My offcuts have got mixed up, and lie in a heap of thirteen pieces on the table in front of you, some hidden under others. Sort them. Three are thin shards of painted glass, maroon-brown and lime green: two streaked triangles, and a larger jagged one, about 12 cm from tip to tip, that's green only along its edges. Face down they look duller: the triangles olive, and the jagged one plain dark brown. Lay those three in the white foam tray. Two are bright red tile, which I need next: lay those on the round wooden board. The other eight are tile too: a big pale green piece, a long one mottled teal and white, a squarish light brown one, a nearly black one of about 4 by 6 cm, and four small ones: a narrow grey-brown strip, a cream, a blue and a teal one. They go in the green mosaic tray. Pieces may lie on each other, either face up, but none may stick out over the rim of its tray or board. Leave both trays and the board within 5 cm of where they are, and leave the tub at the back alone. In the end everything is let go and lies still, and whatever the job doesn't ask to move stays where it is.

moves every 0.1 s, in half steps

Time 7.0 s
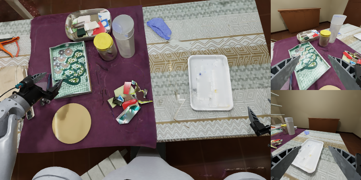C575 R606665278468526591594498533079e586620159 L406666309533557575592500460079e398624184

L517508490
L536516482
L564528468490502503492
L579534460483506506492
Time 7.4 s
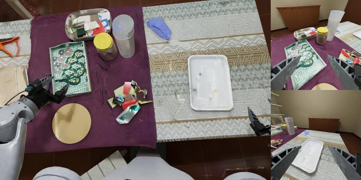C575 R606665278468526591594498533079e586620159 L415670305532561573591500459074e400624182

L597536454475510511495
L604544446466510517500
L614540447462514520500
L614540449460516520500
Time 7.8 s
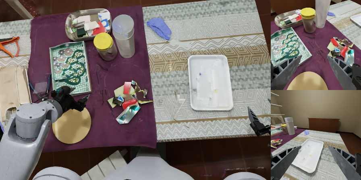C575 R606665278468526591594498533079e586620159 L434680293526582551589500454072e397623187

L617534454462518522500e422450631
L617534454461518524500e410412694
L615552433450520535500e437430739
L615564417443520542500e491482758
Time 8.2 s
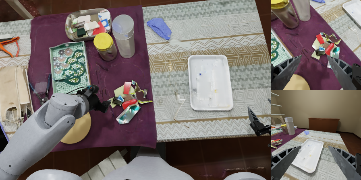C575 R606665278468526591594498533079e586620159 L457685289527590534585494448072e389621210

L600572410442520552500e534516755
L590582403442522560500e573542749
L578586407448526559500e587544726
L567582416458530556500e598536701
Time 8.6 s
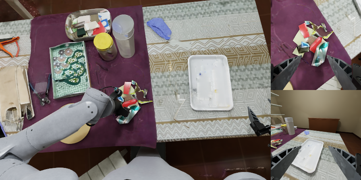C575 R606665278468526591594498533079e586620159 L474695278516598509585491448072e395627234

L540570446473528545500e579518649
L519554476489520529500e553504590
L506524501499508508500
L500506502
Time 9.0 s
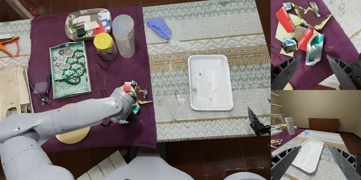C575 R606665278468526591594498533079e586620159 L478704273500600500579499439072e404630251

hold
hold
L498506502
L498510504
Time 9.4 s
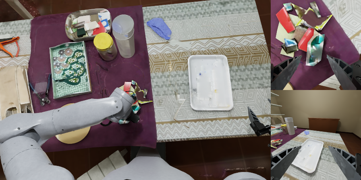C575 R606665278468526591594498533079e586620159 L478705273500600500579500439072e404629251

L498512500
L500512500e500480520
L502512498e499474526
L493510507
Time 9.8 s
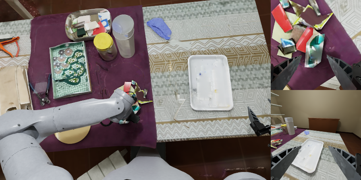C575 R606665278468526591594498533079e586620159 L478707273501600500579499439072e404627253

L496512504
L498512502
L500512498e502480522
L500512498e503474526
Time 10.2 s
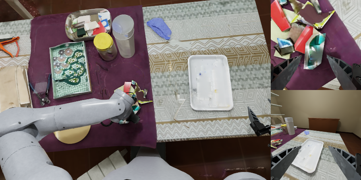C575 R606665278468526591594498533079e586620159 L478709272501600499580499440072e404626255

L495510506
L500510502
L502510500
L502512498e505488515
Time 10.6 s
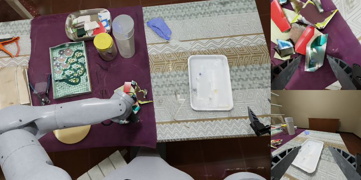C575 R606665278468526591594498533079e586620159 L478711273501600500579499439072e404624257

L500514498e504486517
L498508504
L500506502
L502502502502500500460
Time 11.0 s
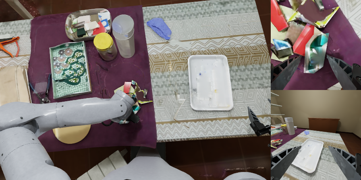C575 R606665278468526591594498533079e586620159 L477713273500600500579500439064e405623259

L500502500502500500460
L500502498500500500460
L500500498500500500460e501494506
L500500498500500500460e501494506
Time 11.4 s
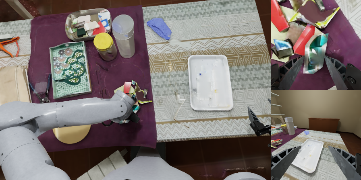C575 R606665278468526591594498533079e586620159 L477713274500600501580500439056e405622259

L500500500500500500460
hold
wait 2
L500482500
L500464502
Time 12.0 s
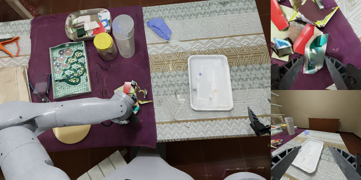C575 R606665278468526591594498533079e586620159 L477711273500600500580500439056e404621259

L482442516502502500490
L467428527502504500490
L431440549500508500490
L403456564498510502490e449432465
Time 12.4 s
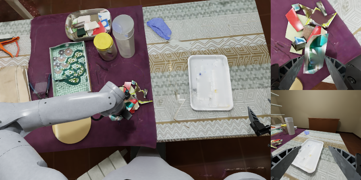C575 R606665278468526591594498533079e586620159 L468700277501600497575498434056e398611257

L382476574498508504490e465390490
L377488578497510506490
L363492580497514508490e502372518
L354490588497516510490e505406511
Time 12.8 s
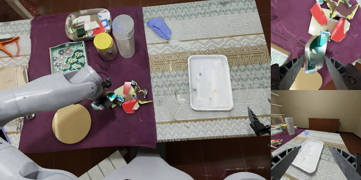C575 R606665278468526591594498533079e586620159 L448698290499600493569496428056e395592258

L352490585495518510490e509436509
L352492585493516509490
L355496582493516509490
L359498580495514508490
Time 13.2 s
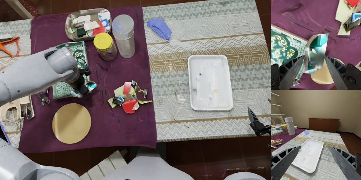C575 R606665278468526591594498533079e586620159 L425698303496599489560494420056e397583260

L380512568497510508490
L398524558497508508490
L430544535497506506490
L453554523
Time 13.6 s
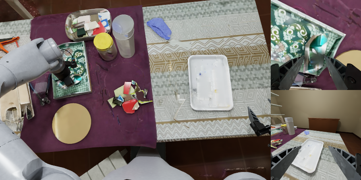C575 R606665278468526591594498533079e586620159 L403705315491599488555494416056e404586268

L481548508
L496536504
L502520504
L500510504
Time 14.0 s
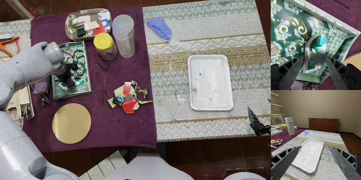C575 R606665278468526591594498533079e586620159 L402711315490599487555494417056e406592270

L499502506500502500514
L502500504500502500512
L500498504500500500510
hold
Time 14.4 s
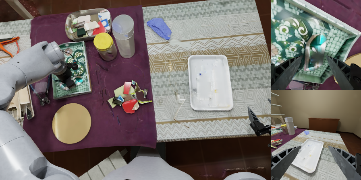C575 R606665278468526591594498533079e586620159 L402711315491599486554494416067e407592271

hold
hold
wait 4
L504476500
L506450499
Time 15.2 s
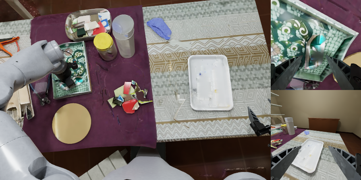C575 R606665278468526591594498533079e586620159 L402708316490599486554494416067e406590270

L541440496504488498482
L575440492504478496482
L616460490507470493490
L632478489509464495500
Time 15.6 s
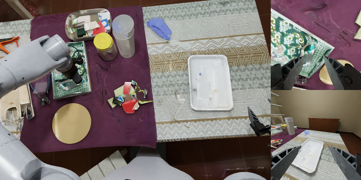C575 R606665278468526591594498533079e586620159 L419698315494599489570497429050e403585266

L643494481507458495500
L645500479509456495500
L647502475508452497500
L660500472506448497500e544496541
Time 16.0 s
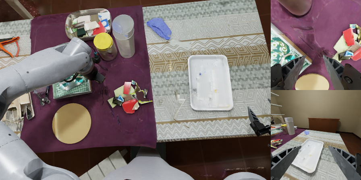C575 R606665278468526591594498533079e586620159 L444698313500600496588498452050e404589268

L666502469506448499500e563494555
L660506466506450505500e574504558
L630520467502466504500e569520551
L599530476500486500500
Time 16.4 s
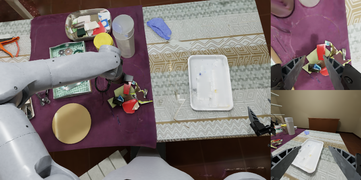C575 R606665278468526591594498533079e586620159 L472700309500600500598500481050e416591277

L547538489500492502500
L523540492500498500500
L504526496
L498510496
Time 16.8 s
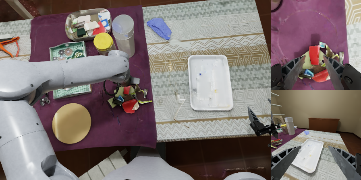C575 R606665278468526591594498533079e586620159 L477706308500600500599500483050e420595280

hold
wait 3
L500506498
L500510498
L498510500
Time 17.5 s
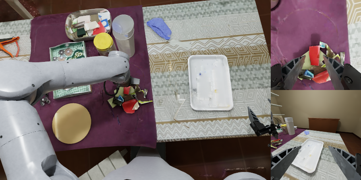C575 R606665278468526591594498533079e586620159 L477708308500600500599500483050e421596280

L498510500
L500510500
L500510500
L500510500
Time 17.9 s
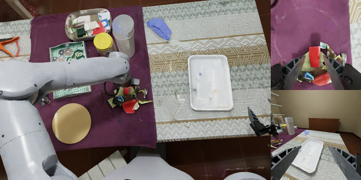C575 R606665278468526591594498533079e586620159 L477709308500600500599500483050e421597280

L500510500
L500510500
L500510500
L500508500
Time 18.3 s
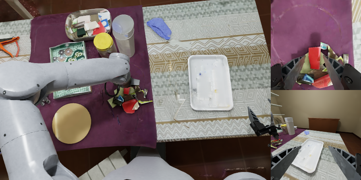C575 R606665278468526591594498533079e586620159 L477711308500600500599500483050e422598280

L500506500
L500506500
L500506500
L500504500
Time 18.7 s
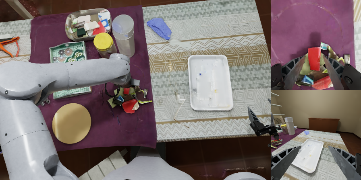C575 R606665278468526591594498533079e586620159 L477712308500600500599500483050e422599280

L500504502
L500504502500498502460
L498502500500498502460
L502500496500500500465
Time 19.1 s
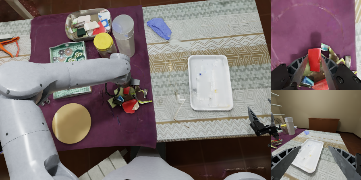C575 R606665278468526591594498533079e586620159 L477713309499600501599501483035e423599281

L500500496500500500466
L500502496498500500466
L500502496498500500466
L500500500
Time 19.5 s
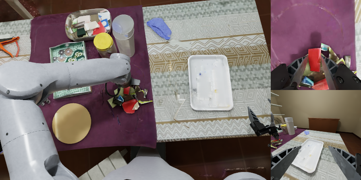C575 R606665278468526591594498533079e586620159 L477713309499600500599501483035e423599281

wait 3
L500484500
L500468500
L483446492
L466432482504500500490
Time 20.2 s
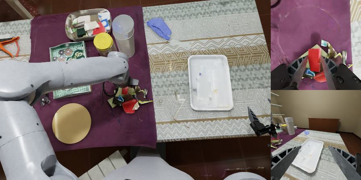C575 R606665278468526591594498533079e586620159 L474706306499600499599501483035e418595278

L434446461506500501490
L411464443506500501490e397484425
L395482429506498503490e391500404
L397490429506498501490
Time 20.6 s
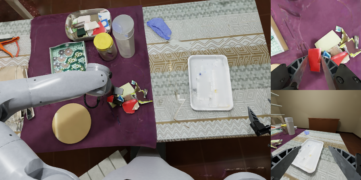C575 R606665278468526591594498533079e586620159 L456700295497600504598503482035e400591263

L393496425506498501490
L395496427506498501490
L395498423506496501490
L397500425508496501490
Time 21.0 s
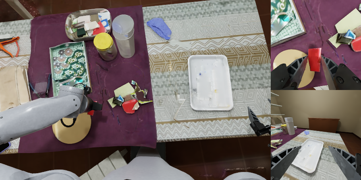C575 R606665278468526591594498533079e586620159 L436700282496600509598506482035e385592239

L407512430506496501490
L418520439504494500490
L440534456
L459546468
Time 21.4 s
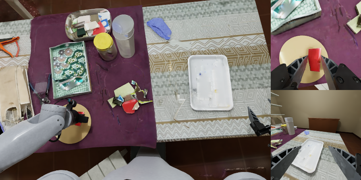C575 R606665278468526591594498533079e586620159 L419705269495599512598507483035e382595213

L476542483e498492516
L489534493e499492530
L498520500
L498510500
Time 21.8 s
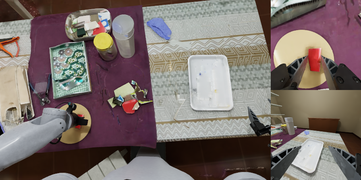C575 R606665278468526591594498533079e586620159 L417711267495599511598507484035e382594217

L497504506502500500514
L498502504502500500512
L498500504500500500510
hold
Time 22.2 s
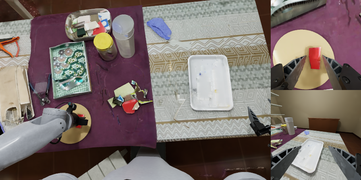C575 R606665278468526591594498533079e586620159 L417712267495599511598507484046e382594217

L500498504
L499498506
L500498504
L500498504
hold
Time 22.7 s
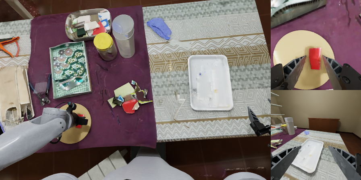C575 R606665278468526591594498533079e586620159 L417711267495599511598507484046e382594217

hold
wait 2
L502474500
L506450503
L544438523500504498486
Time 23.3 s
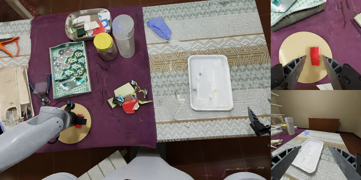C575 R606665278468526591594498533079e586620159 L418705268494599510598507484043e382594216

L577438536498508498486
L611458552498514498492
L629480559496516500500
L635492560492522499500
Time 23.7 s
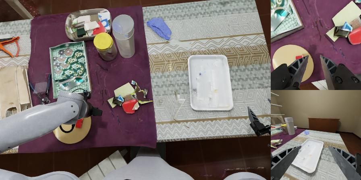C575 R606665278468526591594498533079e586620159 L440698277497600506597505477033e386594237

L632498562492524499500e566524658
L630500562494522501500e581536635
L637504554490520499500
L637502556490520499500
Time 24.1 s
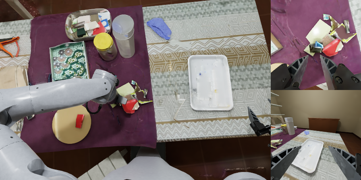C575 R606665278468526591594498533079e586620159 L467698289497600500593503463033e403599265

L635500560494518499500
L629504557494516499500e617532576
L625508553494514501500e618536560
L606522541494510499500
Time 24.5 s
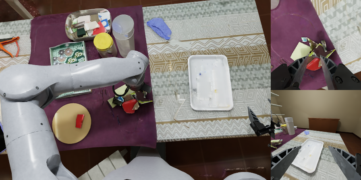C575 R606665278468526591594498533079e586620159 L492699301497600496588501453033e425604281

L587530533496508500500
L548540519
L525542507
L506528499
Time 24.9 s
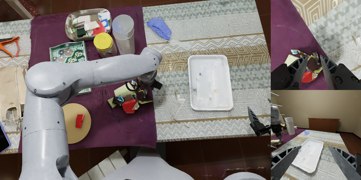C575 R606665278468526591594498533079e586620159 L501705305497600495587500451033e436609284

L502510496
hold
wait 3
L500508498
L498512498
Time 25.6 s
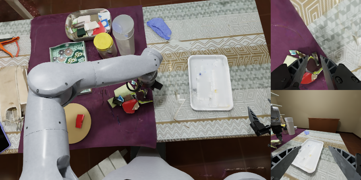C575 R606665278468526591594498533079e586620159 L502707305497600494587500451033e437610283

L498512498
L498510498
L498512498
L498512498e508490505
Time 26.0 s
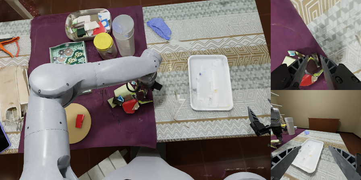C575 R606665278468526591594498533079e586620159 L501708305497600494587500451033e437611283

L500512498e510488505
L498510502
L500510502
L500510500
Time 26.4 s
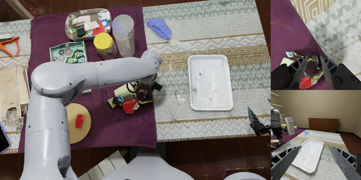C575 R606665278468526591594498533079e586620159 L501711304497600494587500451033e439610284

L500510498
L498510498
L498510500e508492503
L498510500e510490505
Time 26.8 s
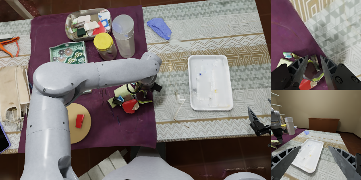C575 R606665278468526591594498533079e586620159 L501713304497600494587500451033e440610284

L498508502
L500506500
L500506500
L500508500
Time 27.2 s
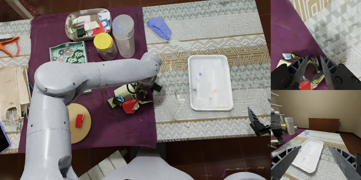C575 R606665278468526591594498533079e586620159 L501714304497600494587500451033e440610284

L498508500
L500500500
hold
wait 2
L500500500500500500468
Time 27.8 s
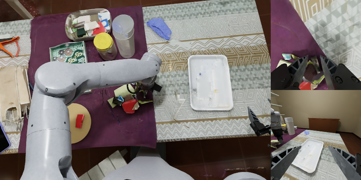C575 R606665278468526591594498533079e586620159 L501714304497600494587500451026e440610284

L500500500500500500468
L500500500500500500483
L500500500500500500483
L500500500500500500483
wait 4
L500482500
L500466500
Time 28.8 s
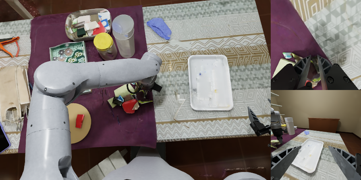C575 R606665278468526591594498533079e586620159 L501712304496600494587500451018e439608284

L481442508
L463428512502500496490
L423438526507500493490
L392456531507500491490
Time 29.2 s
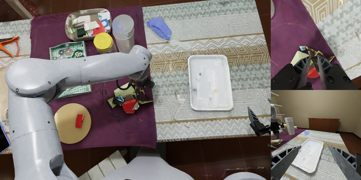C575 R606665278468526591594498533079e586620159 L490701307500600496587498450018e427601282

L372478533507498491490
L370488535507498489490
L368496531507496489490
L368498531507496489490
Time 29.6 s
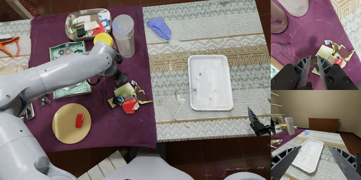C575 R606665278468526591594498533079e586620159 L464698314508600502586494449018e406599269

L368500529505498488490
L364500532507496489490e444482440
L362500532507494489490e457478449
L360500534507496493490
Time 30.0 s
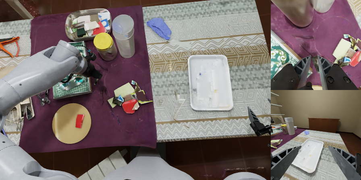C575 R606665278468526591594498533079e586620159 L438699320518598507585488448018e395596258

L372512533507496495490
L383524528505496494490
L414540517
L439552510502496500490
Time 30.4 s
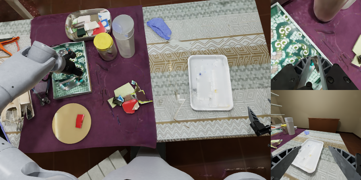C575 R606665278468526591594498533079e586620159 L419704326522597511585487450018e394597256

L476546502
L486538497
L498522500
L500512498
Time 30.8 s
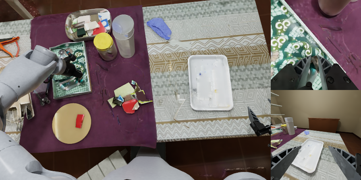C575 R606665278468526591594498533079e586620159 L416710326521597511585487450018e396600258

L500504500500500500514
L500502500500500500512
L498502500500500500509
hold
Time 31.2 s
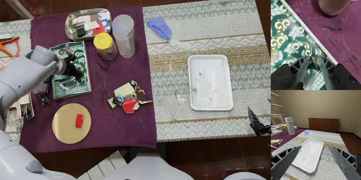C575 R606665278468526591594498533079e586620159 L416711326521597511585487450028e396600258

hold
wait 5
L502476500
L504454498
L534440485502500504509
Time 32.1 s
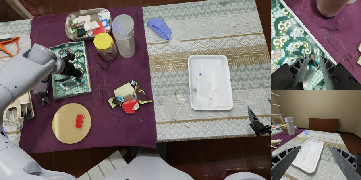C575 R606665278468526591594498533079e586620159 L417706325520598510586488450030e394598256

L562438468501500508509
L600454450501502508505
L613472439501500510500
L624488428499502512500
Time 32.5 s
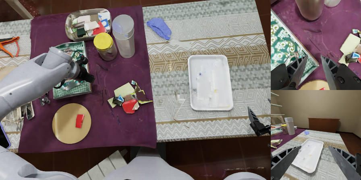C575 R606665278468526591594498533079e586620159 L435698315510599511588496452037e392596253

L622494428499504514500
L626498425496506516500
L626498427498504518500
L626498427498504516500
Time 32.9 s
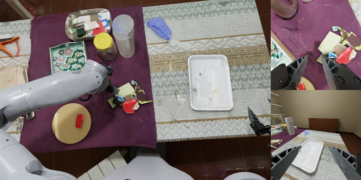C575 R606665278468526591594498533079e586620159 L459698301497599510588507453037e399599262

L622500424496506516500
L616504429499506514500
L611506433499506512500e601534569
L591512441497504510500e593532552
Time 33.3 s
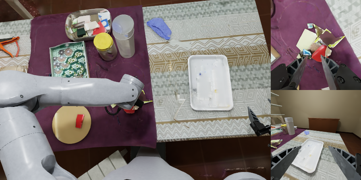C575 R606665278468526591594498533079e586620159 L481699287487599509586516452037e417603277

L579516454497502506500
L547524473
L526530483
L509518493e525494511
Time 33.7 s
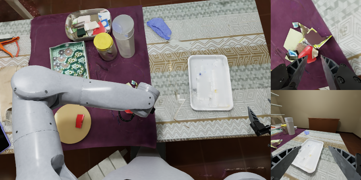C575 R606665278468526591594498533079e586620159 L490703282485599508586517452037e428608281

L502506496e515484510
L497498506
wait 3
L498504500
L498508500
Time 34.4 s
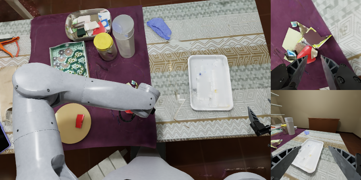C575 R606665278468526591594498533079e586620159 L490704282485598508586517452037e429606282

L496512502
L496512502e513486507
L496512500e517484510
L495510506
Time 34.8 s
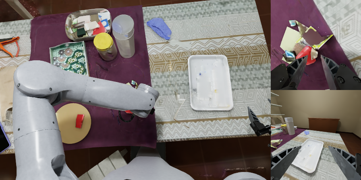C575 R606665278468526591594498533079e586620159 L489706282485599508586517452037e431604283

L498512504
L498512502
L498512498
L498512498e512498503
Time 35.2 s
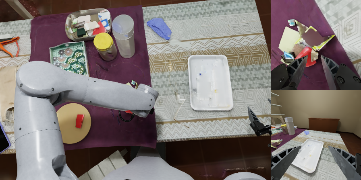C575 R606665278468526591594498533079e586620159 L489709283485599508586517452037e431605283

L498510500e512496505
L496508504
L498510502
L500508500
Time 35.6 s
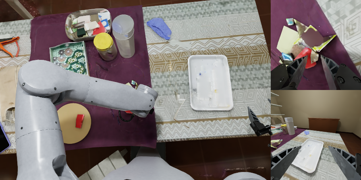C575 R606665278468526591594498533079e586620159 L489710283485598508586517452037e432605283

L500506500
L500506500
L498506500
L498506500
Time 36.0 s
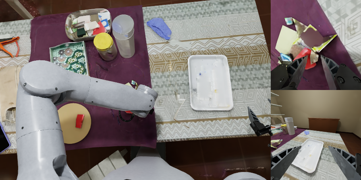C575 R606665278468526591594498533079e586620159 L489711283485598508586517452037e433605283

L498506500
L500500500
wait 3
L500500500500500500463
L500500500500500500463
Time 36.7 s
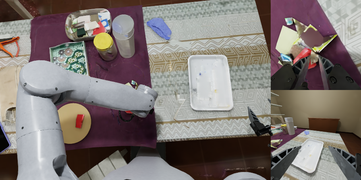C575 R606665278468526591594498533079e586620159 L489711283485598509586518452023e432605283

L500500498500500500478
L500500500500500500479
L500500498500500500479
L500500498500500500479
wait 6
L500482502
L500464502
L480444520500508498490
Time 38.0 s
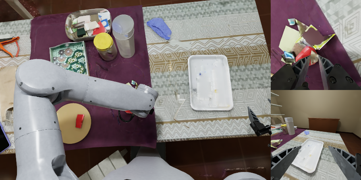C575 R606665278468526591594498533079e586620159 L488707283485599508585517450022e430602283

L457434532498518498490
L422448558496530498490
L398466574494542497490
L377484578492546501490
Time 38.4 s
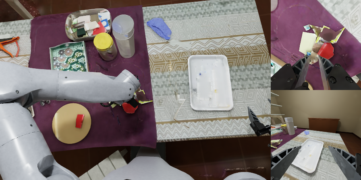C575 R606665278468526591594498533079e586620159 L472698294489599507567513426022e416592277

L377494580492552501490
L376498576490554501490
L365498579487566505490e497414490
L340496588487578511490e520400502
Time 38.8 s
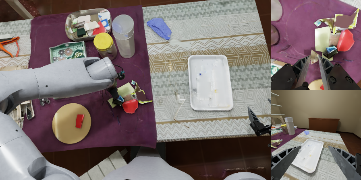C575 R606665278468526591594498533079e586620159 L458699306495600507541508409022e408587272

L313492597484592516490e529410507
L295488601484596522490e529434509
L287488599483590526490e523466510
L314500587490568523490
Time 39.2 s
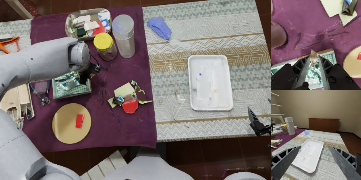C575 R606665278468526591594498533079e586620159 L427699324490599503483501401022e413579274

L368520573497540514490
L425546541497524508490
L449556525497514506490
L477550510498508502490
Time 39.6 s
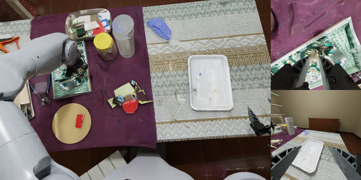C575 R606665278468526591594498533079e586620159 L413707332487599503466498406022e416586277

L487538505
L498522502
L500510504
L499502506502498500514
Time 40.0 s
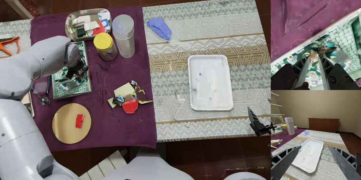C575 R606665278468526591594498533079e586620159 L412712332486599503465498406023e417590278

L500500504502498500512e492506495
L500498502500500500509
hold
hold
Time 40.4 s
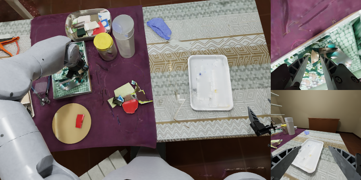C575 R606665278468526591594498533079e586620159 L412712332486599503465498406032e416591278

L496498502
L496498502
hold
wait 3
L500478500
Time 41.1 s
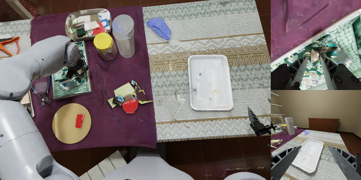C575 R606665278468526591594498533079e586620159 L412712332486599503465498406032e416591278

L502456498
L528440483500502498500
L552438465
L584454446499508494500
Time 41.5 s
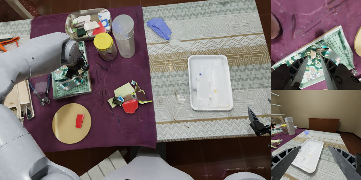C575 R606665278468526591594498533079e586620159 L419700328487599503464498407032e413581274

L601472432499510492500e476468475
L610490423497510490500e480488482
L617496422497512488500
L614498423497512490500
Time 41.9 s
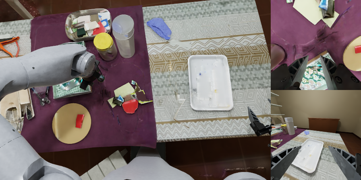C575 R606665278468526591594498533079e586620159 L440698313493600503458500409032e410577272

L612498423495512491500
L608502427497512492500
L602506428497510492500e511526513
L587512437497508494500e511534515
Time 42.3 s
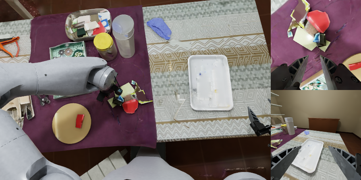C575 R606665278468526591594498533079e586620159 L459698301498600502453501412032e413578274

L574516447496506496500
L548524463
L529530477
L511520487
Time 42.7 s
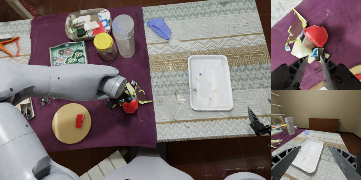C575 R606665278468526591594498533079e586620159 L469703293499600500451500413032e416584277

L505508494
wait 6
L500504500
L500508500
L500510500
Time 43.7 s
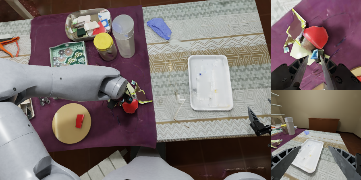C575 R606665278468526591594498533079e586620159 L469704293499600500451500413032e417585278

L500510500
L500512500
L498510500
L498508498
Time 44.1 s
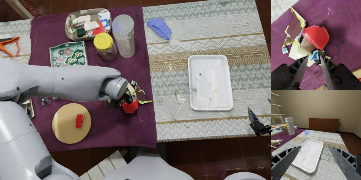C575 R606665278468526591594498533079e586620159 L470706293500600500451500413032e418586278

L498508500
L498510500
L498510500
L498510498
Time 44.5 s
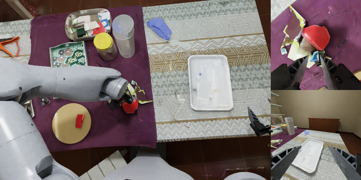C575 R606665278468526591594498533079e586620159 L470708293500600500451500413032e418587278

L498510498
L498508498
L498506500
L498506500
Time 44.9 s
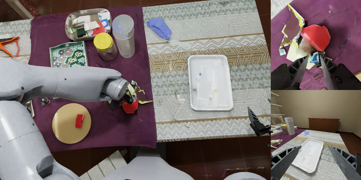C575 R606665278468526591594498533079e586620159 L470709293500600500451500413032e418588279

L498506500
L496506500
L496506500
L498506500
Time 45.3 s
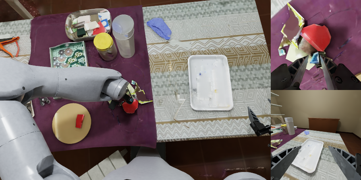C575 R606665278468526591594498533079e586620159 L470710293500600500451500413032e419589279

L500500500
hold
L500498500
hold
L500498500500500500467
L500500498500500500467
L500500500500500500481
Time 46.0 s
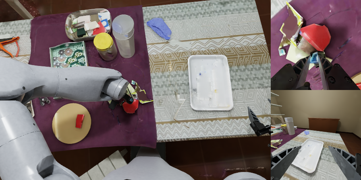C575 R606665278468526591594498533079e586620159 L470710293500600500451500413020e419589279

L500500500500500500481
L500500500500500500481
hold
hold
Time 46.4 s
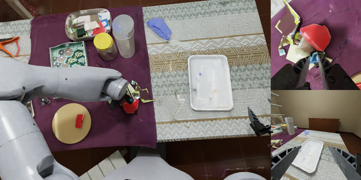C575 R606665278468526591594498533079e586620159 L470710293500600500451500413020e418588279

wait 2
L498482500
L496462502
L466450517498500500490
L437446530496500502490
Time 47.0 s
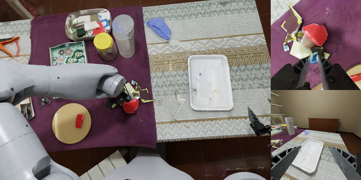C575 R606665278468526591594498533079e586620159 L466702295500600498450499413020e415583276

L398462550491498505490
L379480564489498507490
L364492570487496509490e466508476
L364498568485496509490e475524485
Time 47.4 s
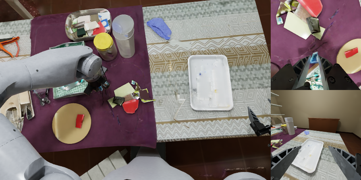C575 R606665278468526591594498533079e586620159 L442698306495599488449488415020e409580272

L375510564487494507490
L381516558489496507490
L407532543491496505490
L430546531496496504490
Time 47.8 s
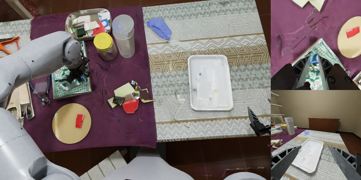C575 R606665278468526591594498533079e586620159 L421702317493598482451481415020e410587273

L465548512
L486542503
L500526498
L500512498e498518498
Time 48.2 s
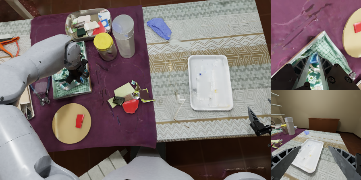C575 R606665278468526591594498533079e586620159 L418709318492598481452480415020e413593275

L502502502500500500514e496512498
L498502500498500500512
L496500498498500500509
hold
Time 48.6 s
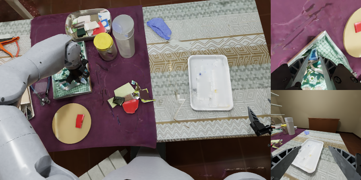C575 R606665278468526591594498533079e586620159 L418710319492598481451479415031e412594275

hold
hold
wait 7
L502478500
L504458498
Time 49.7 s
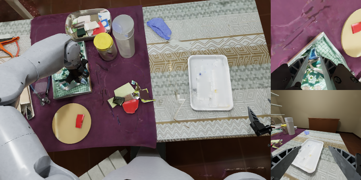C575 R606665278468526591594498533079e586620159 L418707318492598480451479415031e411592274

L534448485506496501524
L560448468508492499524
L590464449509490495513
L604480442513486493500
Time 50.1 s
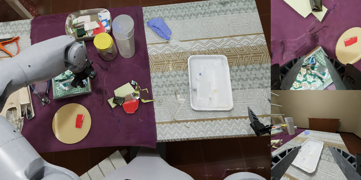C575 R606665278468526591594498533079e586620159 L429699312493599485458483411054e407584270

L615492433515486493500e471506473
L616496431515486493500e476522479
L613504433513488491500
L605510434511488493500
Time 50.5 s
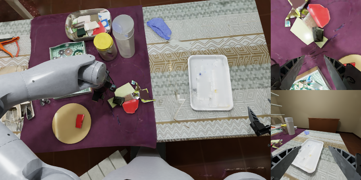C575 R606665278468526591594498533079e586620159 L454698299499600497470497405054e403588267

L584518446506492497500
L571526453504496498500
L543534474
L524538480
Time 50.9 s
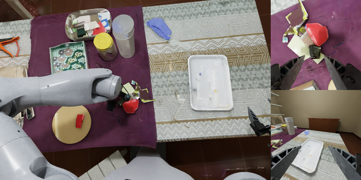C575 R606665278468526591594498533079e586620159 L466702291500600500473501404054e406593270

L505524494
L500508498
L500502504
L500502504
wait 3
L500506502
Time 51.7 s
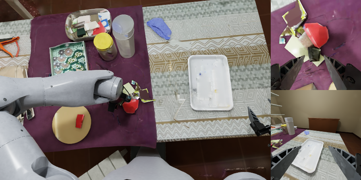C575 R606665278468526591594498533079e586620159 L466705291500600500473500404054e407595271

L500510500
L500508500
L500510500
L500512500
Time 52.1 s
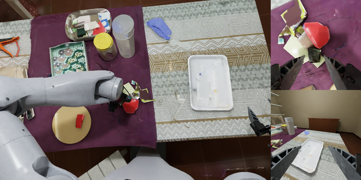C575 R606665278468526591594498533079e586620159 L466707291500600500473500404054e408596271

L500510498
L500508500
L500508502
L498510500
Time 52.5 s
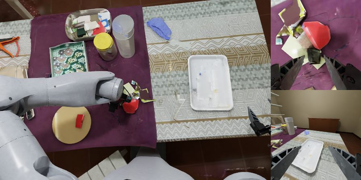C575 R606665278468526591594498533079e586620159 L467709291500600500473500404054e408597272

L498512500e507496507
L498512500e509494509
L498510502
L498510500
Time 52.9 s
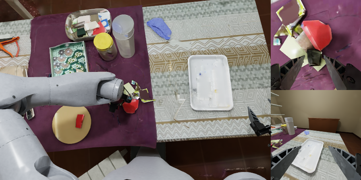C575 R606665278468526591594498533079e586620159 L467711291500600501473501404054e410597273

L498510498
L498508498
L498506500
L498506500
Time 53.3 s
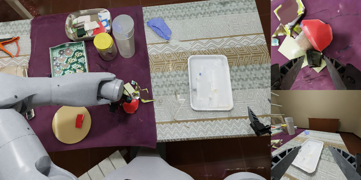C575 R606665278468526591594498533079e586620159 L467712291500600500473500404054e410598273

L498506498
L498506498
L498508498
L498506500500500500460
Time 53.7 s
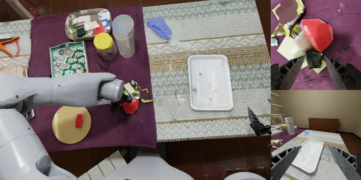C575 R606665278468526591594498533079e586620159 L467713291500600500473500404054e410598273

L500500500500500500460
L500500500500500500460
L500500500500500500460
L500500500500500500460
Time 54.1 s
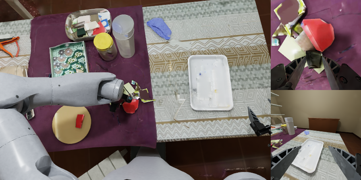C575 R606665278468526591594498533079e586620159 L467713292500600501473501404041e410598273

L500482500
L498462500
L474440513
L451428525498500502490
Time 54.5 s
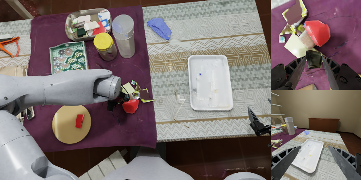C575 R606665278468526591594498533079e586620159 L464704293500600500473500404041e407593271

L411444545497500506490
L385466559497500508490
L364486566497496512490
L364494566497496512490e476498475
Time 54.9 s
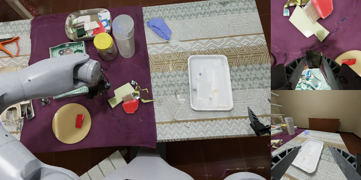C575 R606665278468526591594498533079e586620159 L441698304495600496472495404041e402585266

L363498564495496512490e482510482
L367500561495496510490
L373510559495496510490
L380520552495496510490
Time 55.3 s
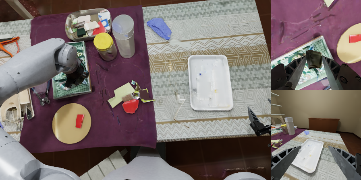C575 R606665278468526591594498533079e586620159 L416699317489599492473490404041e401588265

L410538537497498508490
L435552525e516546518
L467552509e513544513
L488542501
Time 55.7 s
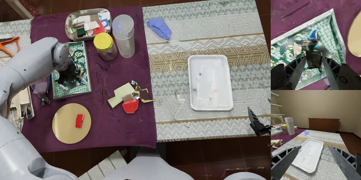C575 R606665278468526591594498533079e586620159 L404707321487599492475488404041e403594268

L498524500
L498512500
L500504502500500500514
L502502500498500500512
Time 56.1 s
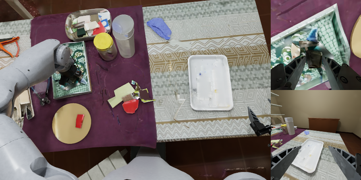C575 R606665278468526591594498533079e586620159 L404711321486599491474488404046e405596269

L502500500500500500510
hold
hold
hold
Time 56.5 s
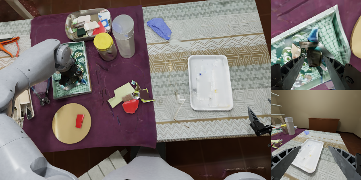C575 R606665278468526591594498533079e586620159 L404711321487599491474488404052e405596269

hold
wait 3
L500476498
L504452498
L536440486502494498527
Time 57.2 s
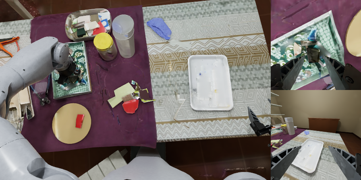C575 R606665278468526591594498533079e586620159 L406705320486599491476488404058e402593267

L568442469504490496527
L602462450507486493514
L619478442509480491500
L627492435511478491500e477518471
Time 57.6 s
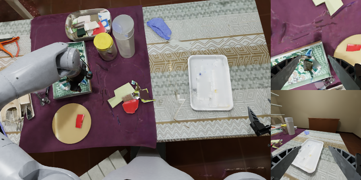C575 R606665278468526591594498533079e586620159 L425698310490599496489495401078e398589261

L627496439513478491500e482532478
L628502433511476489500
L626502431511476491500
L626502431511476493500
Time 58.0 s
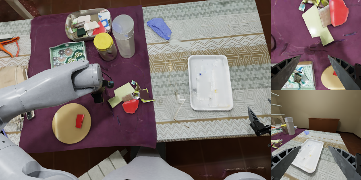C575 R606665278468526591594498533079e586620159 L450698299495600505510506401078e397595260

L630502427511478493500
L622504432512478499500e582468585
L624506424512478503500e592504584
L614518425510480505500e596528578
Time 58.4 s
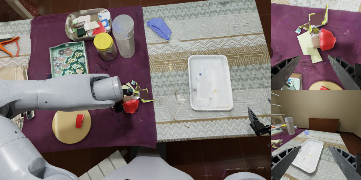C575 R606665278468526591594498533079e586620159 L470698290499599512523512403078e407593270

L604530424507484507500e603540573
L575540439503492506500e589534557
L544544460e569524537
L514528485
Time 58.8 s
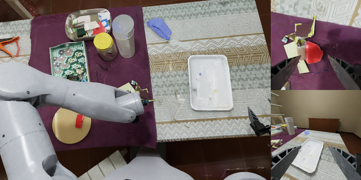C575 R606665278468526591594498533079e586620159 L482705282496599514528515405078e420598279

L500508500
hold
hold
L500506502
L500512502
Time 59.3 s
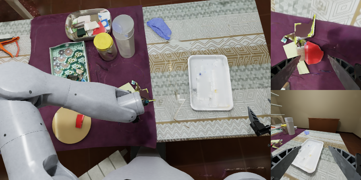C575 R606665278468526591594498533079e586620159 L482706282496599514527515405078e421598280

L500510500500498500500
L500510500e529472515
L500512500e534466518
L495506506
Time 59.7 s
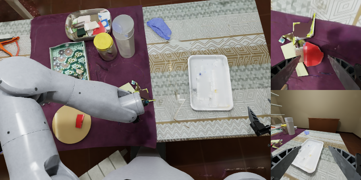C575 R606665278468526591594498533079e586620159 L483708282496599514528515405078e425595282

L498506502
L500508502
L500512502e521484508
L498512500e525482511
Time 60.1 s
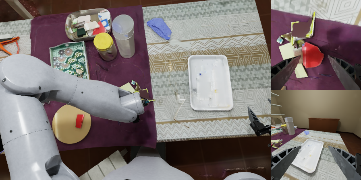C575 R606665278468526591594498533079e586620159 L483709282496599514529514405078e427594283

L496508504
L498510502
L500512502
L500512500
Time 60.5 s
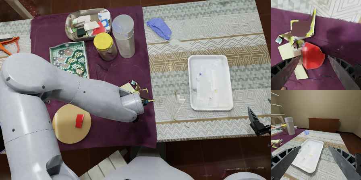C575 R606665278468526591594498533079e586620159 L482711283495599514528515405078e429593284

L500508500e516494506
L500506498e516490506
L500504502
L500506502
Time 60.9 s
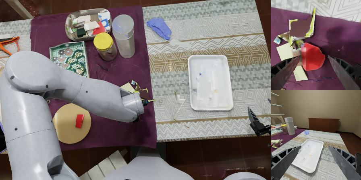C575 R606665278468526591594498533079e586620159 L482712283496599515528515405078e431593284

L500506500
L500506498
L500500500
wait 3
L500500500500500500460
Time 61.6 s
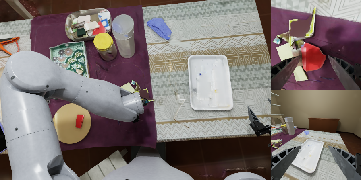C575 R606665278468526591594498533079e586620159 L482713283496599514528515405078e431593284

L500500500500500500460
L500502498500500500460
L500502498500500500460
L500502498500500500460
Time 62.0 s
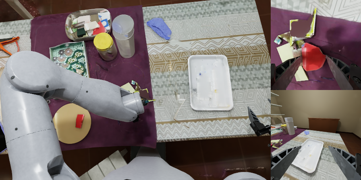C575 R606665278468526591594498533079e586620159 L482712283496599515528515405065e431592284

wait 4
L498484498
L498466498
L474446499
L450436497498500498490
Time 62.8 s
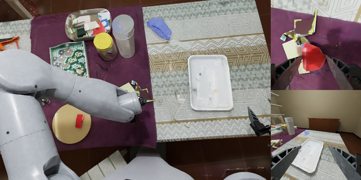C575 R606665278468526591594498533079e586620159 L479705282496599513528514405065e426587282

L408452491494500497490
L380470490492498495490
L363486482490496497490
L363492482490496497490
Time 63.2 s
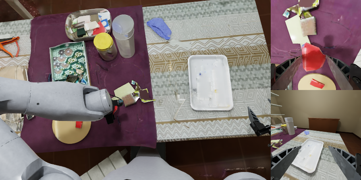C575 R606665278468526591594498533079e586620159 L455700279499600507527507404065e406576268

L363496482488496495490
L363496484488496495490
L360498490490494497490
L360498490490494497490e463478426
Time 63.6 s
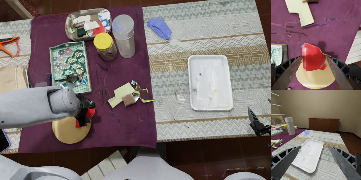C575 R606665278468526591594498533079e586620159 L427700274503600497527496404065e396569252

L368506490492496499490e472490445
L382516494496496498490
L410530493
L432542495498498502490
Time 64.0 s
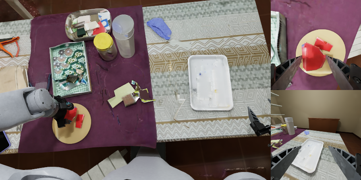C575 R606665278468526591594498533079e586620159 L406705272505600493528492404065e392569246

L469542493
L488538499
L500524502
L500512502
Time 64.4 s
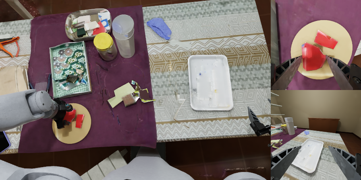C575 R606665278468526591594498533079e586620159 L403711271504600492529491405065e391575247

L502504504502500500514
L502502504502500500512
L502500504500500498510
hold
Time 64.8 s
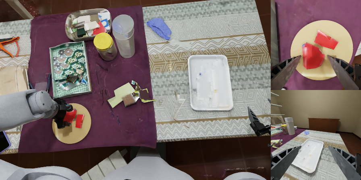C575 R606665278468526591594498533079e586620159 L403711271505600492528491405076e391575247

hold
hold
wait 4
L502478500
L504456500
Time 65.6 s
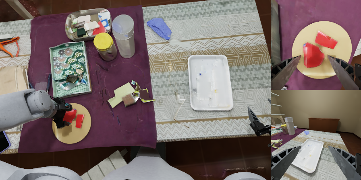C575 R606665278468526591594498533079e586620159 L403708272505600492529491405076e391573246

L533444509502500502493
L558440518504498502493
L596456526504500500495
L616474530504500500500
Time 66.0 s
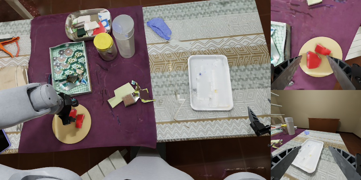C575 R606665278468526591594498533079e586620159 L417699276503600494531494405070e393568247

L632488530504500500500
L630496527504500500500
L632500526504502500500
L630502523504500502500
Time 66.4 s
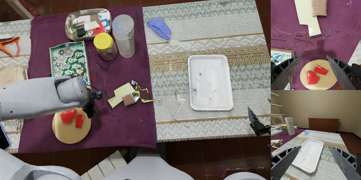C575 R606665278468526591594498533079e586620159 L442698283501600499534499406070e399573259

L632502522504500502500
L630504523504502500500
L620508526504502500500
L612512524504502502500
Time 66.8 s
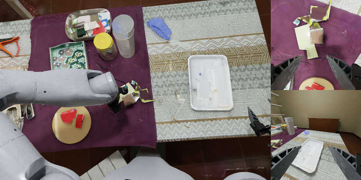C575 R606665278468526591594498533079e586620159 L464698288500600502536502407070e410579272

L591524517
L573534514
L539540508e561516530
L518538502e546508521
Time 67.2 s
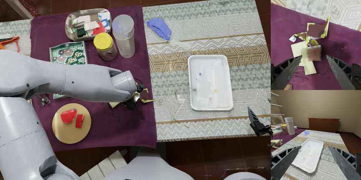C575 R606665278468526591594498533079e586620159 L480705292500600503535503406070e425585282

L498522498
L498508496
hold
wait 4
L500504500502498502500
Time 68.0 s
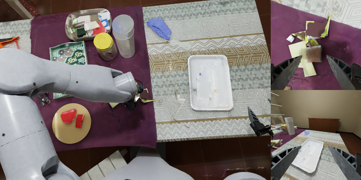C575 R606665278468526591594498533079e586620159 L479707291499600503535503406070e427586283

L500510502504498502500
L502510500
L500510500504500500500e516496506
L500512502e517494506
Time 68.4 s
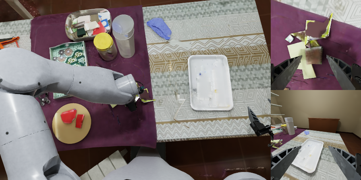C575 R606665278468526591594498533079e586620159 L480709292499600505536505407070e429586283

L498510502
L500510502
L498510500
L498510500
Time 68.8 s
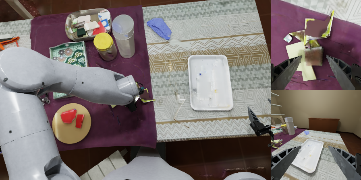C575 R606665278468526591594498533079e586620159 L479711292498600505536506407070e430587284

L500510502
L500508502
L500506500
L500504500
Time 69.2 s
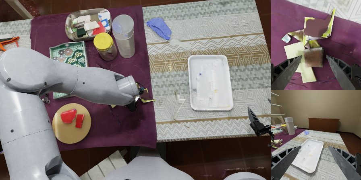C575 R606665278468526591594498533079e586620159 L479713292498600505536506407070e431588284

L500504502e512496503
L500504502e512496503
L498504502
L500500500
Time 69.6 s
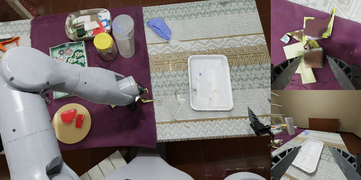C575 R606665278468526591594498533079e586620159 L480713292498600505535506407069e432588285

hold
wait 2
L500500500500500500460
L500500500500500500460
L500500498500500500460
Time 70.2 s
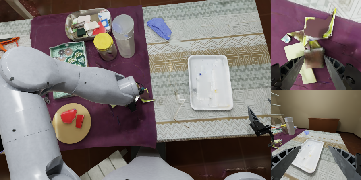C575 R606665278468526591594498533079e586620159 L479713292498600506536506407054e432588285

L500500496498500500460
L500500496498500500460
L500500498500500500460
hold
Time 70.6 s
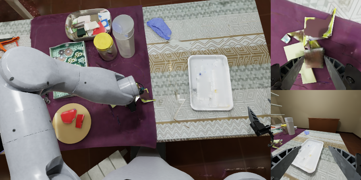C575 R606665278468526591594498533079e586620159 L480713292498600505536506407054e432587285

hold
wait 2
L500482500
L498462500
L480438522502496498490
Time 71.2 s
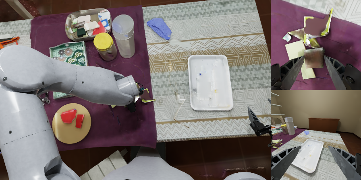C575 R606665278468526591594498533079e586620159 L479708291498600504536505407054e430584283

L460424536502490498490
L421440562502478498490
L394462576500472498490
L374482588502464500490
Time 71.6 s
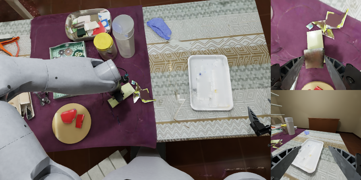C575 R606665278468526591594498533079e586620159 L465699299499600502546503411054e419576277

L374490590504460498490
L372496587502458498490
L372496587502458498490
L372496587502460500490
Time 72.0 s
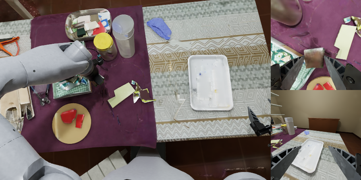C575 R606665278468526591594498533079e586620159 L438698318500600502572501431054e410577272

L371500583502462500490
L377510580502468500490e494540503
L384518574502472500490e503552512
L414534555502480500490
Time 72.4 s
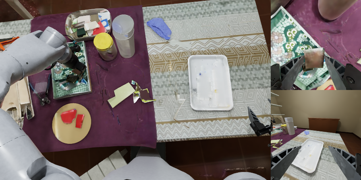C575 R606665278468526591594498533079e586620159 L415701332501600502585500448054e410585273

L437548542504488502490
L472548519
L487538509
L499520506
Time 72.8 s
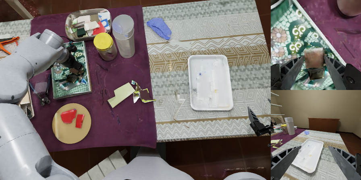C575 R606665278468526591594498533079e586620159 L410710335501600502587501451053e413594276

L499508506
L501500506502500500514
L499498506502500500512
L499496506500500500510
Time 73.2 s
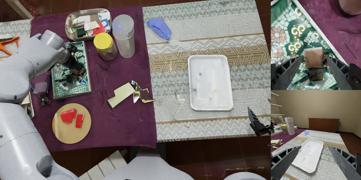C575 R606665278468526591594498533079e586620159 L410711335501600502587501451064e414595276

L499496506
L497496506
L498498504
L498498504
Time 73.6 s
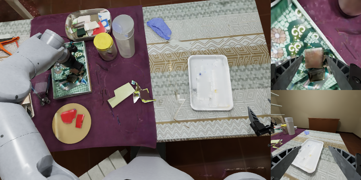C575 R606665278468526591594498533079e586620159 L410710336501600502587501451064e414595276

hold
hold
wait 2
R478506504 L500480500
R457514508 L500460500
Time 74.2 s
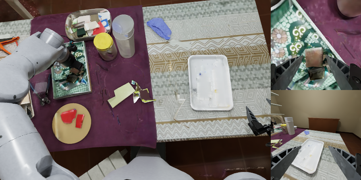C575 R603666278469526591594498533079e585620159 L410708336500600502587501451064e413593276

R426522513490498499500 L498440502
R410524519483496494500 L498430500
R387526521475492491500 L500440502
R377530522469490491500 L500456500
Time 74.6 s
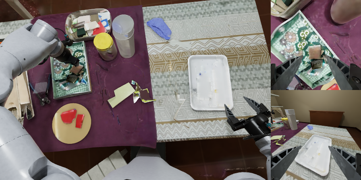C575 R585673282469542585594499535079e585620158 L410696336500600503587501451064e411585273

R369528525463488488500 L498480496
R367528526459488486500 L498494498
R364522528459484484500e558550576 L498502496
R366520530460482482500 L498502496
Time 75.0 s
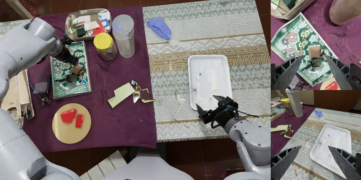C575 R563681285470568567592501540079e593623166 L410694336500600503587501451064e410583273

R367516539462484480500 L498502496
R367514545462484480500 L498502496
R368512549464482478500e589492811
R378540536450482463500e533488843 Le510490505
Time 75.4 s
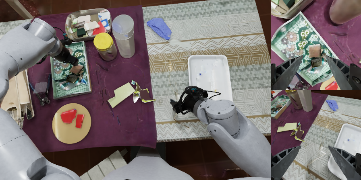C575 R534684292468583545588509546079e603637202 L410694336501600502587501451064e410583273

R372556529439480451500e465488862 Le511488507
R364564532434476441500e400484866
R362566536438472435500e356472845
R359566540442468434500e323452815
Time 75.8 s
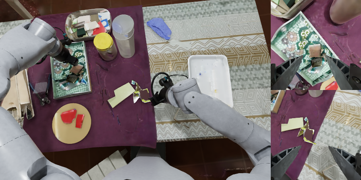C575 R516693293472593522588516546079e597642233 L409694336500600502587501451064e411582273

R381560544458468439500e325444753
R406550551477474453500e343444677
R447530545498488480500e411466579
R478532514
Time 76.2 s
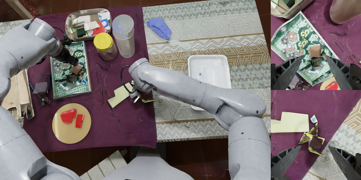C575 R498705299497600499583503556079e572635267 L409694336500600502587501451064e411582274

R496520504
R498508496e497496506 Le508492505
Le508492505
hold
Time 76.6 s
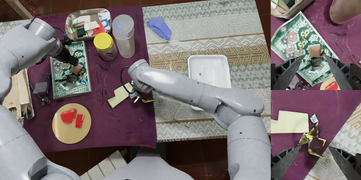C575 R498707299498600499583503556079e571635267 L410694336500600502587501451064e412581274

hold
hold
hold
hold
hold
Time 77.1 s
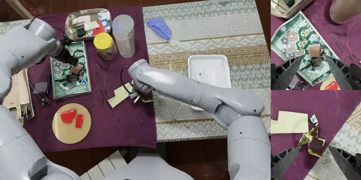C575 R498707299498600499583502556079e571634267 L409694336500600502587501451064e412581274

hold
hold
R500504502498500502500
R500508502
R502510502498500502500e503480514
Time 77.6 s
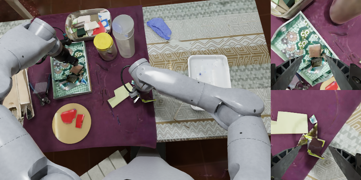C575 R497708299496600498583504556079e571634267 L409694336500600502587501451064e412581274

R500508498e504472519
R507506509
R503508506500500500500
R502510502e501480514
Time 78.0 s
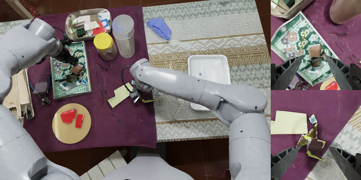C575 R498710299495600497582506556079e571631269 L410694336500600502587501451064e412581274

R500508498e502470520
R505504507
R502506504
R500506500
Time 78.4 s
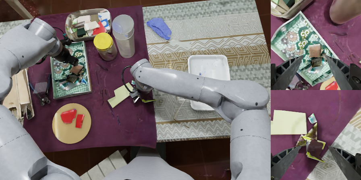C575 R498711300496600498582505556079e571627272 L410694336500600502587501451064e412581274

R498508498e496476516
R498510498e496470520
R503502506
R502502504
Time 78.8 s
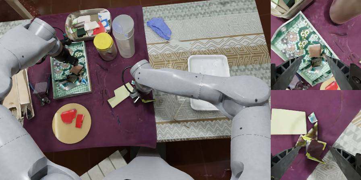C575 R498712300496600497582505556079e571624274 L410694336500600502587501451064e412581274

R498504500
R498506498e495478514
R498506498e492472515
R503502506
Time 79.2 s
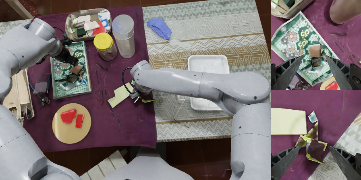C575 R498714300496600497582505556079e570621276 L410694336500600502587501451064e412581274

R500504502
R498502500498500500460
R500500500500500500460
R500500500500500500460
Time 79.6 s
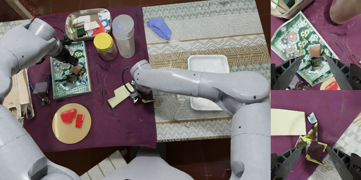C575 R498714300496600497582505556064e570621276 L410694336500600502587501451064e412581274

R500500500500500500460
R500500500500500500460
hold
hold
R502482500
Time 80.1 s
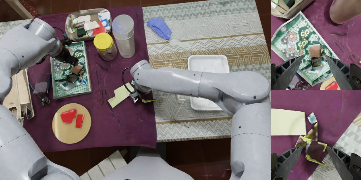C575 R498713300496600497582505556064e570620276 L410694336500600502587501451064e412581274

R502466500
R526446505
R550436503500500498490e550442505
R594450506e575440490
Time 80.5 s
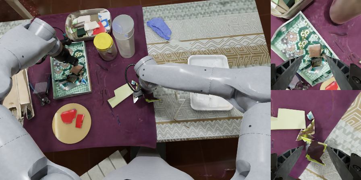C575 R505703299496600496582506557064e578613276 L410694336500600502587501451064e412581274

R624468509503500494490
R642488505499502492490
R639494502499502494490
R641498498499504494490
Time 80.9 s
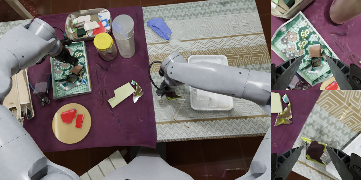C575 R531700300500600496582502558064e595606268 L410694336500600502587501451064e412581274

R643500499497504494490
R641502498497504494490e559438454
R643500501499504492490
R632506504501502494490
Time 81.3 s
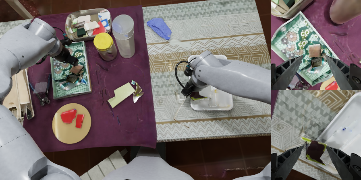C575 R559702299504600494582500558064e606598258 L410694336500600502587501451064e412581274

R622516505500504496490
R591532499
R562546498498504496490
R529546495e486496519
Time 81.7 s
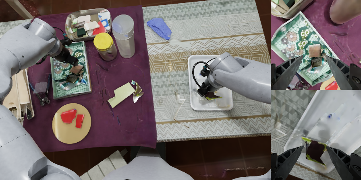C575 R575709299506600494583498556064e610596254 L410694336500600502587501451064e412581274

R509540495e481490528
R502518502
R500508504
R500504502502500500514
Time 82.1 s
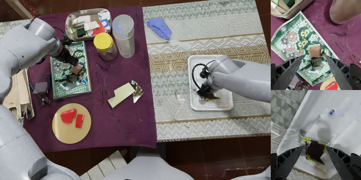C575 R576712299506600494583498556065e607595257 L410694336500600502587501451064e412581274

R500502500500500500513e495490508
R500502498500500500510e495490508
hold
hold
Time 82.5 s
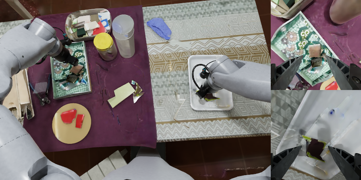C575 R576713299506600494583498556076e607594258 L410694336500600502587501451064e412581274

hold
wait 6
R500476500 L521502488
R500454500 L543502474
R502430504 L577504456500510498514
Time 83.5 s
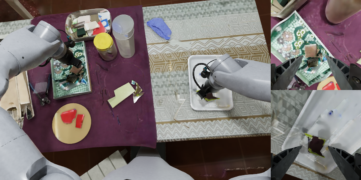C575 R576707298507600493583498556076e608591256 L415695332499600503587502450068e412579273

R501416506e514448477 L596504444500518498514
R499426508e508448485 L618504432498526498508
R503442508 L624504428498530498500
R502470504 L628506425496534498500
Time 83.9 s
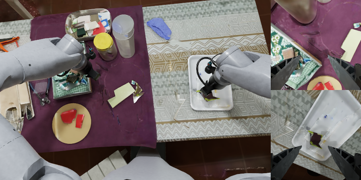C575 R576694299506600494583498556076e610583253 L438696319500600502576501435078e412574272

R502492504 L628506425496538500500
Re484472514 L622510428498536500500e528508521
Re480466520 L620516430498532500500e534518526
R506494505 L597534440498524500500
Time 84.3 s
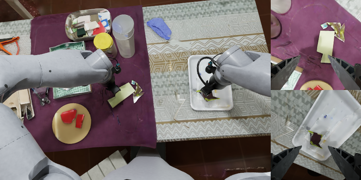C575 R576694299506600494583498556076e608579255 L462699306500600501559501419078e418575277

R502496504 L577546452498518500500
Re482472516 L541550470498510500500
Re474464521 L518546484
R504494504 L502526500
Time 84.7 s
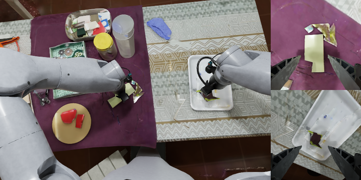C575 R576694299506600494583498556076e606577256 L470707300501600500554500416078e424581281

R500496502 L498510500
L498502504
hold
hold
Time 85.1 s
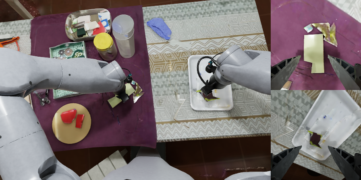C575 R576694299507600494583498556076e606576257 L470708300500600500554500416078e425582281

hold
hold
hold
hold
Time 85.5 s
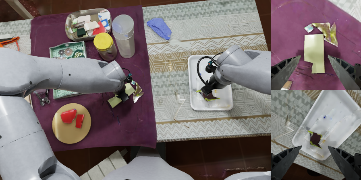C575 R576694299506600494583498556076e605575257 L469708300500600501554500416078e425582281

L500504502
L500510502
L500510500
L500510498
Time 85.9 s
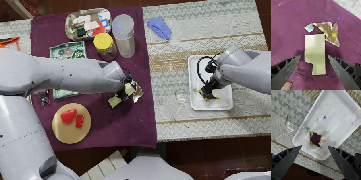C575 R576694299506600494583498556076e605575257 L469710301500600501554501416078e425583282

L502512498
L502510498
L500510498
L500510500
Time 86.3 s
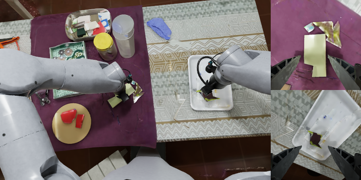C575 R576694299506600494583498556076e605575257 L469712301500600501554501416078e426585282

L500512498
L502510498
L502508496
L502506498
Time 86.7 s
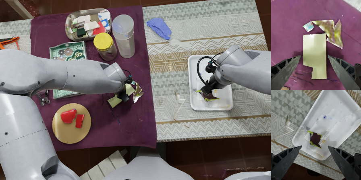C575 R576694299506600494583498556076e605575257 L469713301500600501554501416078e426586282

L500506498
L500506498
L500506498
L500500500
hold
L500498500
hold
L500498500500500500460
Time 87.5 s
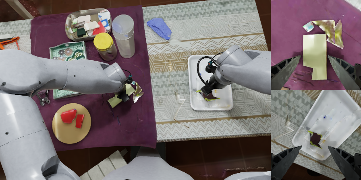C575 R576694299506600494583498556076e605575257 L469714301500600501554501416078e426586282

L500500498500500500460
L500500498500500500460
L500500498500500500460
L500500498500500500460
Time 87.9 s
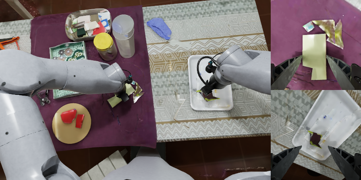C575 R576694299506600494583498556076e605575257 L469714301500600501554501416068e426586282

hold
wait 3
L500480500
L500460500
L476438514
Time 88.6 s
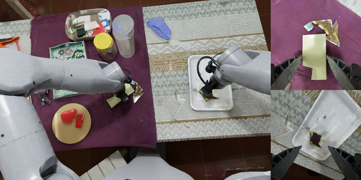C575 R576694299506600494583498556076e605575257 L469710300500600500554500416068e425584282

L456424520
L412440535
L383462542
L360484548
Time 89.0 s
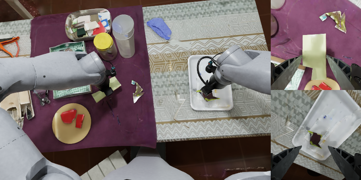C575 R576694299506600494583498556076e605575257 L450699306501600500553500415068e414574273

L360492550502496504490e446502460
L358496550502496504490e451512465
L362500548
L365506544
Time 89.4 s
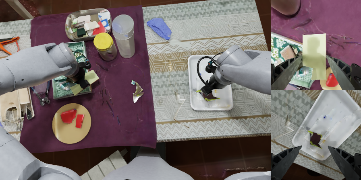C575 R576694299506600494583498556076e605575257 L423699315500600500553500415068e406576268

L369510543
L398528530
L421542522502498504490e493550505
L459544510e497548506
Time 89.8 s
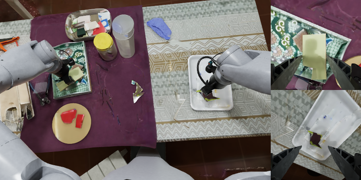C575 R576694299506600494583498556076e605575257 L404704321499600501554502416068e405582268

L485540505
L498524502
L500510504
L501502506500500500514
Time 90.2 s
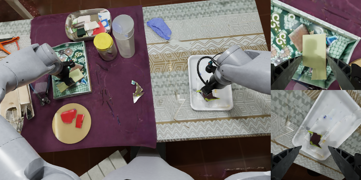C575 R576694299506600494583498556076e605575257 L403709321499600501554501416069e405586269

L501500506500500500511
L502498504502500500509
hold
hold
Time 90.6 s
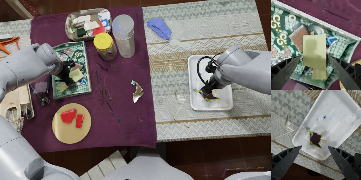C575 R576694299506600494583498556076e605575257 L403709321499600501554502416078e405586269

hold
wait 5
L504478500
L508456499
L542450498500512500460
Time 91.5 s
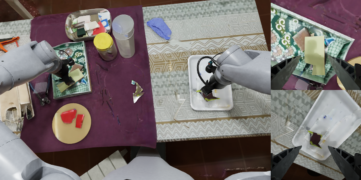C575 R576694299506600494583498556076e605575257 L405703321498600502553502415071e405582268

L573454493498522500460
L609468491498534500470
L626482491500542500488e519486514
L636494488498550498500e526498521
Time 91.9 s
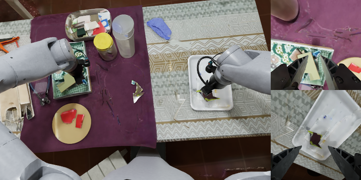C575 R576694299506600494583498556076e605575257 L422698320497600502534502406034e407577269

L638500488498552496500
L636502486498554498500
L636502484498556500500
L634502484498556500500
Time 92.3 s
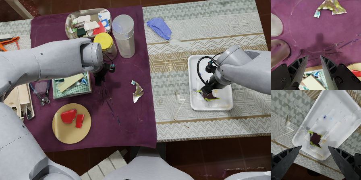C575 R576694299506600494583498556076e605575257 L453697318500600502491502400034e419576277

L634504484496554500500e565516537
L626510485498546500500e563528533
L622518488498538498500
L594532490498528500500
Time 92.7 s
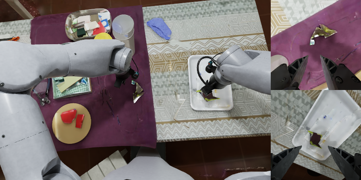C575 R576694299506600494583498556076e605575257 L478700316500600501461501408034e433580284

L571542493500520502500
L537546494500512502500
L517544496498506500500e513542507
L502526498e500528502
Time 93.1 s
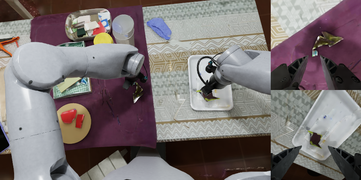C575 R576694299506600494583498556076e605575257 L485708315500600500454500411034e440586286

L502510496
hold
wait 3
L500506500
L500510500
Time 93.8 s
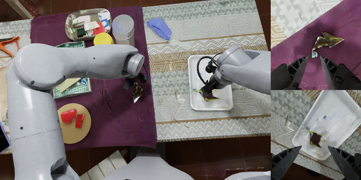C575 R576694299506600494583498556076e605575257 L485709315500600500454500411034e440588286

L500508500
L500508500
L500512502
L500510500
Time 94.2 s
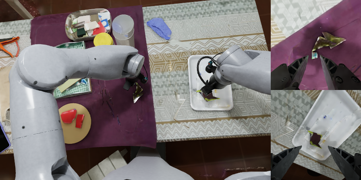C575 R576694299506600494583498556076e605575257 L485710315500600500454500411034e440589287

L498510500
L500512500
L498510500
L500506500
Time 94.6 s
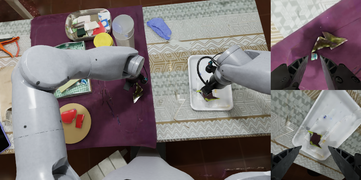C575 R576694299506600494583498556076e605575257 L485712315500600500454500411034e441590287

L500506502
L500508500
L498510500
L498508500
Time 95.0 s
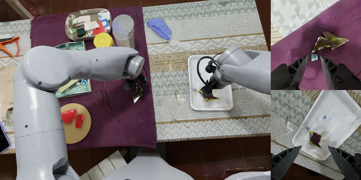C575 R576694299506600494583498556076e605575257 L485713315500600500454500411034e441591287

L500506500
L500504500502502500467
L500504500502502500467
L498502498500502500482
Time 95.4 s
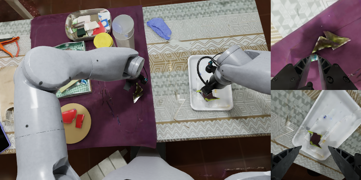C575 R576694299506600494583498556076e605575257 L485714315500600501454501411017e441592287

L498502498500500500484
L498502498500500500484
L498502498500500500484
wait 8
L498482498
L498464498
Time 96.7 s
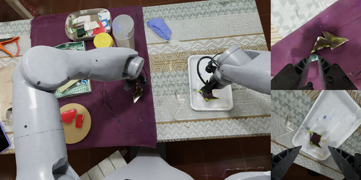C575 R576694299506600494583498556076e605575257 L485712315500600500454500411017e439589286

L476438500500506500490
L454422499500514500490
L405438500500524500490
L374460497502534500490e406456458
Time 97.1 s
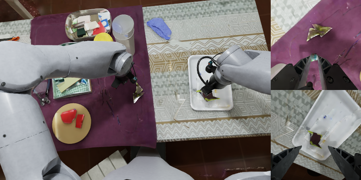C575 R576694299506600494583498556076e605575257 L472700314501600501440501420017e430579282

L352482491500538502490e400474452
L359492487498540500490
L354498489500540502490
L356498491500540500490
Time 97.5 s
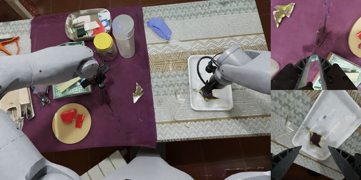C575 R576694299506600494583498556076e605575257 L443699312501600500417500444017e413575273

L364510490500534500490e427510444
L370520495502526502490e433526447
L408540495500516500490
L436554495500510500490
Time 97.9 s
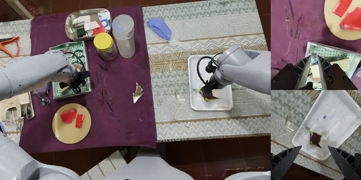C575 R576694299506600494583498556076e605575257 L421704311501600501408501461017e402578265

L468552497
L484542496
L498524502
L500510504
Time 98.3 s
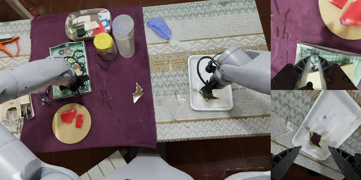C575 R576694299506600494583498556076e605575257 L417712310500600500408500462017e403583267

L500502504500500500514
L501500506500500500512
L501498506502500500509
L502498504
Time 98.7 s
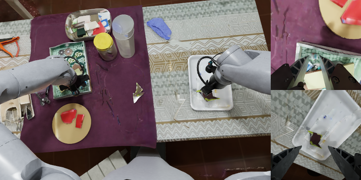C575 R576694299506600494583498556076e605575257 L417712310500600500408500462028e403583267

hold
hold
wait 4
R478502502500498500500 L500478500
R455502505 L500458500
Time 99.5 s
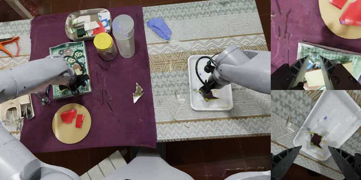C575 R573694299506600494583498556076e603575259 L418709310500600500407500462028e402581266

R425504506500474502475 L500436502
R409506507500452502475e434480560 L500424500
R403506502500440502487e421476562 L500436502
R413504505502432498500 L500452502e481486470
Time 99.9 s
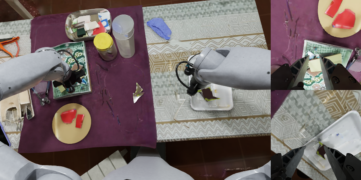C575 R555695301506600498559498581052e592572269 L417696311500600500407500462028e399574260

R417504504500432500500 L498476498e486498482
R421504502500434502500 L502492502
R427504505500434502500
R429504505500434502500
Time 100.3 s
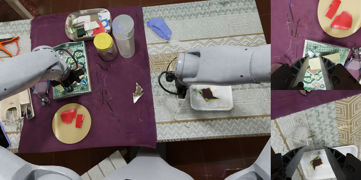C575 R540695302505600501513499599052e579570276 L417694311500600501408501462028e398574258

R433504505500434500500
R435504503500436500500
R435502505500436502500
R437502506498434500500
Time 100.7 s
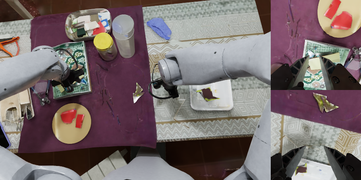C575 R526696303502600502466499594052e565569280 L417694311500600501408501462028e398574258

R435502507500434500500e444506512
R433504507500434500500e451512511
R427506503498436502500
R423506504498436502500
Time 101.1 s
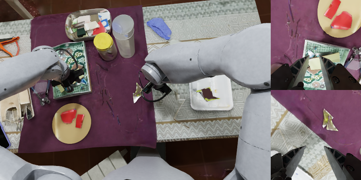C575 R514696304501600502430499571052e555570282 L417694311500600501408500462028e398574258

R417512506498436502500
R413520507498436500500
R423534504498444500500
R434546501498454500500e453560505
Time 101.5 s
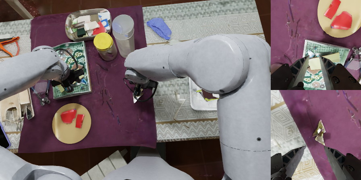C575 R496701306500600500404500529052e540576283 L417694311500600501408500462028e398574258

R462548498498474500500e479558508
R481544494498490502500
R496526498
R498510498
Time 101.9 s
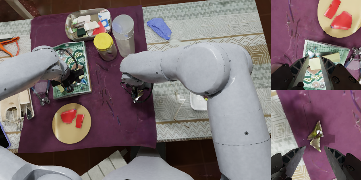C575 R493708306500600500402500520052e537584283 L417694311500600501408500462028e398574258

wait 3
R500504500
R500508500
R500512500
R500510500
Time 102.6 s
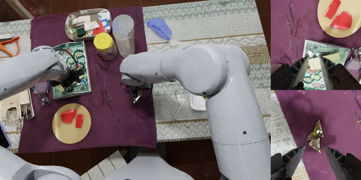C575 R493709306500600500402500520052e537585283 L417694311500600501408500462028e398574258

R500508500
R502510500e512516503
R502512500e514518503
R500508498
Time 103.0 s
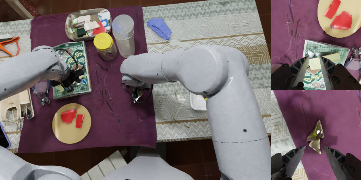C575 R493711306500600500402500520052e538588284 L417694311500600501408500462028e398574258

R500506500
R500508500
R500510500
R500510500
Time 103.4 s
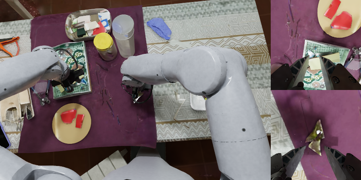C575 R493713306500600499402500520052e538589284 L417694311500600501408500462028e398574258

R500508500
R500506500e510514501
R500506500e512514503
R500506500
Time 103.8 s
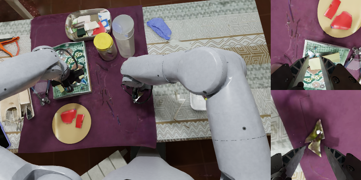C575 R493714305500600500402500520052e539591284 L417694311500600501408500462028e398574258

R502506500
R502506500
R500500500
hold
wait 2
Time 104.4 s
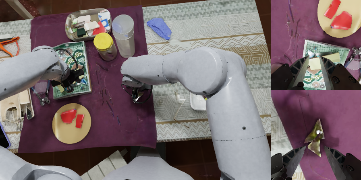C575 R493714306500600500402500520051e539592284 L417694311500600501408500462028e398574258

R500500500500500500460
R500500500500500500460
R500500500500500500463
R500500500500500500465
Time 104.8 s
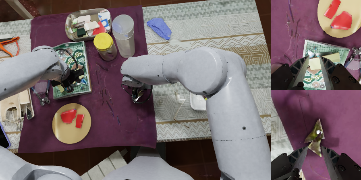C575 R493714306500600500402500520036e539591284 L417694311500600501408500462028e398574258

R500500500500500500465
R500500500500500500465
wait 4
R502482500
R502464500
R527446507
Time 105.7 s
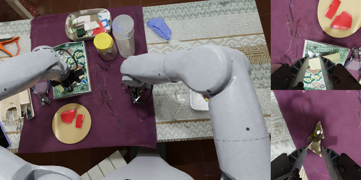C575 R494710305500600499402500520036e542588284 L417694311500600501408500462028e398574258

R553436512
R594450520
R622468523504500500490e605460493
R641484519e618476488
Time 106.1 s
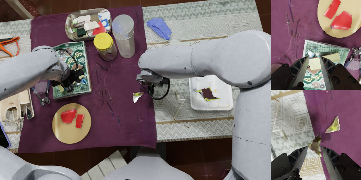C575 R513702308500600501402500518036e556578283 L417694311500600501408500462028e398574258

R637492514502506502490
R641496517504506502490
R641496515
R641498515502504500490
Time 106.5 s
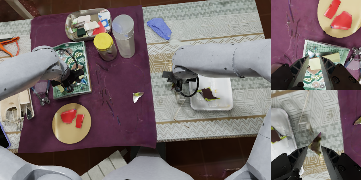C575 R538702310499600502402499519036e574575279 L417694311500600501408500462028e398574258

R641498517504502500490e599504456
R629506515e591516457
R617516512502506502490
R590534507
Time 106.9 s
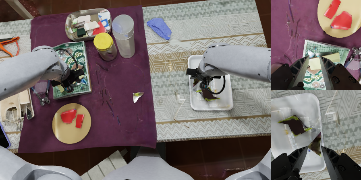C575 R566704314499600505402498518036e590577272 L417694311500600501408500462028e398574258

R568546505
R534544500
R514538497
R502524498e504522500
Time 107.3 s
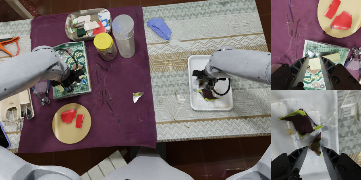C575 R572712314499600505402498519036e591583272 L417694311500600501408500462028e398574258

R498512500e506514499
R500504500500502500514
R500500500500502500512
R500500502502500500510
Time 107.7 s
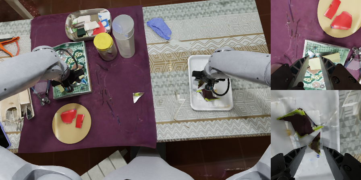C575 R572713314500600505402499520047e592584272 L417694311500600501408500462028e398574258

hold
hold
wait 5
R498474500
R496450500
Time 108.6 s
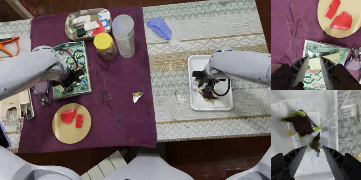C575 R572710313500600505402499519047e592582271 L417694311500600501408500462028e398574258

R464434496500508500508
R437430491500512500508
R395448485500514502505
R371470481500518502500e474502519
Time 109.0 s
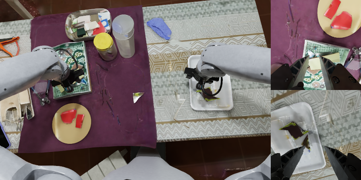C575 R557699311501600505405499531055e590576271 L417694311500600501408500462028e398574258

R360488472498518502500e463524530
R359500465496520502500
R359504465494522501500
R357504467496522502500
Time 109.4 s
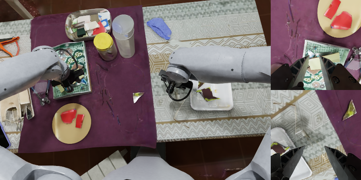C575 R533697306500600503411499546055e581579277 L417694311500600501408500462028e398574258

R361504468498520502500e432550533
R359504465496520502500e429556529
R363512464494520503500
R369516466496516502500
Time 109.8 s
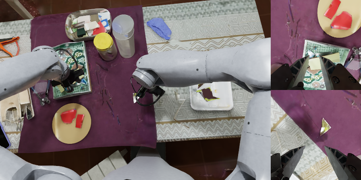C575 R503698300500600501422499563055e565590283 L417694311500600501408500462028e398574258

R394530471498510500500
R416542477498506502500
R453548483e462554498
R479544490e482548496
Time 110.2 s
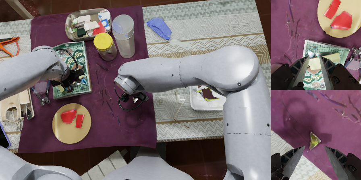C575 R489706298500600501425499566055e553598285 L417694311500600501408500462028e398574258

R493528491
R495510493
R496500498
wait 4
R500506500
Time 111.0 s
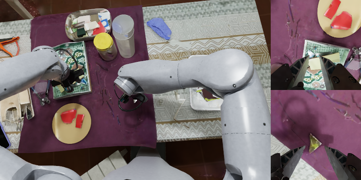C575 R489708297500600500425500566055e553602284 L417694311500600501408500462028e398574258

R500510500500502500500
R500510500
R500510500
R500510500
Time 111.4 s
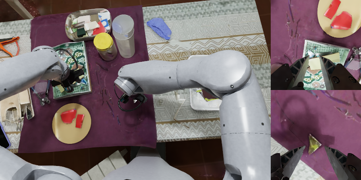C575 R489710297500600500425500567055e552603284 L417694311500600501408500462028e398574258

R500510500
R502510500
R502512500
R502510500
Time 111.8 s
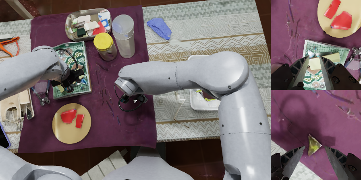C575 R489712297500600500425500567055e552604284 L417694311500600501408500462028e398574258

R500508500
R500508500
R500508498
R502506498
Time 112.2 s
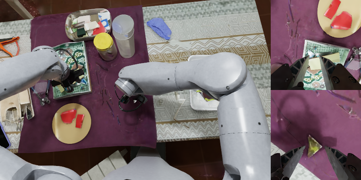C575 R489713297500600500425500567055e551605284 L417694311500600501408500462028e398574258

R502506500
R502506502
R500506500
R500506500
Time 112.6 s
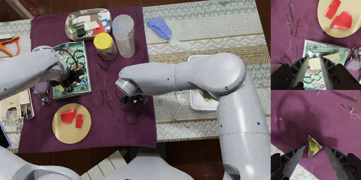C575 R489714297500600500425500567055e551605284 L417694311500600501408500462028e398574258

R500508500
R502508500
R500500500
hold
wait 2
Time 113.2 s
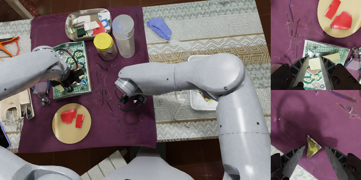C575 R488714297499600500425499567055e551606284 L417694311500600501408500462028e398574258

R502500500500500500460
R500500500500500500460
R500502500500500500460
R500502500500500500460
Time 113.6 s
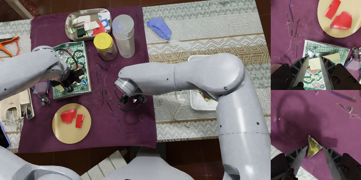C575 R488714297499600500425499567042e551606284 L417694311500600501408500462028e398574258

R500500500500500500460
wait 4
R502482500
R504464500
R529446515
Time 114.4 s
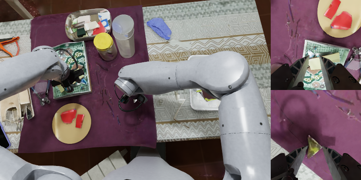C575 R489710297500600500425500566042e553602284 L417694311500600501408500462028e398574258

R552438525
R592452540
R616468546
R635484552e605482475
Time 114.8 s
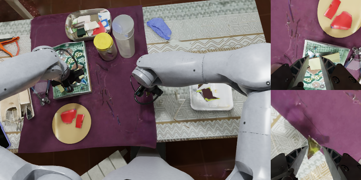C575 R505703302499600499424500566042e566595283 L417694311500600501408500462028e398574258

R635492552e602492468
R634498548
R636498546
R636496550
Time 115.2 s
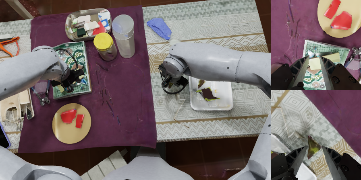C575 R535702312499600499424500565042e585593276 L417694311500600501408500462028e398574258

R636494550
R636496550e560510460
R637496552e552518461
R624510543
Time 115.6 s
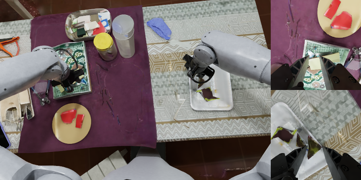C575 R561702322499600500424499565042e595594269 L417694311500600501408500462028e398574258

R616518540
R586534527
R564546521
R529544507
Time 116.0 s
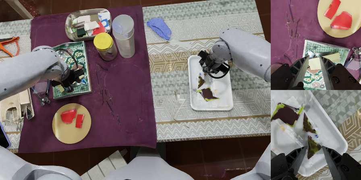C575 R577708327499600500425499566042e596598268 L417694311500600501408500462028e398574258

R510536503e492532501
R498522500e496524500
R496512500
R498504502500500500514
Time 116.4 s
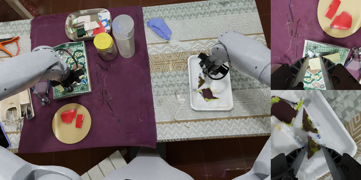C575 R578713327500600500426500567042e595602269 L417694311500600501408500462028e398574258

R498500504500500500512
R498498502500500500510
hold
R498498502
R498498504
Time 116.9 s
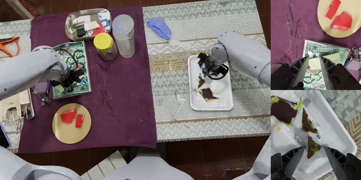C575 R578714328500600500425500567053e595602269 L417694311500600501408500462028e398574258

hold
hold
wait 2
R500478500
R500454500
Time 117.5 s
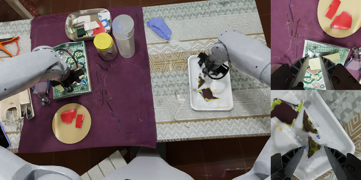C575 R578712327500600499425501567053e595601269 L417694311500600501408500462028e398574258

R502428504
R501414506
R501426506
R501442506e522482480
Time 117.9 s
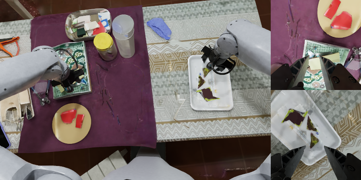C575 R578697327500600499425501567053e600594265 L417694311500600501408500462028e398574258

R502470502e514496485
R500492502
hold
hold
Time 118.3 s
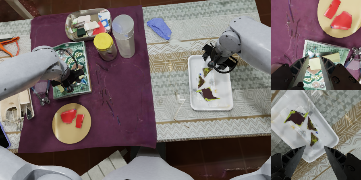C575 R578694328500600500426500567053e601593264 L417694311500600501408500462028e398574258

hold
hold
hold
hold
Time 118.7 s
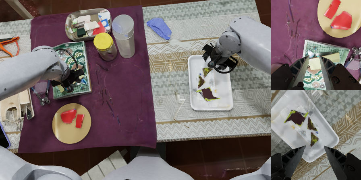C575 R578694328500600500426500567053e602593264 L417694311500600501408500462028e398574258

hold
hold
hold
hold
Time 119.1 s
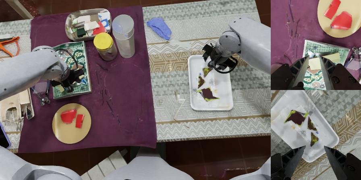C575 R578694328500600500426500567053e602593264 L417694311500600501408500462028e398574258

hold
hold
hold
hold
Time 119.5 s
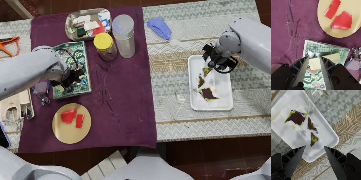C575 R578694328500600500426500567053e602593264 L417694311500600501408500462028e398574258

done
